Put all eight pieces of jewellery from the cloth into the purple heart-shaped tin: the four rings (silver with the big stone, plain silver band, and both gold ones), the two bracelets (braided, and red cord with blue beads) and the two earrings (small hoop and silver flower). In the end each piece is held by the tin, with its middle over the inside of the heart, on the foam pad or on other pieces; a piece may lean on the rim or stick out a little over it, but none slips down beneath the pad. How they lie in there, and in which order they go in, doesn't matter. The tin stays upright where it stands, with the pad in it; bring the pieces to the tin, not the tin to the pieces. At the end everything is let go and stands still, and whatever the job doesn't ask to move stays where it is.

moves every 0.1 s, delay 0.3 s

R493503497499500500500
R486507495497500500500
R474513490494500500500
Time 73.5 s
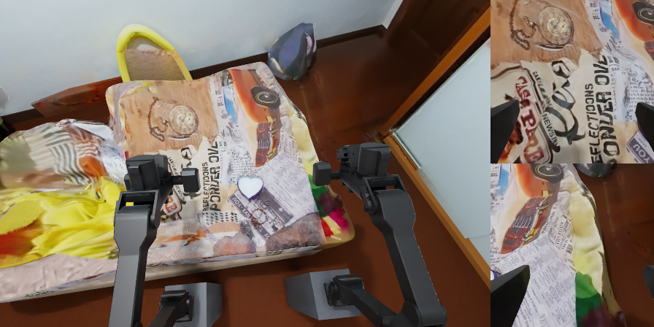C562 R570651334495567574600499508087 L447650327498566575600498505086

R466517487492500499500
R454524482486500499500
R446528479481500499500
R444528478480500499500
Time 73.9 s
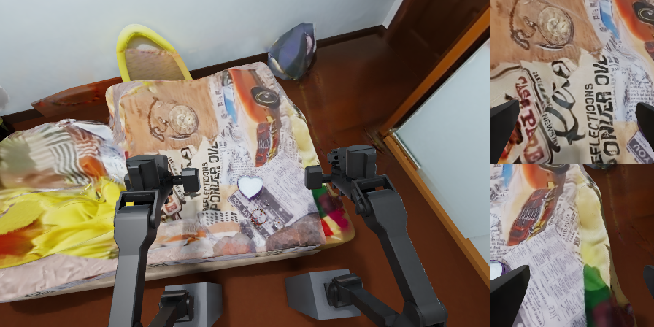C562 R563654331495571570600498509087 L447650327498566575600498505086

R445527479480500499500
R451523482483500499500
R456520484486501499500
R465517486490500500500
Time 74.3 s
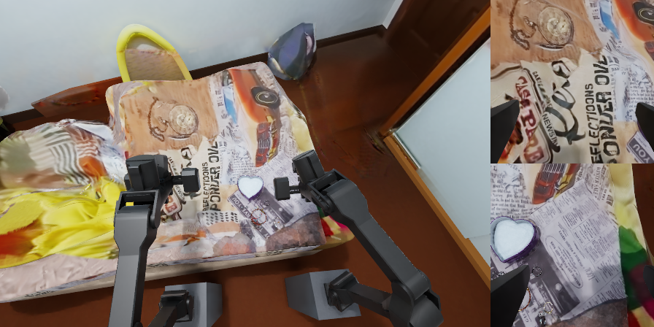C562 R542665322497586551600498509087 L447650327498566575600498505086

R470514488493500500500
R479510492496500500500
R484507495497500500500
R492503498
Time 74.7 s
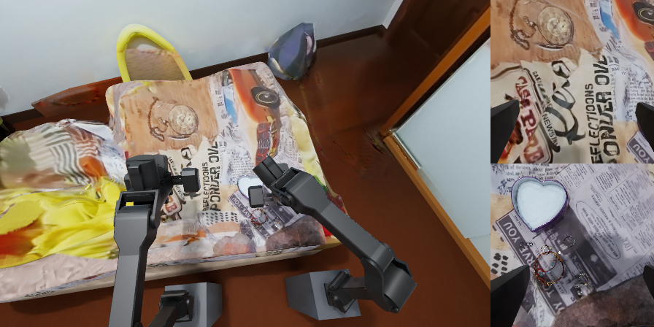C562 R526673316499594535600497509087 L447650327498566575600498505086

R497501500
hold
hold
hold
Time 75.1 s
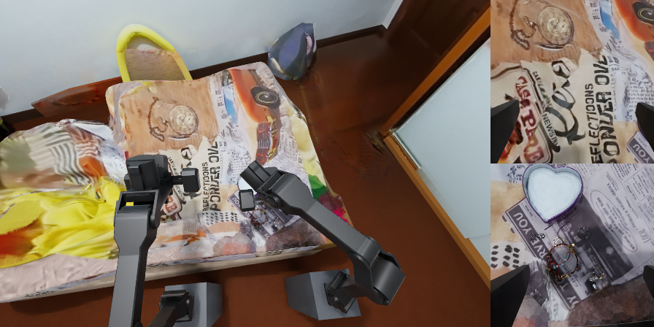C562 R521675314500595531600497509087 L447650327498566575600498505086

hold
R500508503499500500460
R501515506497500500460
R502531513490500499460
R502541517485500499481
R503548519482500499500
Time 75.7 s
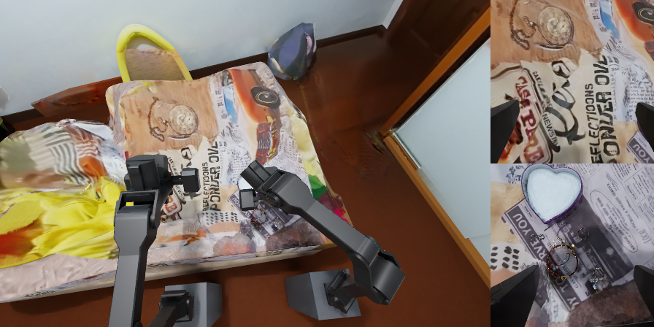C562 R521677315500595530600498509061 L447650327498566575600498505086

R503548519481500499500
R502542514485500499500
R501536509490500500500
R499526504495500500500
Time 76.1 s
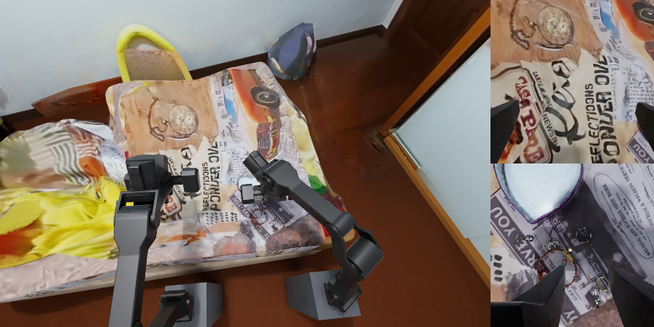C562 R522694322501600510600498508031 L447650327498566575600498505086

R501519502
R500510500
R500504500
hold
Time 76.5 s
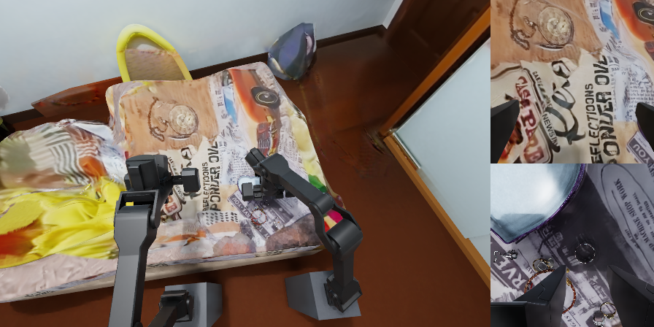C562 R523707325502600497600498508031 L447650327498566575600498505086

hold
R500507500497500495500
R500514500493500489500
R501516500493500490500
R502516499495500493500
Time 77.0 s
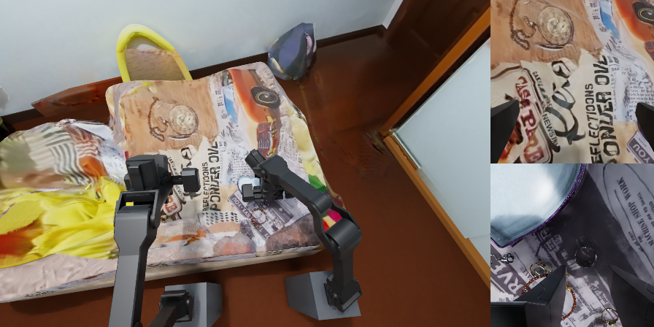C562 R523709325503600496600498508031 L447650327498566575600498505086

R501513500498500497500
R501510499
R501506499
R501504499
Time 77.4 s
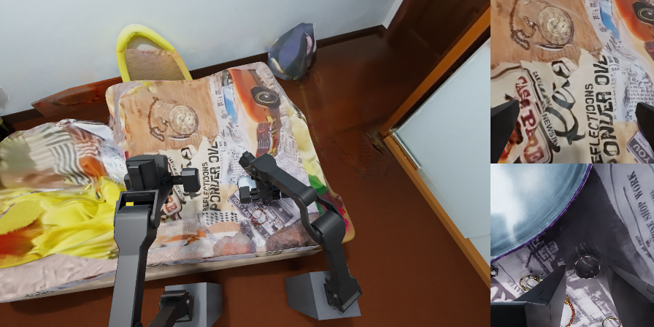C562 R523715324514598488599487509031 L447650327498566575600498505086

R501502500500500500484
R501501499500500500484
R501501500500500500494
hold
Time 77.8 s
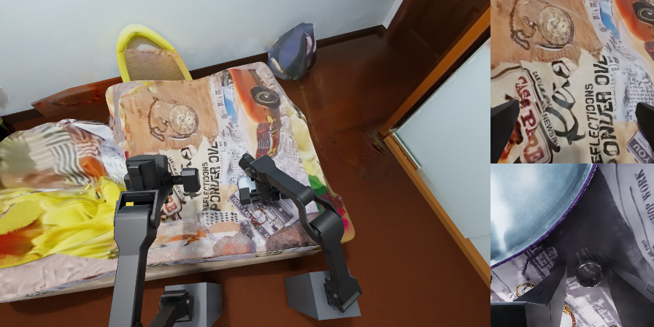C562 R523717324515598488599486510026 L447650327498566575600498505086

R501499500
R500498500
R499494501500500500507
R498489501
R497482502
R497477503
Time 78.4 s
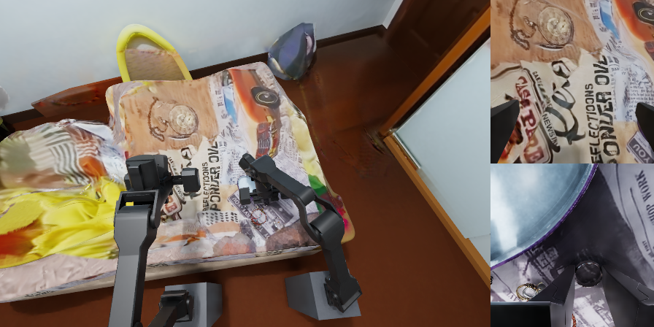C562 R523717324514598488599487509018 L447650327498566575600498505086

R496476503
R496479503
R498488502
R499496501
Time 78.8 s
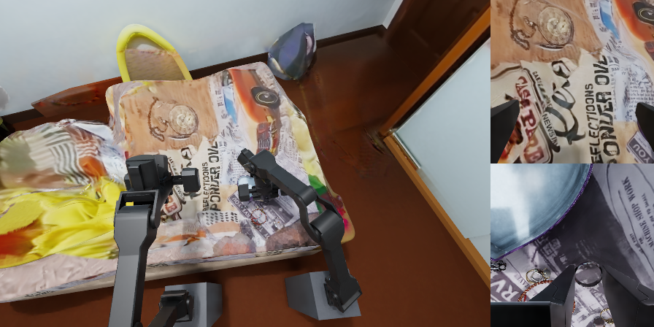C562 R522710326514598488599487510018 L447650327498566575600498505086

hold
hold
hold
R494500506501501501500
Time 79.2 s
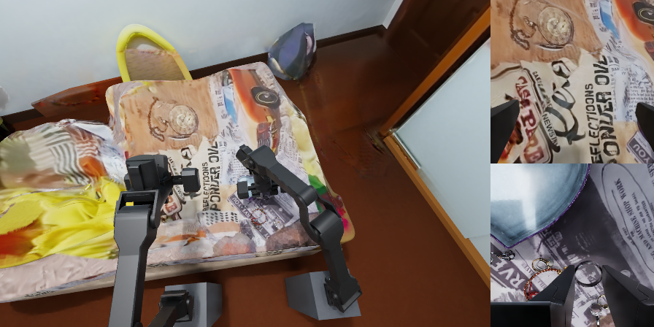C562 R521705326515598488599486510018 L447650327498566575600498505086

R488499512503500503500
R481499521506500506500
R475500526508500509500
R475502526508501509500
R477506524507500508500
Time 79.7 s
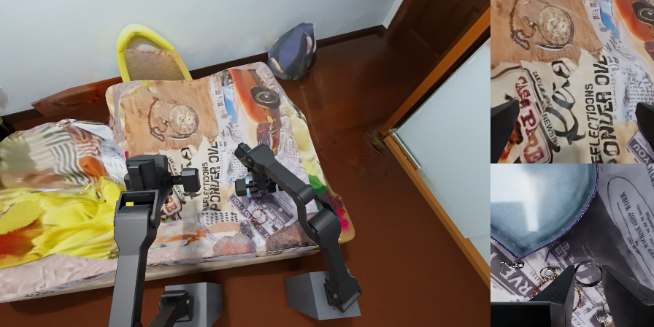C562 R518705329512599491599488509018 L447650327498566575600498505086

R484512517505500506500
R489517510503500504500
R495518504
R498515501
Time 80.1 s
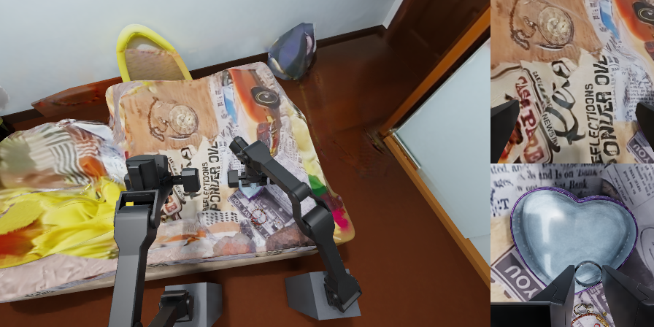C562 R509708339501600501600499507018 L447650327498566575600498505086

R500509500500500500514
R500505500500500500508
hold
R500500500500500500495
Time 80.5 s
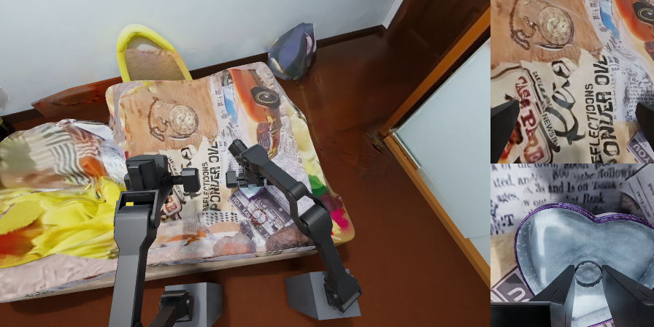C562 R508714341499600502600501508021 L447650327498566575600498505086

R501500499500500500505
hold
hold
hold
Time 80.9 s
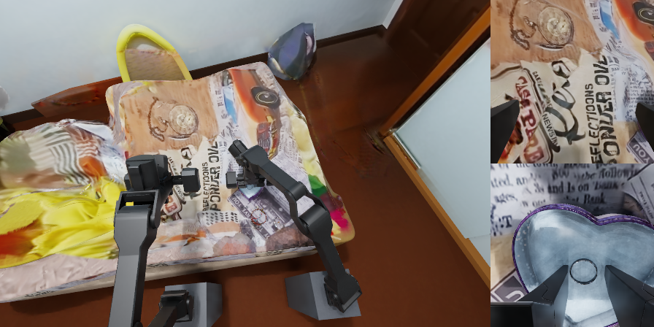C562 R508715341499600502600501508027 L447650327498566575600498505086

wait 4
R500491500
R500483500
R504477489500502500500
R510475477499504499500
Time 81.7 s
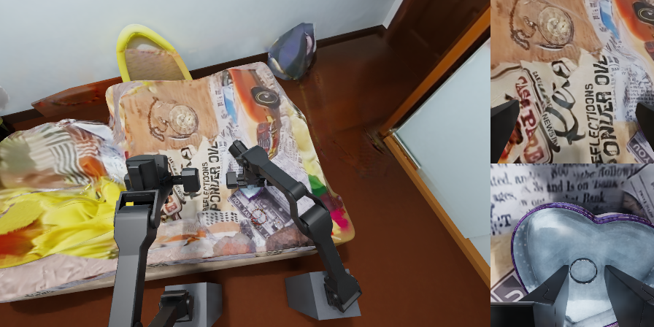C562 R508714341499600503600501508027 L447650327498566575600498505086

R517486461497507498486
R521496451496510498486
R521506452497510498500
R518508458498509499500
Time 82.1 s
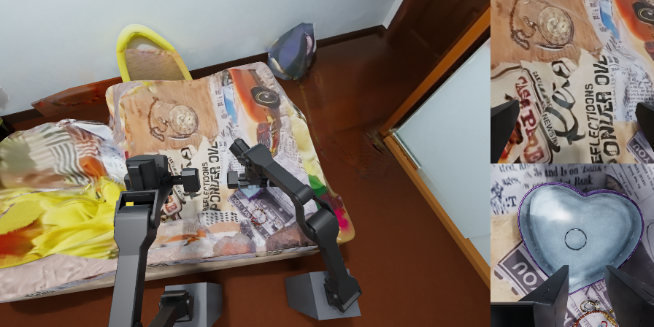C562 R510705334499600502600501504021 L447650327498566575600498505086

R515509466498507499500
R512509472498505499500
R509508480
R507506485
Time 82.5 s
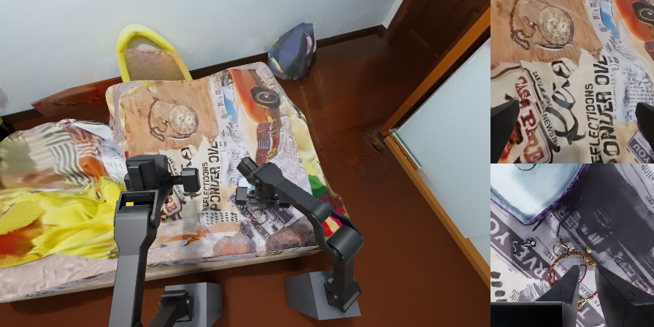C562 R518706317502600498600498491012 L447650327498566575600498505086

R504503492
R501501497
hold
hold
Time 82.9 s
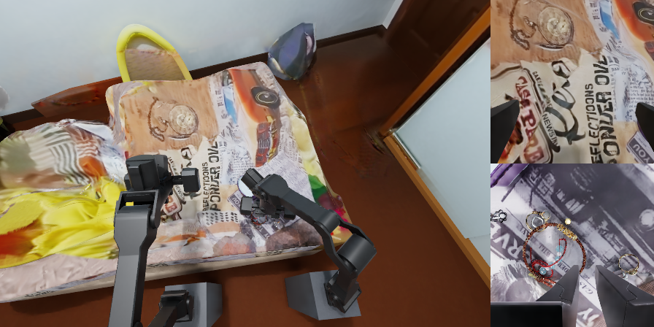C562 R522709310503600497599497488012 L447650327498566575600498505086

hold
R499507501
R499513500
R499516500499501500500
R499515499
R499512500
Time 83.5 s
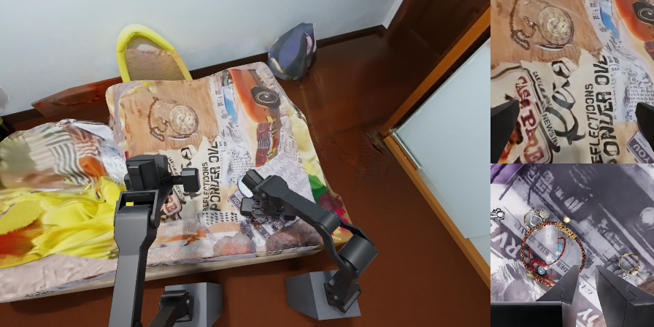C562 R522710309503600498599497488012 L447650327498566575600498505086

R501510499
R501507500
R500504500
R500502500500500499487
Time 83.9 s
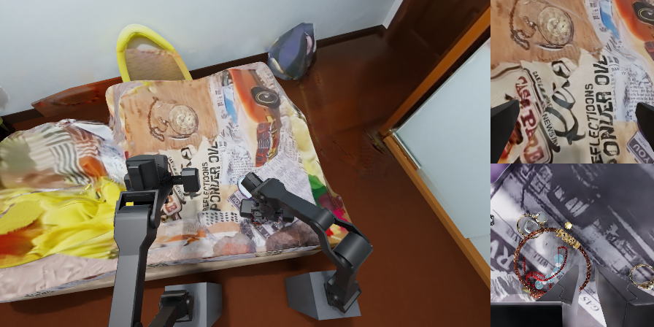C562 R522715309502600497599497487012 L447650327498566575600498505086

R501502499500500499487
hold
hold
R500500500
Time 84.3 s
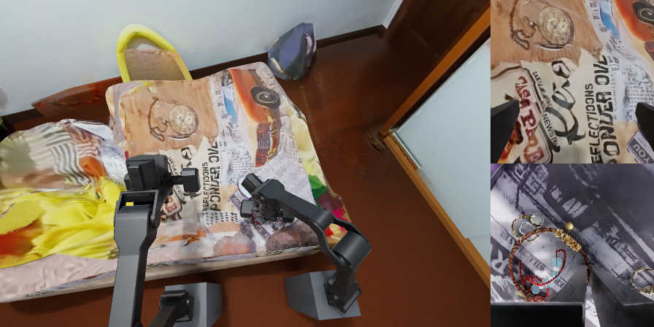C562 R522716309503600497599496487002 L447650327498566575600498505086

R499498500
R500493500
R500488500
R499479504
R497474506
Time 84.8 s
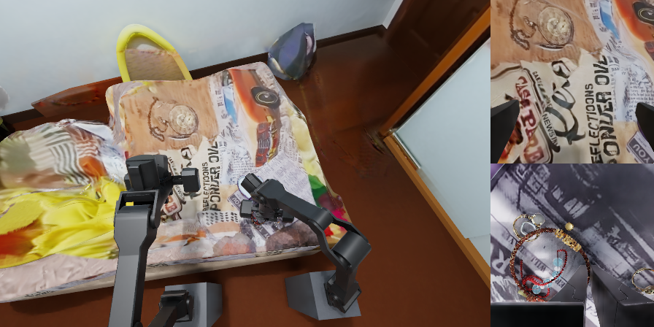C562 R522716309503600497599496487002 L447650327498566575600498505086

R495477510
R494484514
R496492510
R499498503
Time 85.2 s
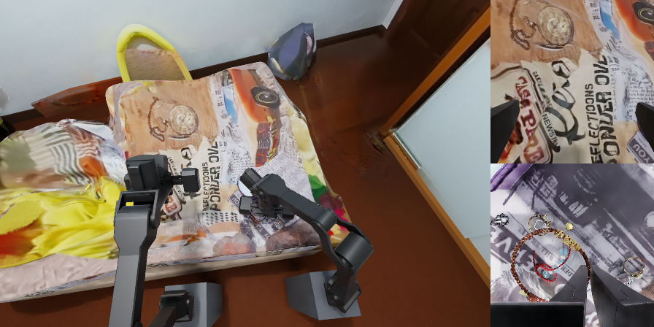C562 R521708311503600497599496487002 L447650327498566575600498505086

hold
hold
hold
hold
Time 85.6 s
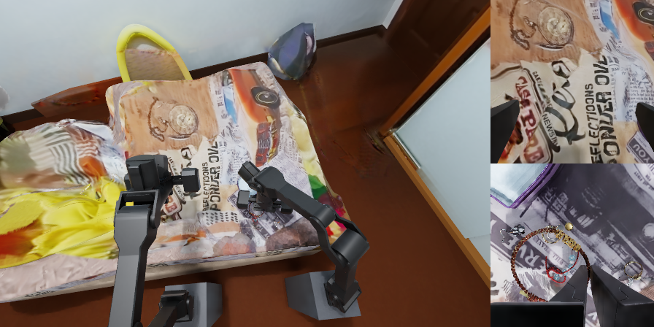C562 R519706314503600497599496487002 L447650327498566575600498505086

R499498509500497500499
R496497517500494501499
R493496531502486502499
R491496538503480501499
R490497544503475502499
R490499545503473502499
R491503540503477502499
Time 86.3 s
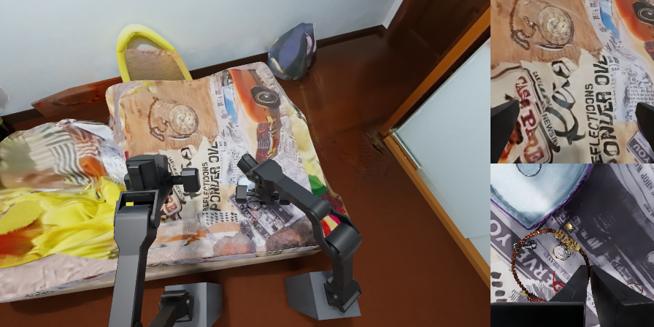C562 R517705322502600498600498500002 L447650327498566575600498505086

R492507535503482501499
R495514521501490500499
R498520510501494500499
R500519503
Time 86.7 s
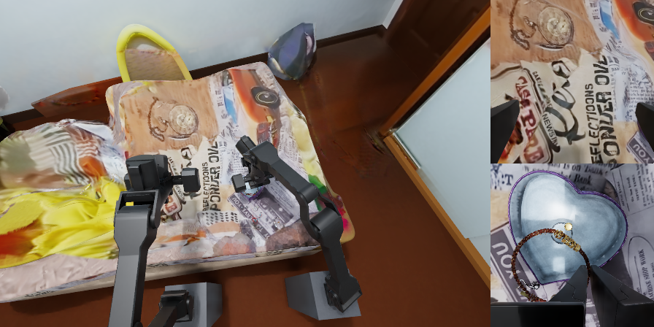C562 R513706339499600501595501533002 L447650327498566575600498505086

R499516501
R500509500500500500514
R500504500500500500508
R500502500500500500507
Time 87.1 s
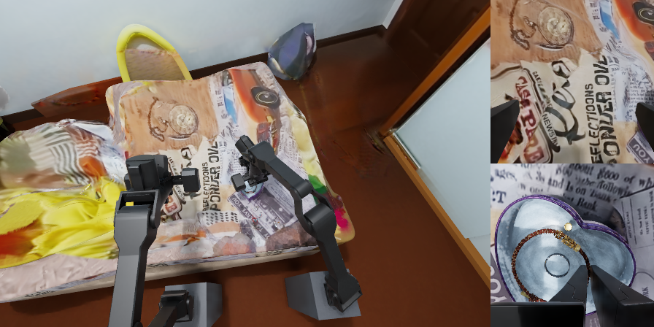C562 R512713343498600502592501539002 L447650327498566575600498505086

R500500500500500500495
R500500500500500500505
hold
hold
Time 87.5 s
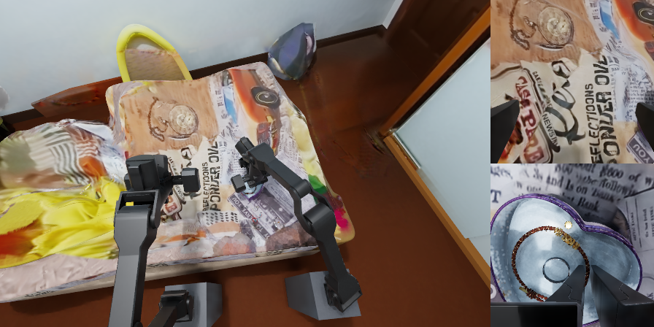C562 R512715343498600502592501539008 L447650327498566575600498505086

hold
R500491500
R501483499
R499476487499498498525
R498474473498496495525
R496483461497495492513
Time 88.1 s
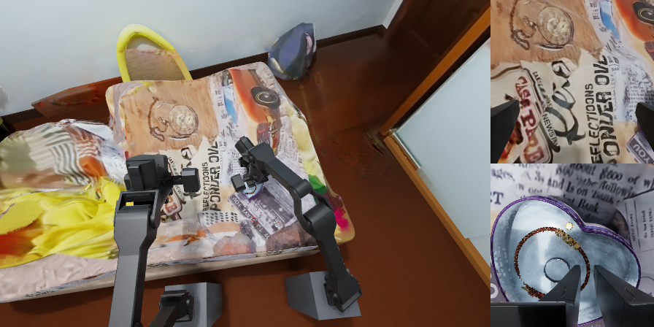C562 R512713343498600502592501539010 L447650327498566575600498505086

R497494456497494491500
R498505461497495492500
R498508468498496494500
R499511483499498497500
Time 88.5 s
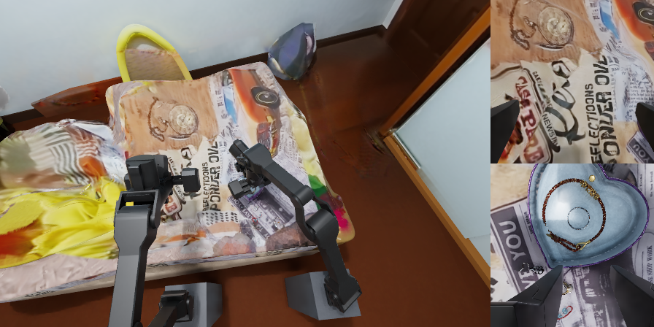C562 R511705331506600498589496545035 L447650327498566575600498505086

R499513492
R500508498
R500502499
hold
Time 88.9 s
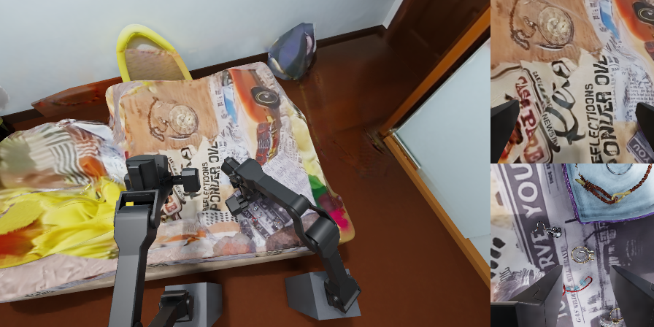C562 R511708320513599496586491549035 L447650327498566575600498505086

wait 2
R502506499501500499500
R504514498
R504517498
R503516498501500499500
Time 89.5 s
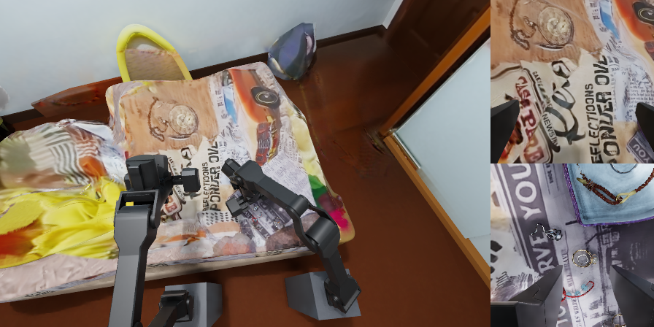C562 R511710320513599496586491549035 L447650327498566575600498505086

R502513499
R501510500
R501506500
R501503500
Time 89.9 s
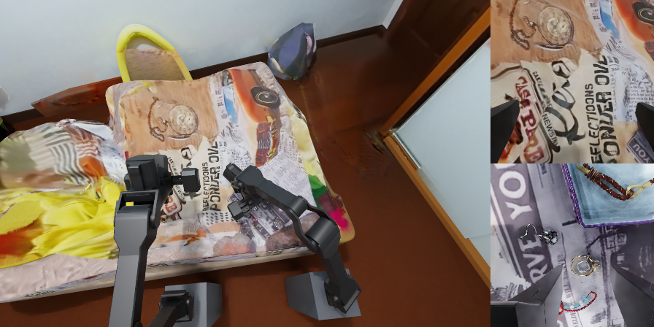C562 R512716319514599497586489549035 L447650327498566575600498505086

hold
hold
R500501500500500500484
R500501501500500500484
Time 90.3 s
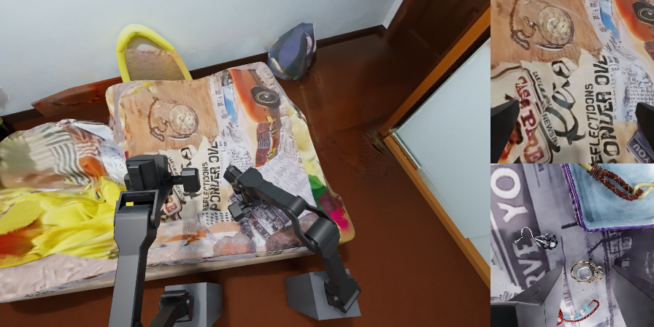C562 R513718319514599498586489549035 L447650327498566575600498505086

R500500500500500500495
hold
hold
hold
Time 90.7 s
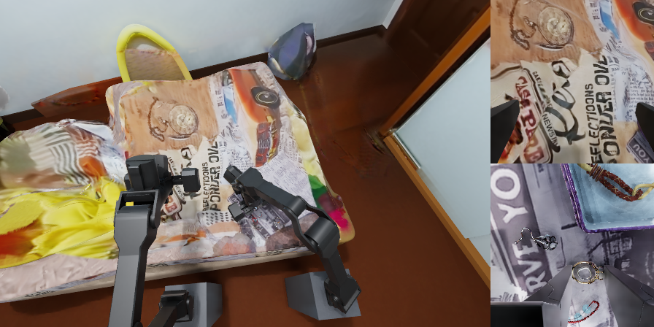C562 R513718319514599498586489549022 L447650327498566575600498505086

R500500500500500500507
hold
R500499500
R500498500
R499494500
R498489500
R497481500
R497475501
R497475501
R498479500
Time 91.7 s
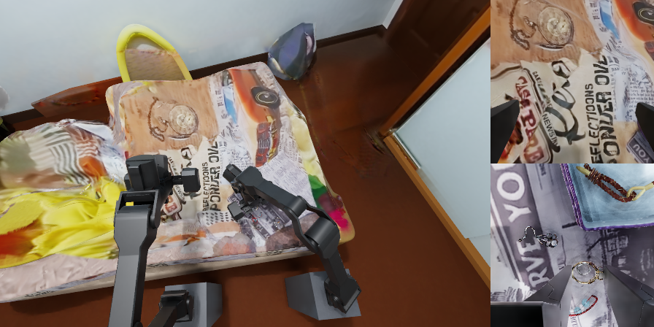C562 R512715319514599498586489549022 L447650327498566575600498505086

R499488499
R499495500
hold
hold
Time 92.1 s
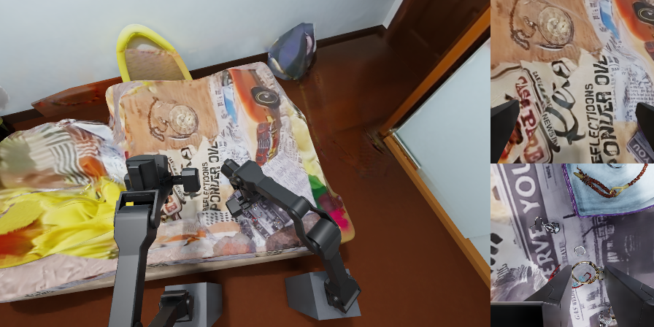C562 R511707319515599498586488549022 L447650327498566575600498505086

hold
hold
R500500510500497502500
R499499520501493504500
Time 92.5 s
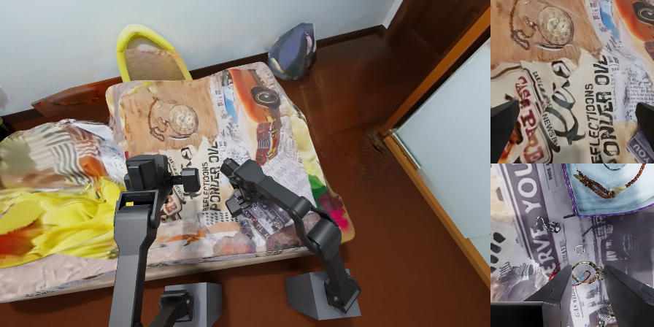C562 R511706319514599498586488549022 L447650327498566575600498505086

R499498532502487508500
R498499538503482510500
R498505533503484509500
R499512526502488507500
R499516514500494503500
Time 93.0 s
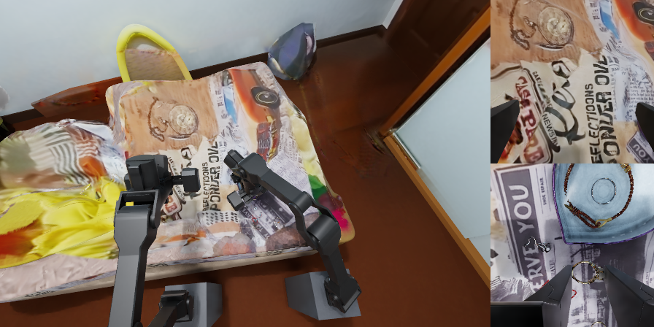C562 R511706328507600500581494559022 L447650327498566575600498505086

R499515507
R499509502500500500514
R499505500501500500508
hold
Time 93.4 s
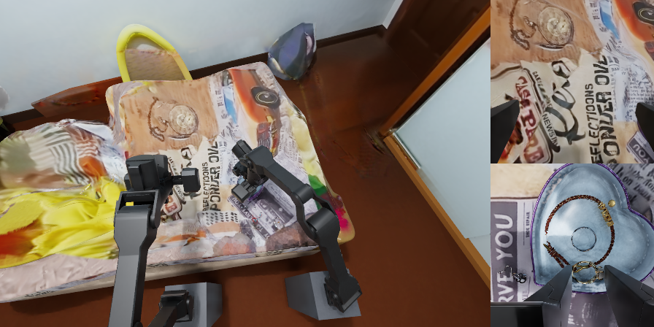C562 R511711337498600502572500570022 L447650327498566575600498505086

R500500500500500500495
R500499500500500500505
hold
hold
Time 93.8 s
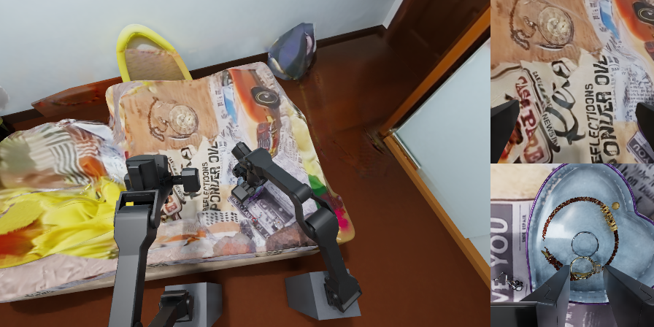C562 R511713337499600502572499570028 L447650327498566575600498505086

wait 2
R500493498
R500485498
R500481487499500498489
R500480476497499495489
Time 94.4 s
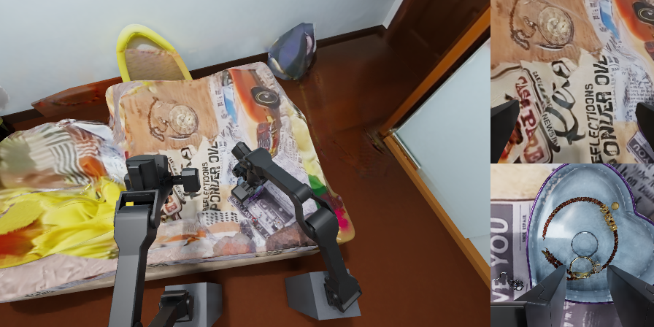C562 R511713337499600502572499570031 L447650327498566575600498505086

R501489466496498491500
R501496464495497490500
R502505469496498491500
R501510475497498494500
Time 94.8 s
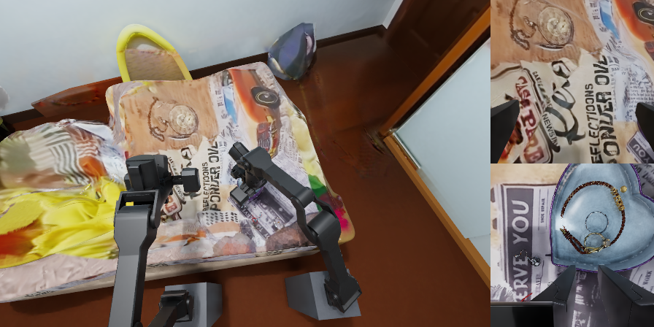C562 R511705331503600500571498571019 L447650327498566575600498505086

R501512486498499497500
R500512494
R500507499
R501503499
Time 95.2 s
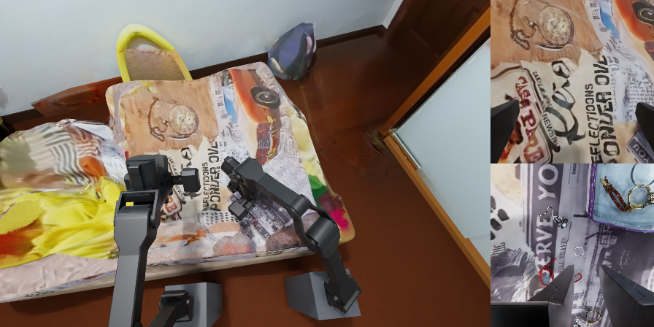C562 R511707319514599495568494573019 L447650327498566575600498505086

hold
hold
hold
R501508501500499499500
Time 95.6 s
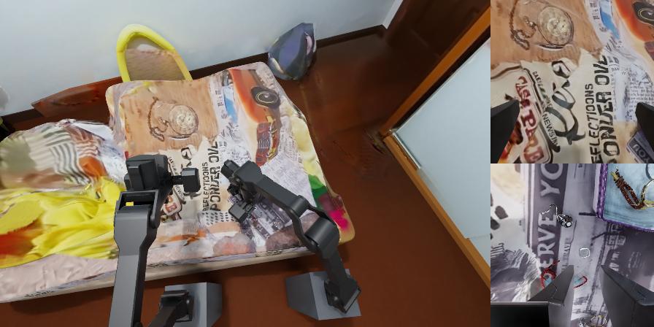C562 R511709319515599495568494573019 L447650327498566575600498505086

R501515501501499498500
R502518501
R502517500
R502514500
R502511500
R501507500
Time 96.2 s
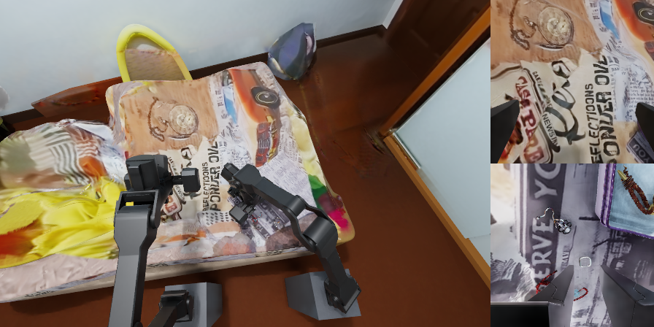C562 R512715319516599496567492574019 L447650327498566575600498505086

R500503500
hold
hold
R500501500500499500488
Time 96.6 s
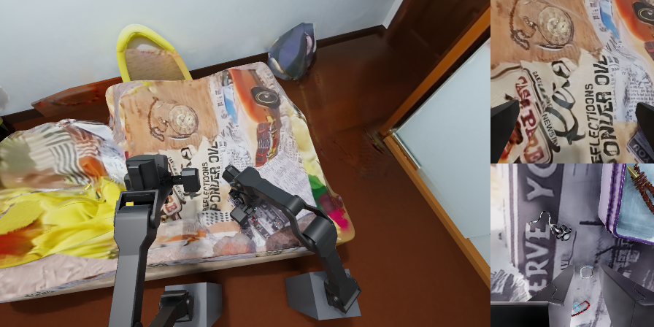C562 R512718319516599496567492573019 L447650327498566575600498505086

R500501500500499500488
hold
hold
hold
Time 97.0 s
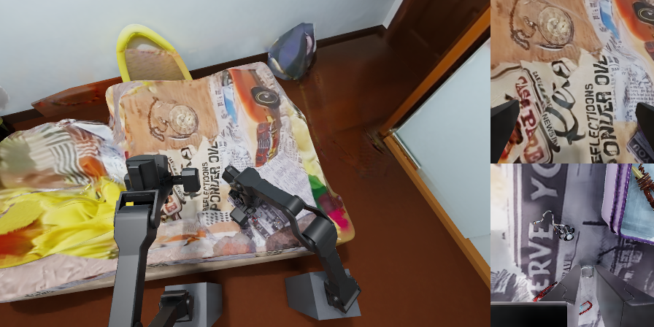C562 R512718318516599496567493574009 L447650327498566575600498505086

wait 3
R501499501
R500498501
R499493501
R497488500
R496481499
R495475500
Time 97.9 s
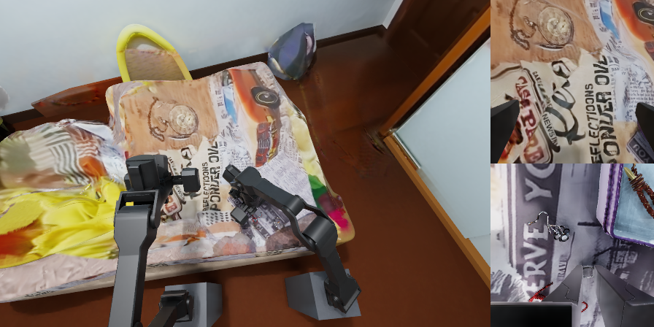C562 R512718319516599496567492574008 L447650327498566575600498505086

R495475501
R496477501
R497487501
R498495500
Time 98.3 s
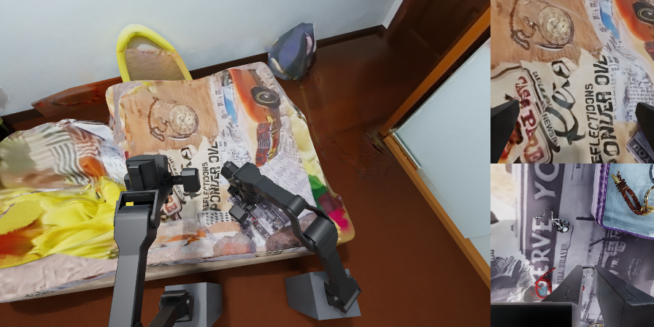C562 R511711319516599496567492574008 L447650327498566575600498505086

R498499499
R498499499
R498499499
R498499499
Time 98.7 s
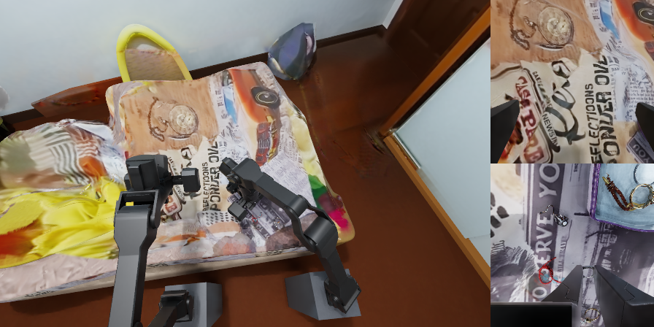C562 R511707320516599496566492574008 L447650327498566575600498505086

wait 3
R498498508500500501500
R495498516501500503500
R492498527502499506500
R490499534504499509500
R490500535504499510500
R491503533503499509500
R492509525502500506500
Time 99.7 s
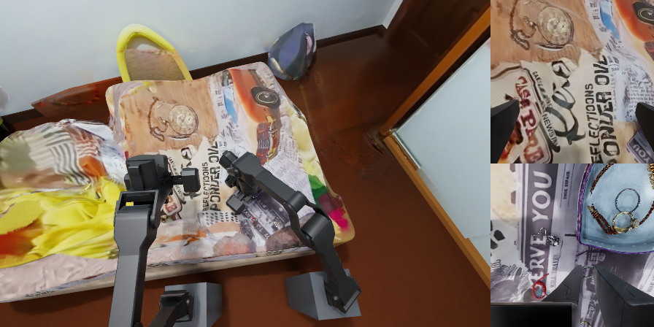C562 R508706327511599498567494574008 L447650327498566575600498505086

R494515517501500503500
R497516509
R498514503
R500509501500500500514
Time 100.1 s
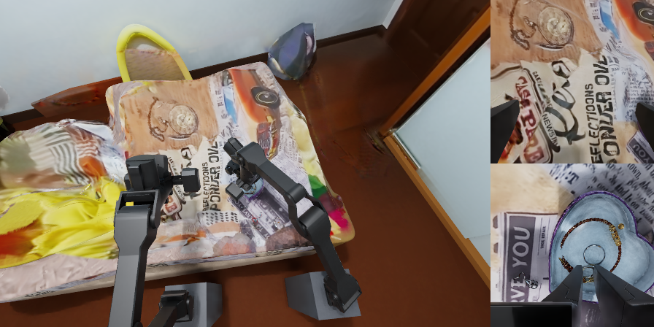C562 R505708339500600502567498574008 L447650327498566575600498505086

R500505500500500500514
R501502500500500500508
hold
hold
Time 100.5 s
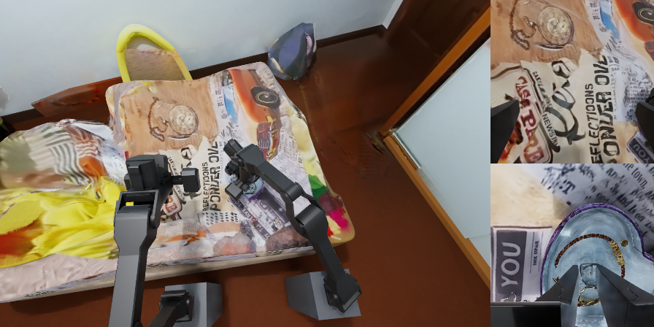C562 R504713340499600502567499574018 L447650327498566575600498505086

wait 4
R500493499
R500485498
R499480491499483499500
R499480485498466497500
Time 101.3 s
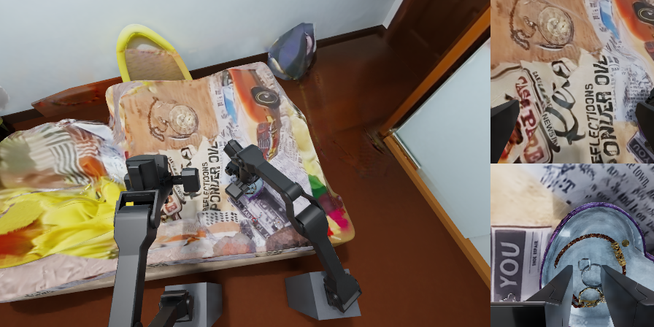C562 R504713340499600502567499574021 L447650327498566575600498505086

R499487482498457496500
R499492482499457497500
R499498482498457497500
R499500482498456496500
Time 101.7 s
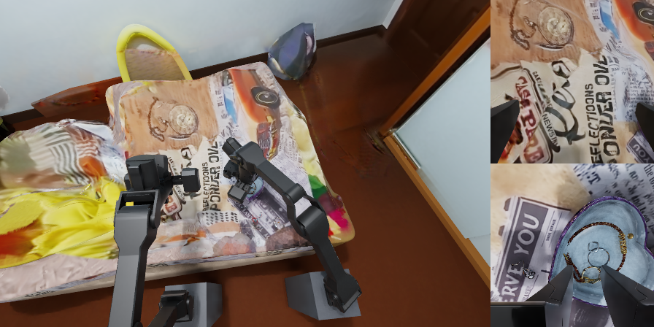C562 R504706336501600500542500591021 L447650327498566575600498505086

R499500481498456496500
R501501481498457496500
R499505481498458497500
R500510482498459496500
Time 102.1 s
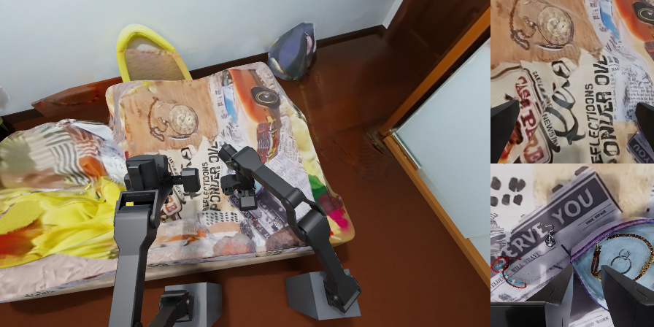C562 R504705329505600497483504599021 L447650327498566575600498505086

R500512488499472497500
R500512494500485499500
R500507499500496500500
R500502500
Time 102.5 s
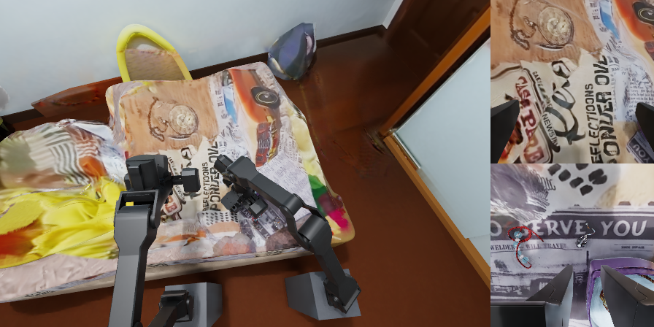C562 R504707322510599497433509574021 L447650327498566575600498505086

hold
hold
hold
R501508501500503500500
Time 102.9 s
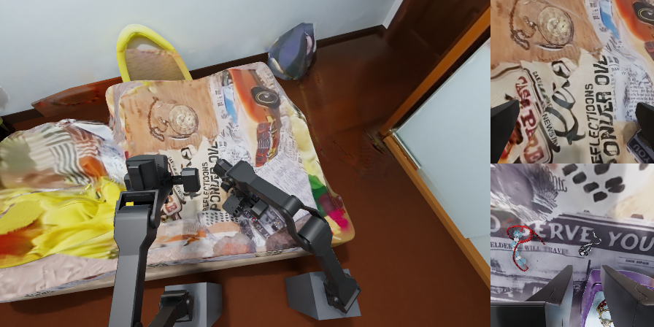C562 R504710321510599498427509568021 L447650327498566575600498505086

R502516501501507500500
R502519501501507500500
R502518501500505500500
R501514501
R501511500
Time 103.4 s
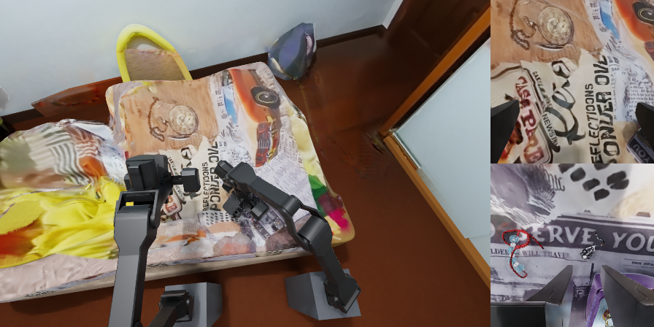C562 R505714321510599498432509572021 L447650327498566575600498505086

R500506500
R500504500
hold
hold
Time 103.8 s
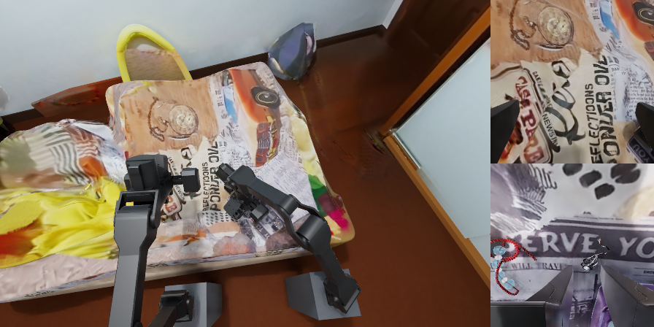C562 R505719321510599498434509574021 L447650327498566575600498505086

R500501500500500500487
R500501500500500500487
hold
hold
R500500500
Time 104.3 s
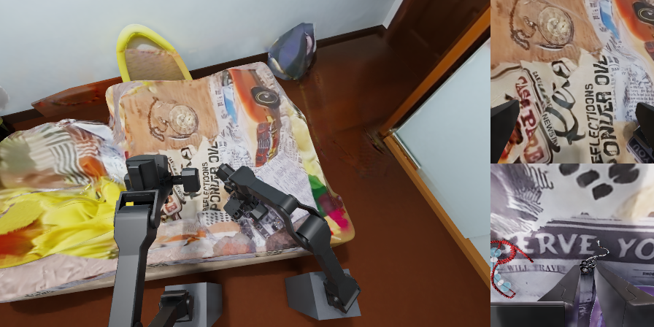C562 R505719322510599498434508574010 L447650327498566575600498505086

R500498500
R499492500
R499488500
R497480501
R497473501
R498473501
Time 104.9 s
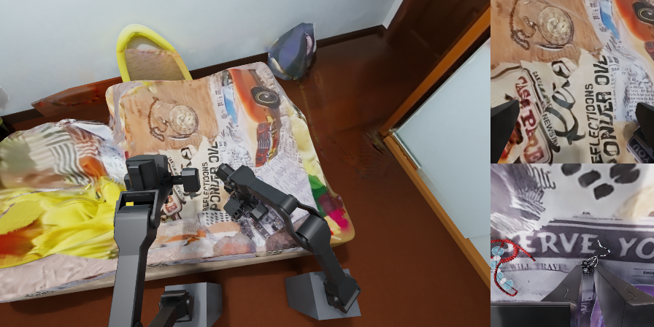C562 R505718321511599497434509574008 L447650327498566575600498505086

R498477500
R499487501
R499494501
R499498501
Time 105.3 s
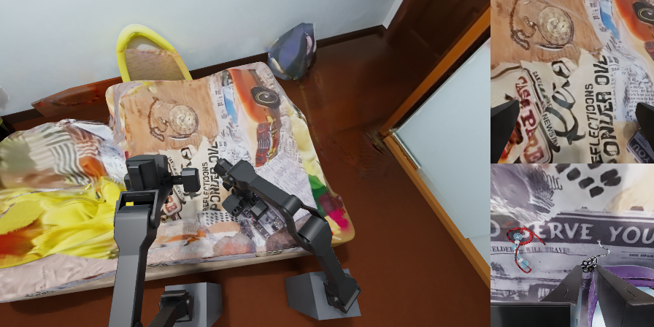C562 R505709321511599497434509574008 L447650327498566575600498505086

hold
R503498509501500501500
R506495517502500502500
R511495529503500505500
R513495536504499507500
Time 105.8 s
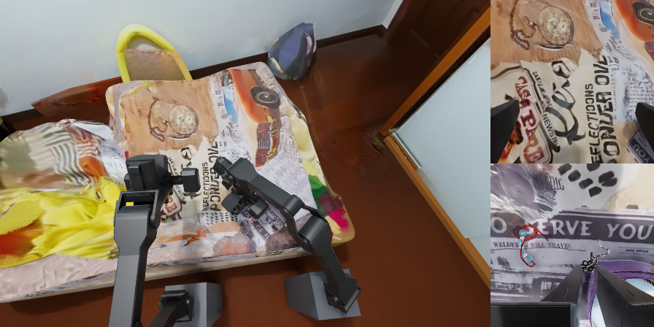C562 R504707322511599497434509574008 L447650327498566575600498505086

R514498537504500507500
R513500535504500506500
R510506527503500504500
R507512521502500503500
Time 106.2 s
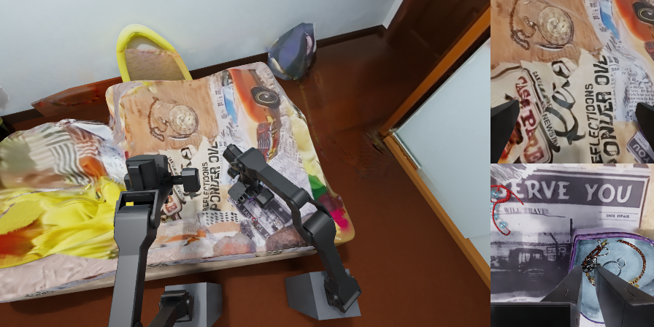C562 R509706333504600501433502575008 L447650327498566575600498505086

R503514512
R502514505
R501508502500499500508
R500504501500499500508
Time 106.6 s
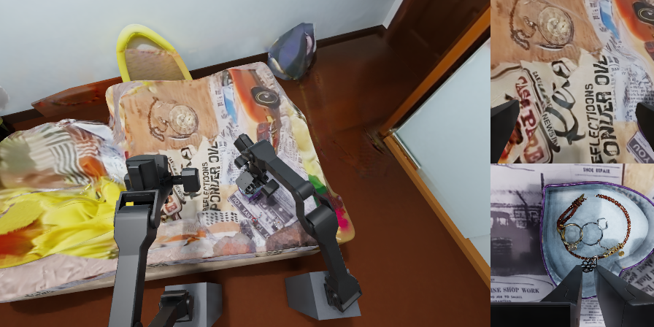C562 R513709343498600504434496575008 L447650327498566575600498505086

R499501500500500500505
hold
hold
hold
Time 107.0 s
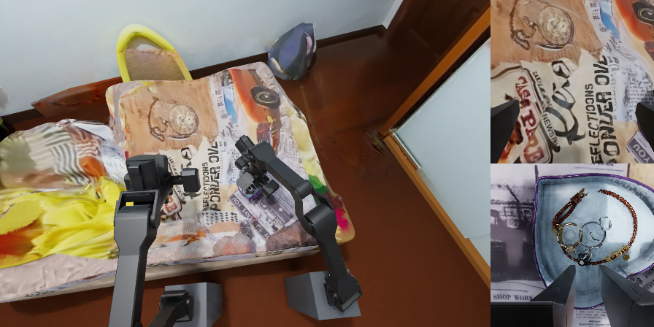C562 R513712344498600504433496574017 L447650327498566575600498505086

hold
R500490499
R501482497
R506480483501511500500
R511483471501522499500
R512491466502535498500
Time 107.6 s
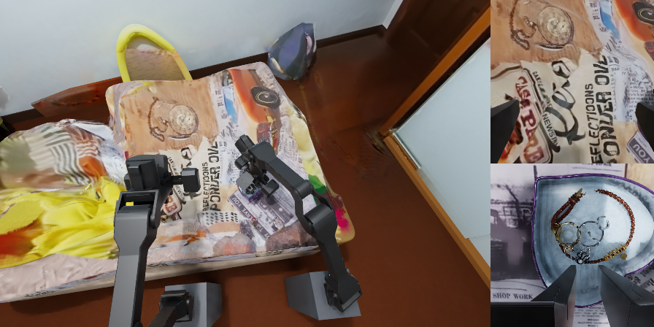C562 R513710343498600504433496574016 L447650327498566575600498505086

R512497469502543497500
R511501472502547497500
R510500474503548497500
R510500475503547497500
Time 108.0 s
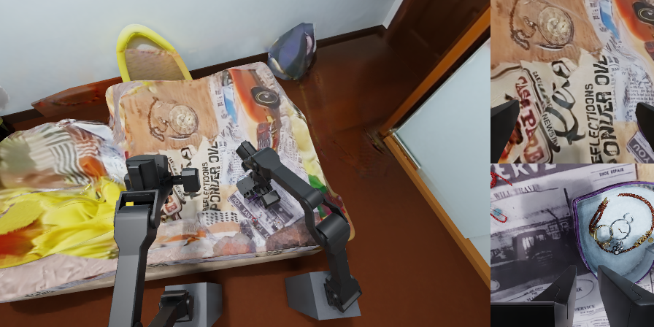C562 R517704332503600506462496593016 L447650327498566575600498505086

R510501475502547497500
R509501475502547497500
R510501475502547497500
R510502474502547497500
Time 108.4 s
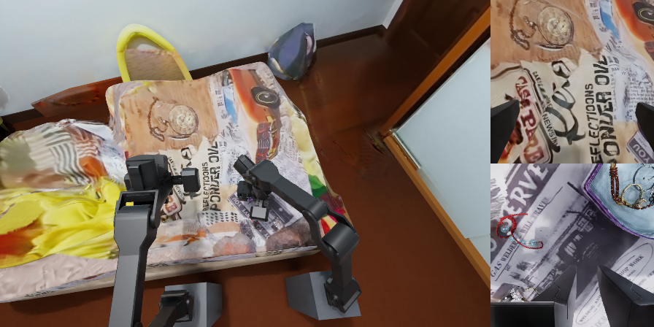C562 R521704322513599506527491596016 L447650327498566575600498505086

R511503472502547497500
R511504471502542498500
R511504470502537498500
R508503477501521499500
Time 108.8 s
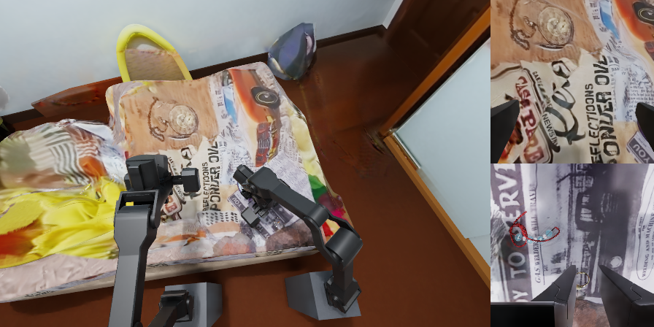C562 R525705313521598499579484559016 L447650327498566575600498505086

R507502483500508499500
R503501491
R501500497
hold
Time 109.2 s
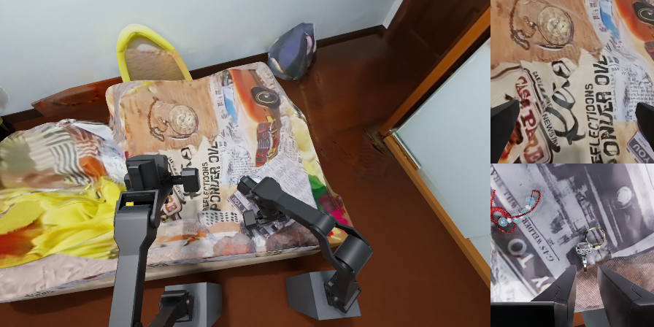C562 R528706302523597493595479521016 L447650327498566575600498505086

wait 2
R501507499500499501500
R503514497500498500500
R504517496
R504516498
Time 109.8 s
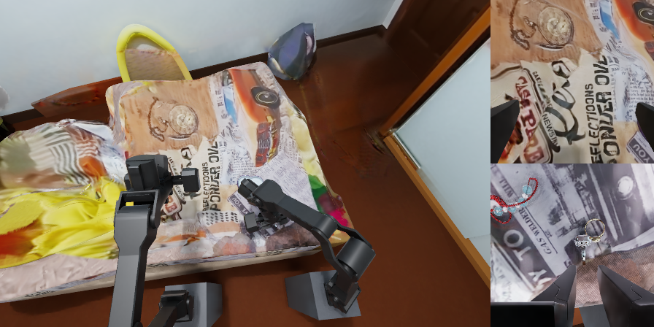C562 R529706301523597493595479522016 L447650327498566575600498505086

R503513499
R503511499
R502506499
R501504499
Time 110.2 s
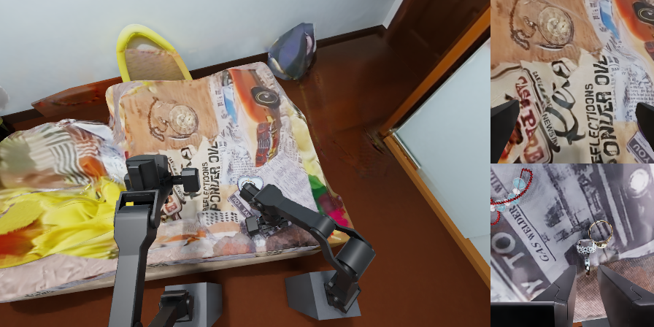C562 R530712300523597493595479523016 L447650327498566575600498505086

R500502500499499500484
R501501500499499500484
hold
hold
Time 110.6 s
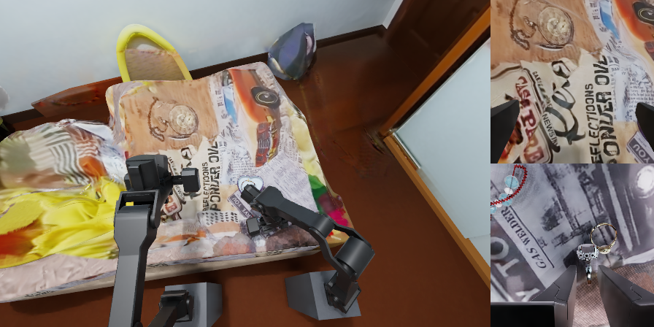C562 R531714299523597493595479523009 L447650327498566575600498505086

R499496500
R498492501
R495483504
R492476506
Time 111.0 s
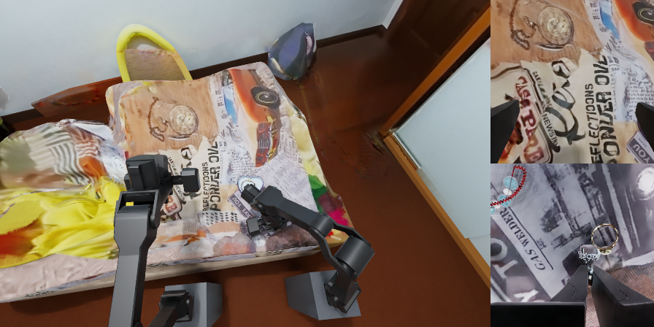C562 R531714300523597493595480524001 L447650327498566575600498505086

R490478511
R491484514
R495493509
R498497503
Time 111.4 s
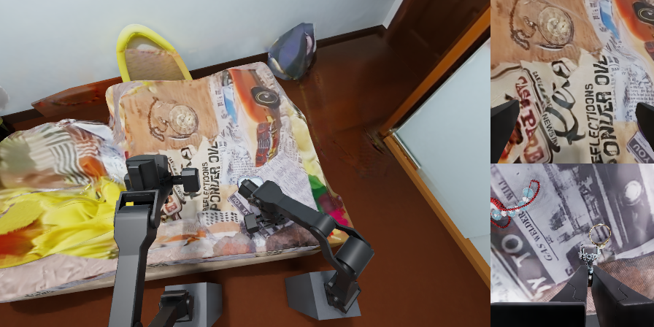C562 R529708302523597493595480524001 L447650327498566575600498505086

hold
hold
hold
hold
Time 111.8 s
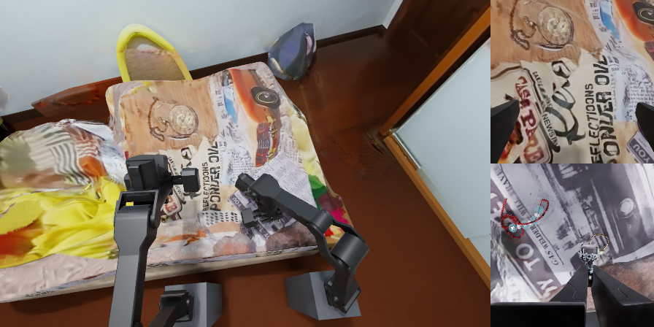C562 R527705305523597493595480524001 L447650327498566575600498505086

R495500508500499501499
R490500516501497503499
R481500529502493506499
R475499536503489509499
R471499542504487511499
R471500543505486512499
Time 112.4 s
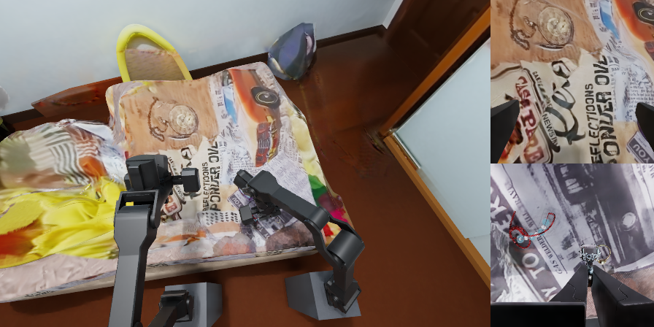C562 R524705309521598494595482526001 L447650327498566575600498505086

R474500539504488511499
R476500534503490509499
R481505527502494505499
R485510522501497502499
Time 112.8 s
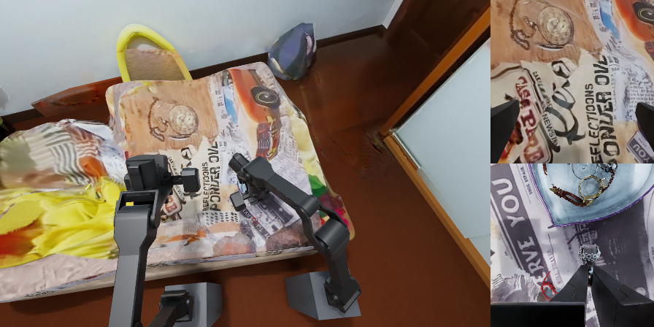C562 R513706325506600500590494542001 L447650327498566575600498505086

R491513513
R496514506
R499509502500500500514
R500505500500500500511
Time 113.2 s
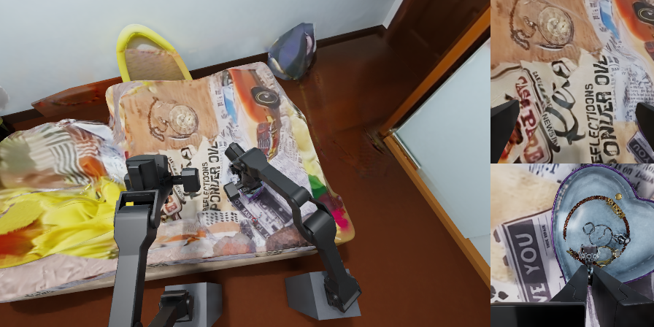C562 R506709335500600502587499548001 L447650327498566575600498505086

R501501500500500500509
hold
hold
hold
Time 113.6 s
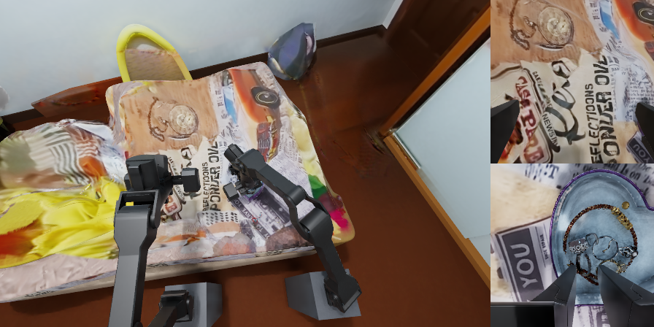C562 R505712335500600502587499549013 L447650327498566575600498505086

hold
hold
hold
R501491499
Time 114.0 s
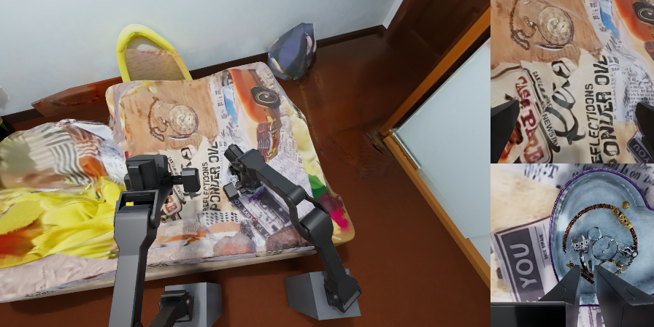C562 R505712335500600502587499549011 L447650327498566575600498505086

R503484497
R512482487501511500500
R520485477502522501500
R523493473502535500523
R522498474503542500523
R520501477503545500511
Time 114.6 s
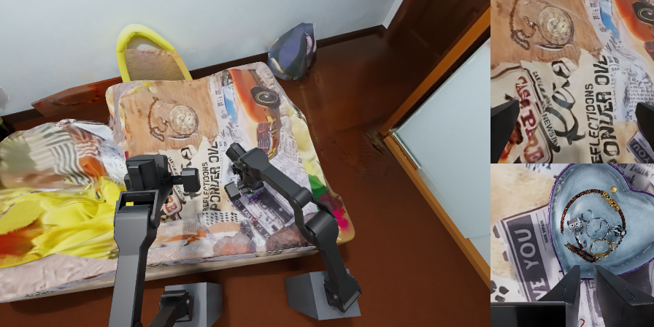C562 R509706332500600503591499541011 L447650327498566575600498505086

R519501479503545500500
R518502479503545499500
R519503479503546499500
R520505478503546500500
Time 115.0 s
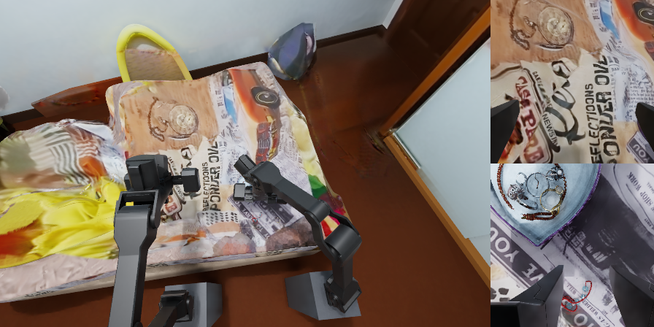C562 R517705322504600507599497485034 L447650327498566575600498505086

R521506477503545500500
R520507478503539500500
R519507479503533500500
R515506483501519500500
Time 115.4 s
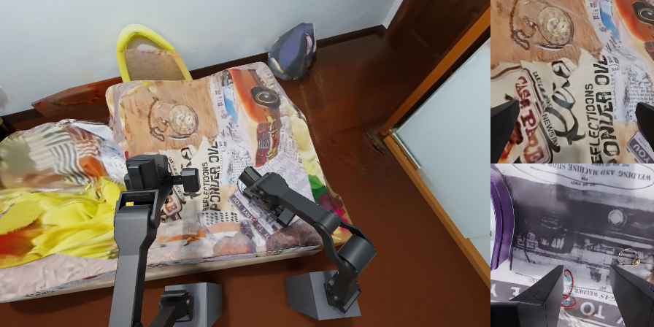C562 R525706314511599508571497429034 L447650327498566575600498505086

R512505487500508500500
R506502494
R502500498
hold
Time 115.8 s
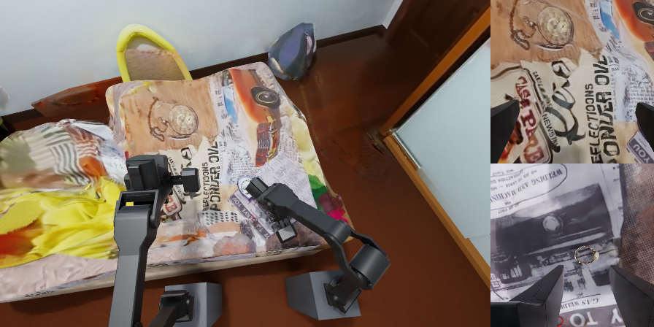C562 R532708306515599506539500408034 L447650327498566575600498505086

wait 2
R498506502499501502500
R497513503498503504500
R498516503498502504500
R499516502
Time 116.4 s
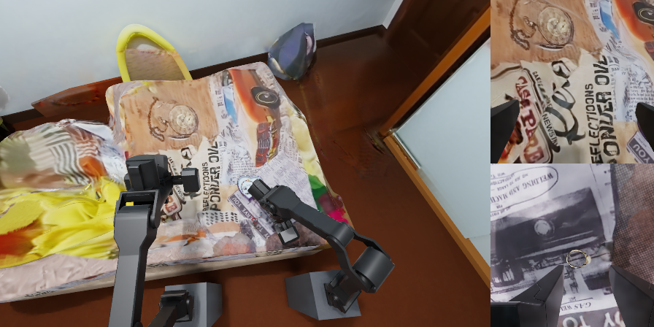C562 R533708305515599506539500408034 L447650327498566575600498505086

R500513502
R501511500
R500506500
R500503500
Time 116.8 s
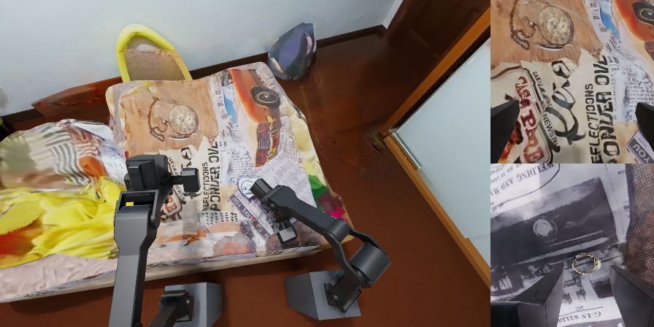C562 R532714307511599504536500407034 L447650327498566575600498505086

hold
hold
R501502499499501500483
R500501500500501500483
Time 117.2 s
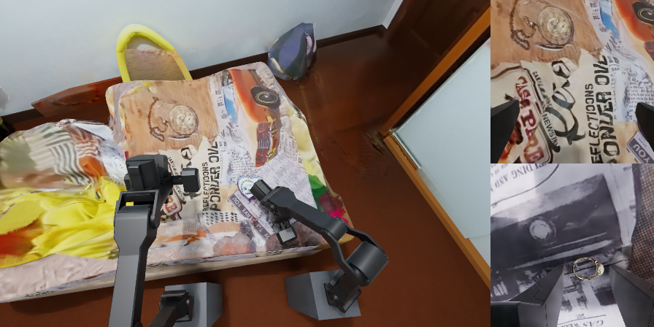C562 R532716307511599504537500407034 L447650327498566575600498505086

R501499499500501500495
hold
hold
hold
hold
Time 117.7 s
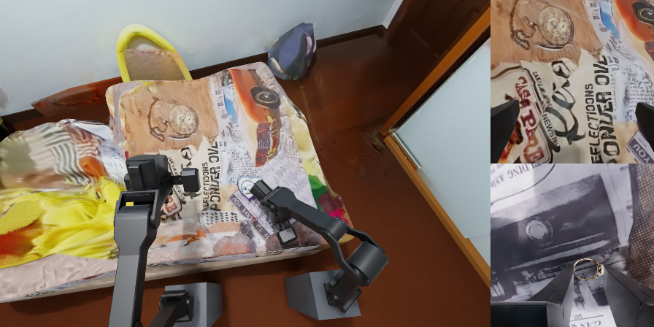C562 R532716306511599503536499407020 L447650327498566575600498505086

hold
R500499499
R499498499
R499492500
R498488499
R496480501
R494474504
R492478508
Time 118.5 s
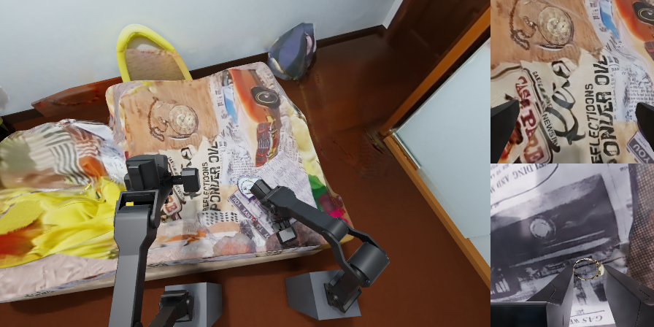C562 R532714306510599504536500407020 L447650327498566575600498505086

R491484511
R494493508
R498497503
hold
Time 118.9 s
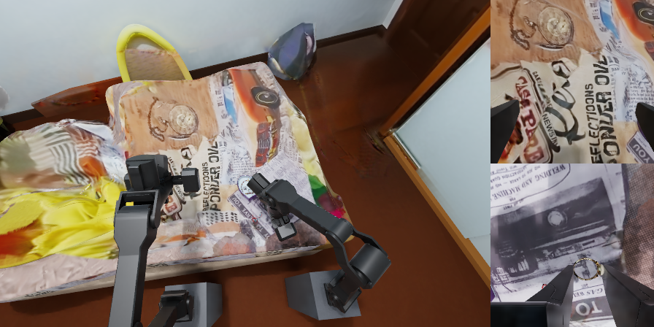C562 R529705308511599504536500407020 L447650327498566575600498505086

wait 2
R495501509500497501500
R489502517499494501500
R480501531499486503500
R475501539499480504500
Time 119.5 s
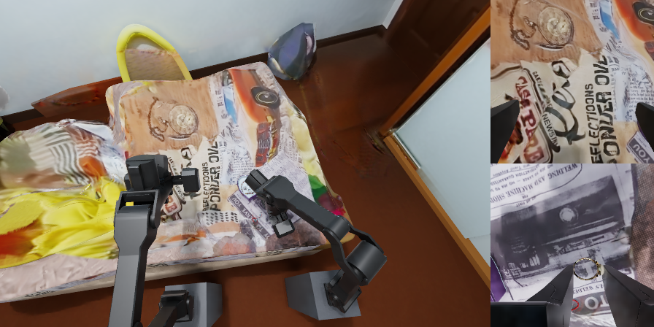C562 R528704310511599504536500407020 L447650327498566575600498505086

R472501545499475504500
R470501546499473505500
R473501542499477505500
R476501538500481504500
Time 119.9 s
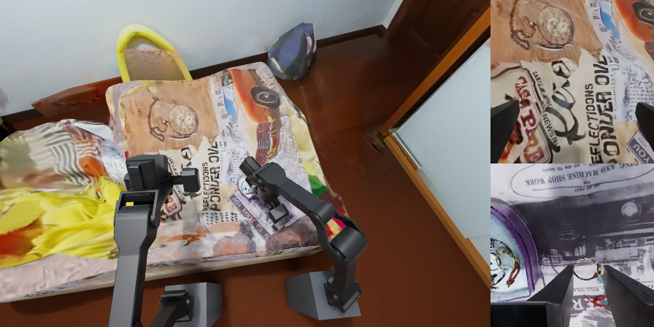C562 R520705323505600504554500416020 L447650327498566575600498505086

R481507529500490502500
R485512523500495501500
R491515512
R496515506
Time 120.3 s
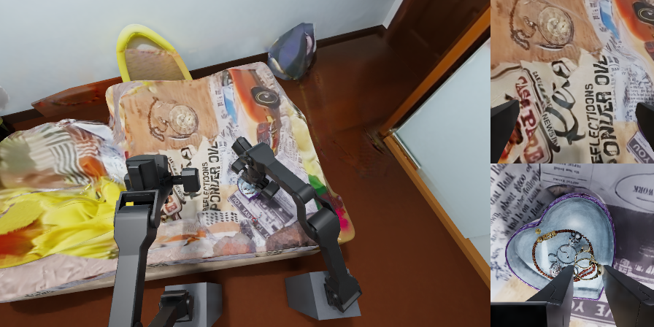C562 R510706339498600503576503435020 L447650327498566575600498505086

R500511501499500499509
R500506500500500499509
R499501500500500500505
hold
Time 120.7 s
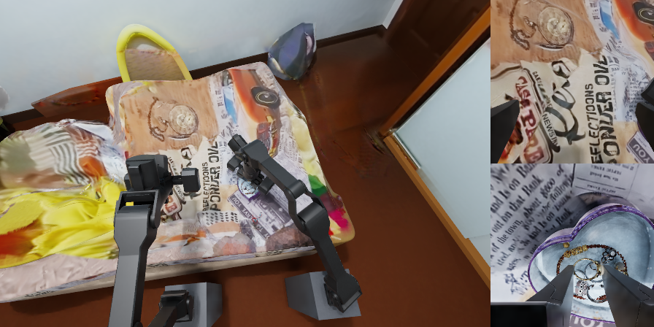C562 R507712344498600502578503437022 L447650327498566575600498505086

hold
hold
hold
hold
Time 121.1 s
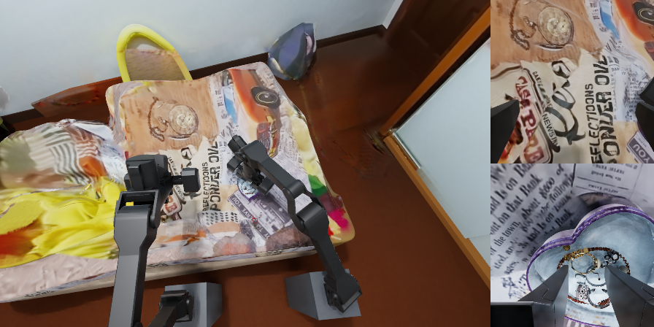C562 R506713344498600502578503437027 L447650327498566575600498505086

hold
R501492498
R501484497
R503480484500501499500
R506480472500503499500
R509491456498507496488
R511499449497510494488
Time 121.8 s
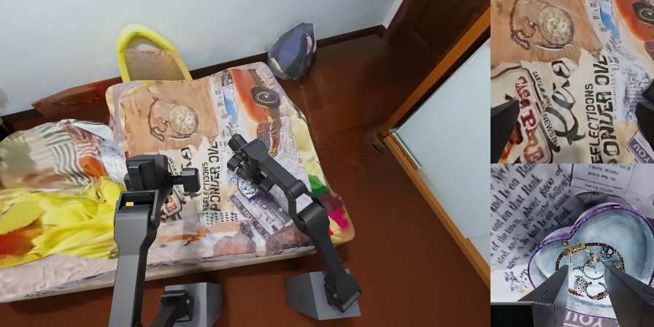C562 R507709343498600502578502437027 L447650327498566575600498505086

R512505451497510494500
R510508457497508495505
R508509466498506497500
R507510471499505498500
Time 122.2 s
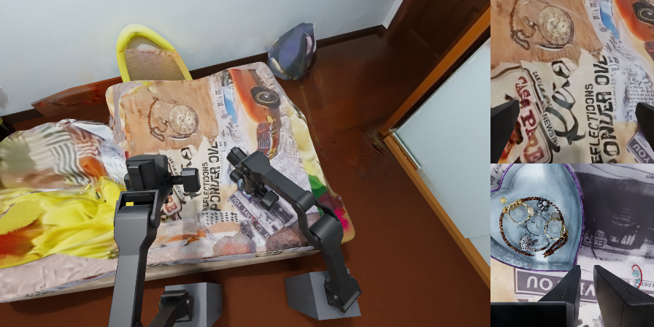C562 R511705325505600499571496430014 L447650327498566575600498505086

R504507479500503499500
R503505485
R502502493
R501501498
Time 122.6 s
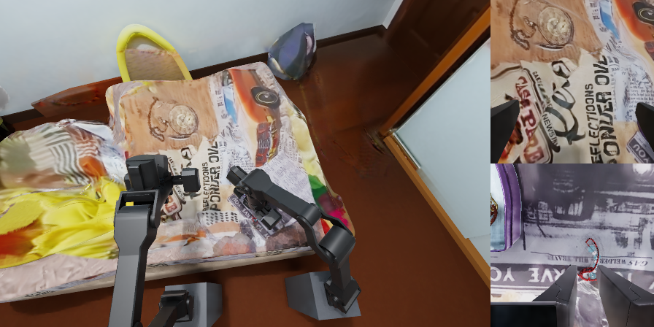C562 R514708312509600497566492425015 L447650327498566575600498505086

hold
hold
R501506499501500498500
R502512499502501496500
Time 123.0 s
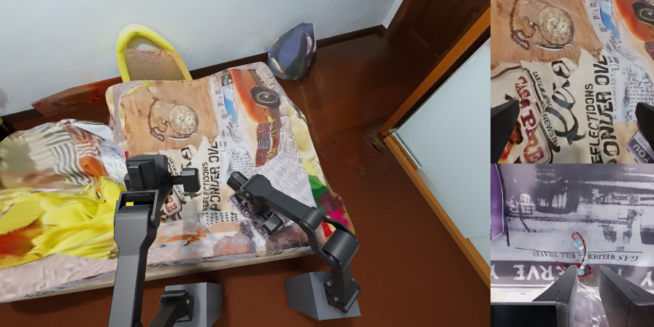C562 R515709309509600497565491425015 L447650327498566575600498505086

R502515500502501496500
R502515500
R502512501
R501510500
R500506500
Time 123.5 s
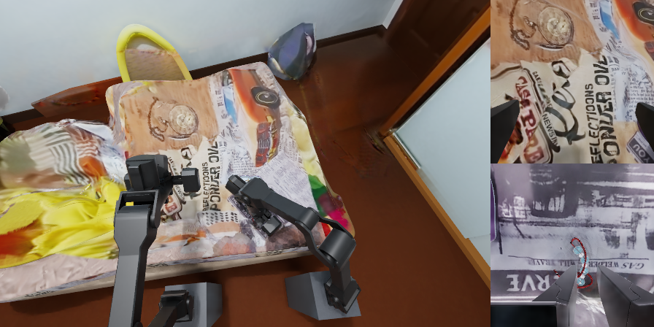C562 R515713309513599499564491424015 L447650327498566575600498505086

R500503501
R500501500500500500490
R500500500500500500490
hold
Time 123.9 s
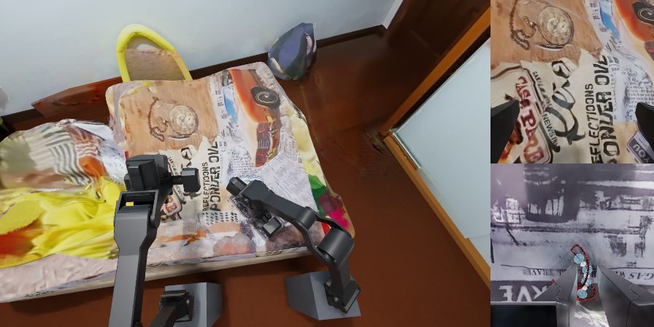C562 R516717309513599499564491424015 L447650327498566575600498505086

hold
hold
hold
R500500501500500500507
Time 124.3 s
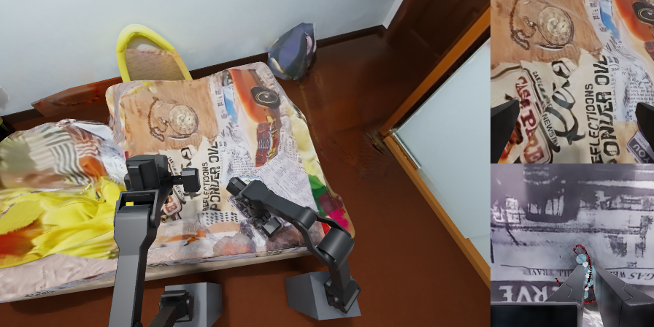C562 R516717309513599499564491424005 L447650327498566575600498505086

hold
R500499500
R500498500
R499493500
R498488500
R497480503
R496474506
R496477511
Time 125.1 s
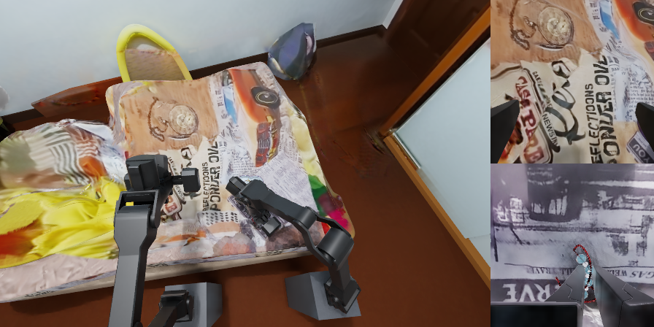C562 R515715310513599499564491424005 L447650327498566575600498505086

R496484514
R499493509
R499497503
hold
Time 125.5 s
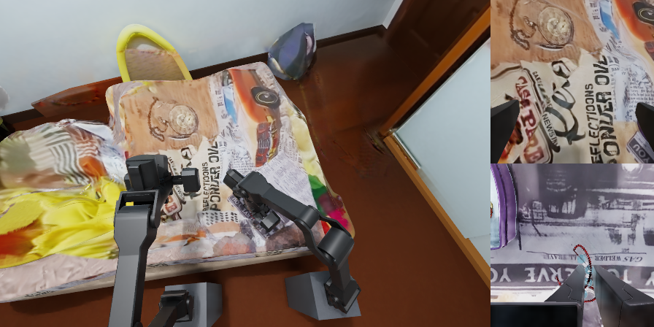C562 R513707313513599499564491423005 L447650327498566575600498505086

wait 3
R500498509501500501500
R500497518501500502500
R499496531501500506500
R499496539502500508500
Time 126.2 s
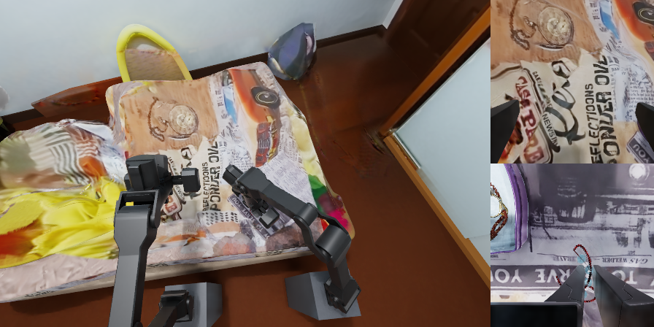C562 R513706315513599499564491424005 L447650327498566575600498505086

R498497541502500509500
R497499538502500508500
R499504531501500505500
R499508525501500504500
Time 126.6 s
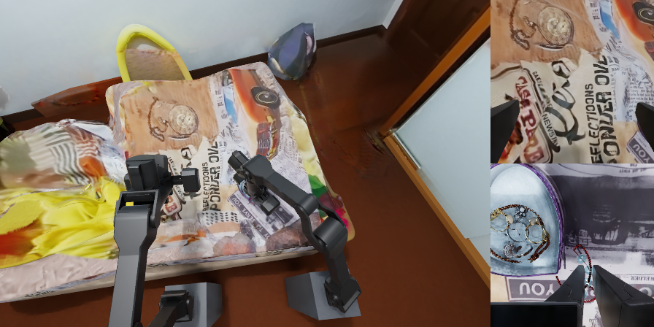C562 R513705327505600501564497423005 L447650327498566575600498505086

R499511514
R499512507
R499509502500499500514
R500505501500500500508
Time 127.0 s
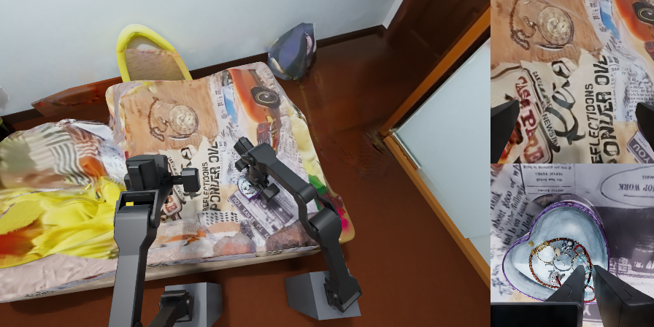C562 R512707339498600502564503423005 L447650327498566575600498505086

hold
R500500500500500500495
R500500499499500500505
hold
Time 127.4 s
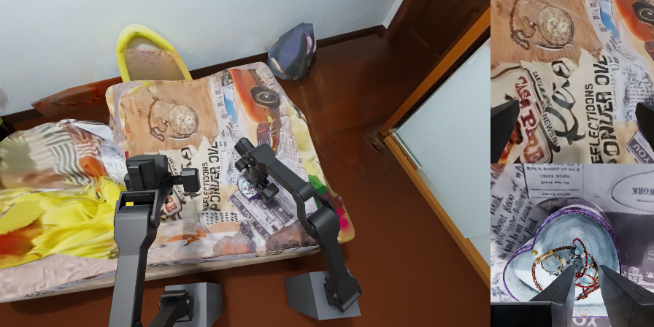C562 R512710340498600502564503423013 L447650327498566575600498505086

hold
hold
hold
R500493499
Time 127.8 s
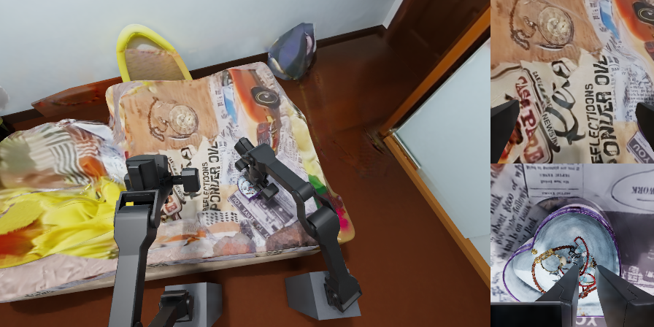C562 R512710340498600502564503423013 L447650327498566575600498505086

R501486499
R505475496504492497500
R509467492508485495500
R513469488513473492540
R514472486516466490540
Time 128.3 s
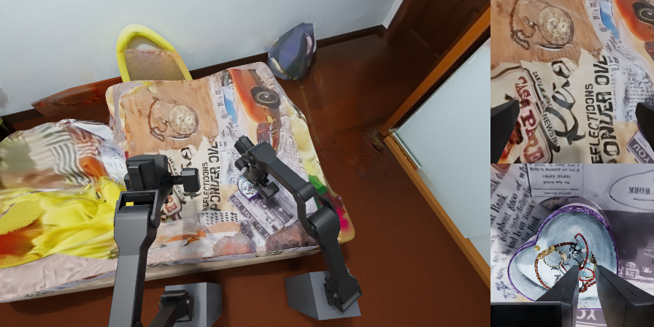C562 R512707339498600502565503424013 L447650327498566575600498505086

R515476486518462489540
R515477486518462489536
R514479486516466490523
R514480487514470491506
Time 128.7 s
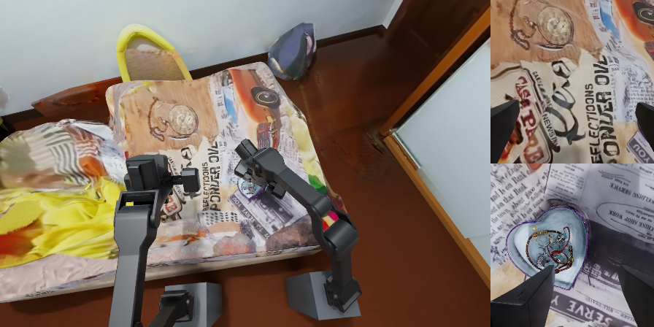C562 R517694335503598520589506455055 L447650327498566575600498505086

R511484490510479494500
R509488492506487496500
R505493496502495498500
R501498499
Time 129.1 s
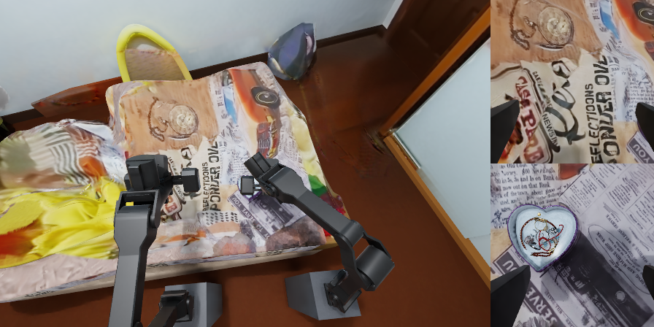C562 R522686329499591541600500501086 L447650327498566575600498505086

hold
hold
hold
hold
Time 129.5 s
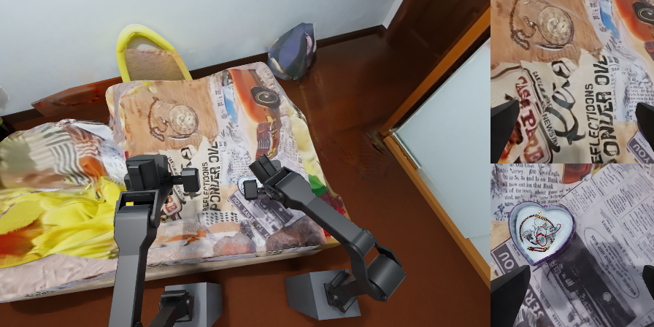C562 R524684328498590544600498509086 L447650327498566575600498505086

hold
hold
hold
hold
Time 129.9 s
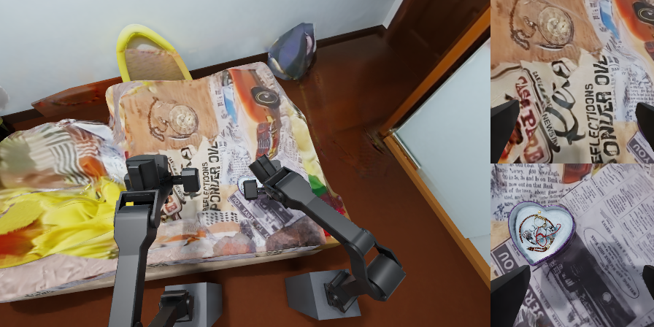C562 R524684328498590544600498509086 L447650327498566575600498505086

hold
hold
hold
hold
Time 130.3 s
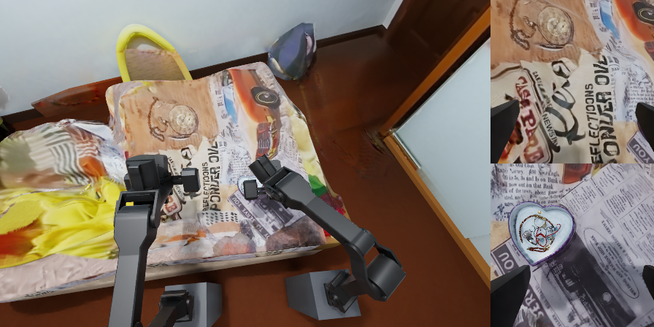C562 R524684328498590544600498509086 L447650327498566575600498505086

hold
hold
hold
hold
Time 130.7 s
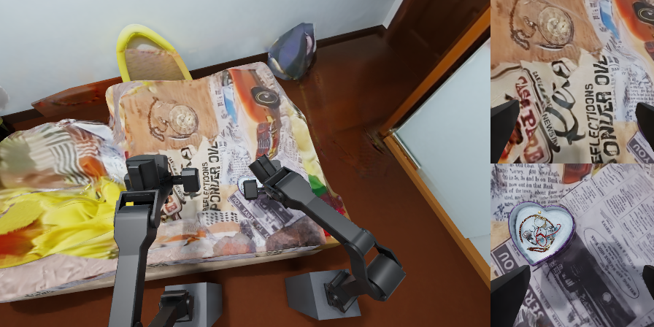C562 R524684328498590544600498509086 L447650327498566575600498505086

done
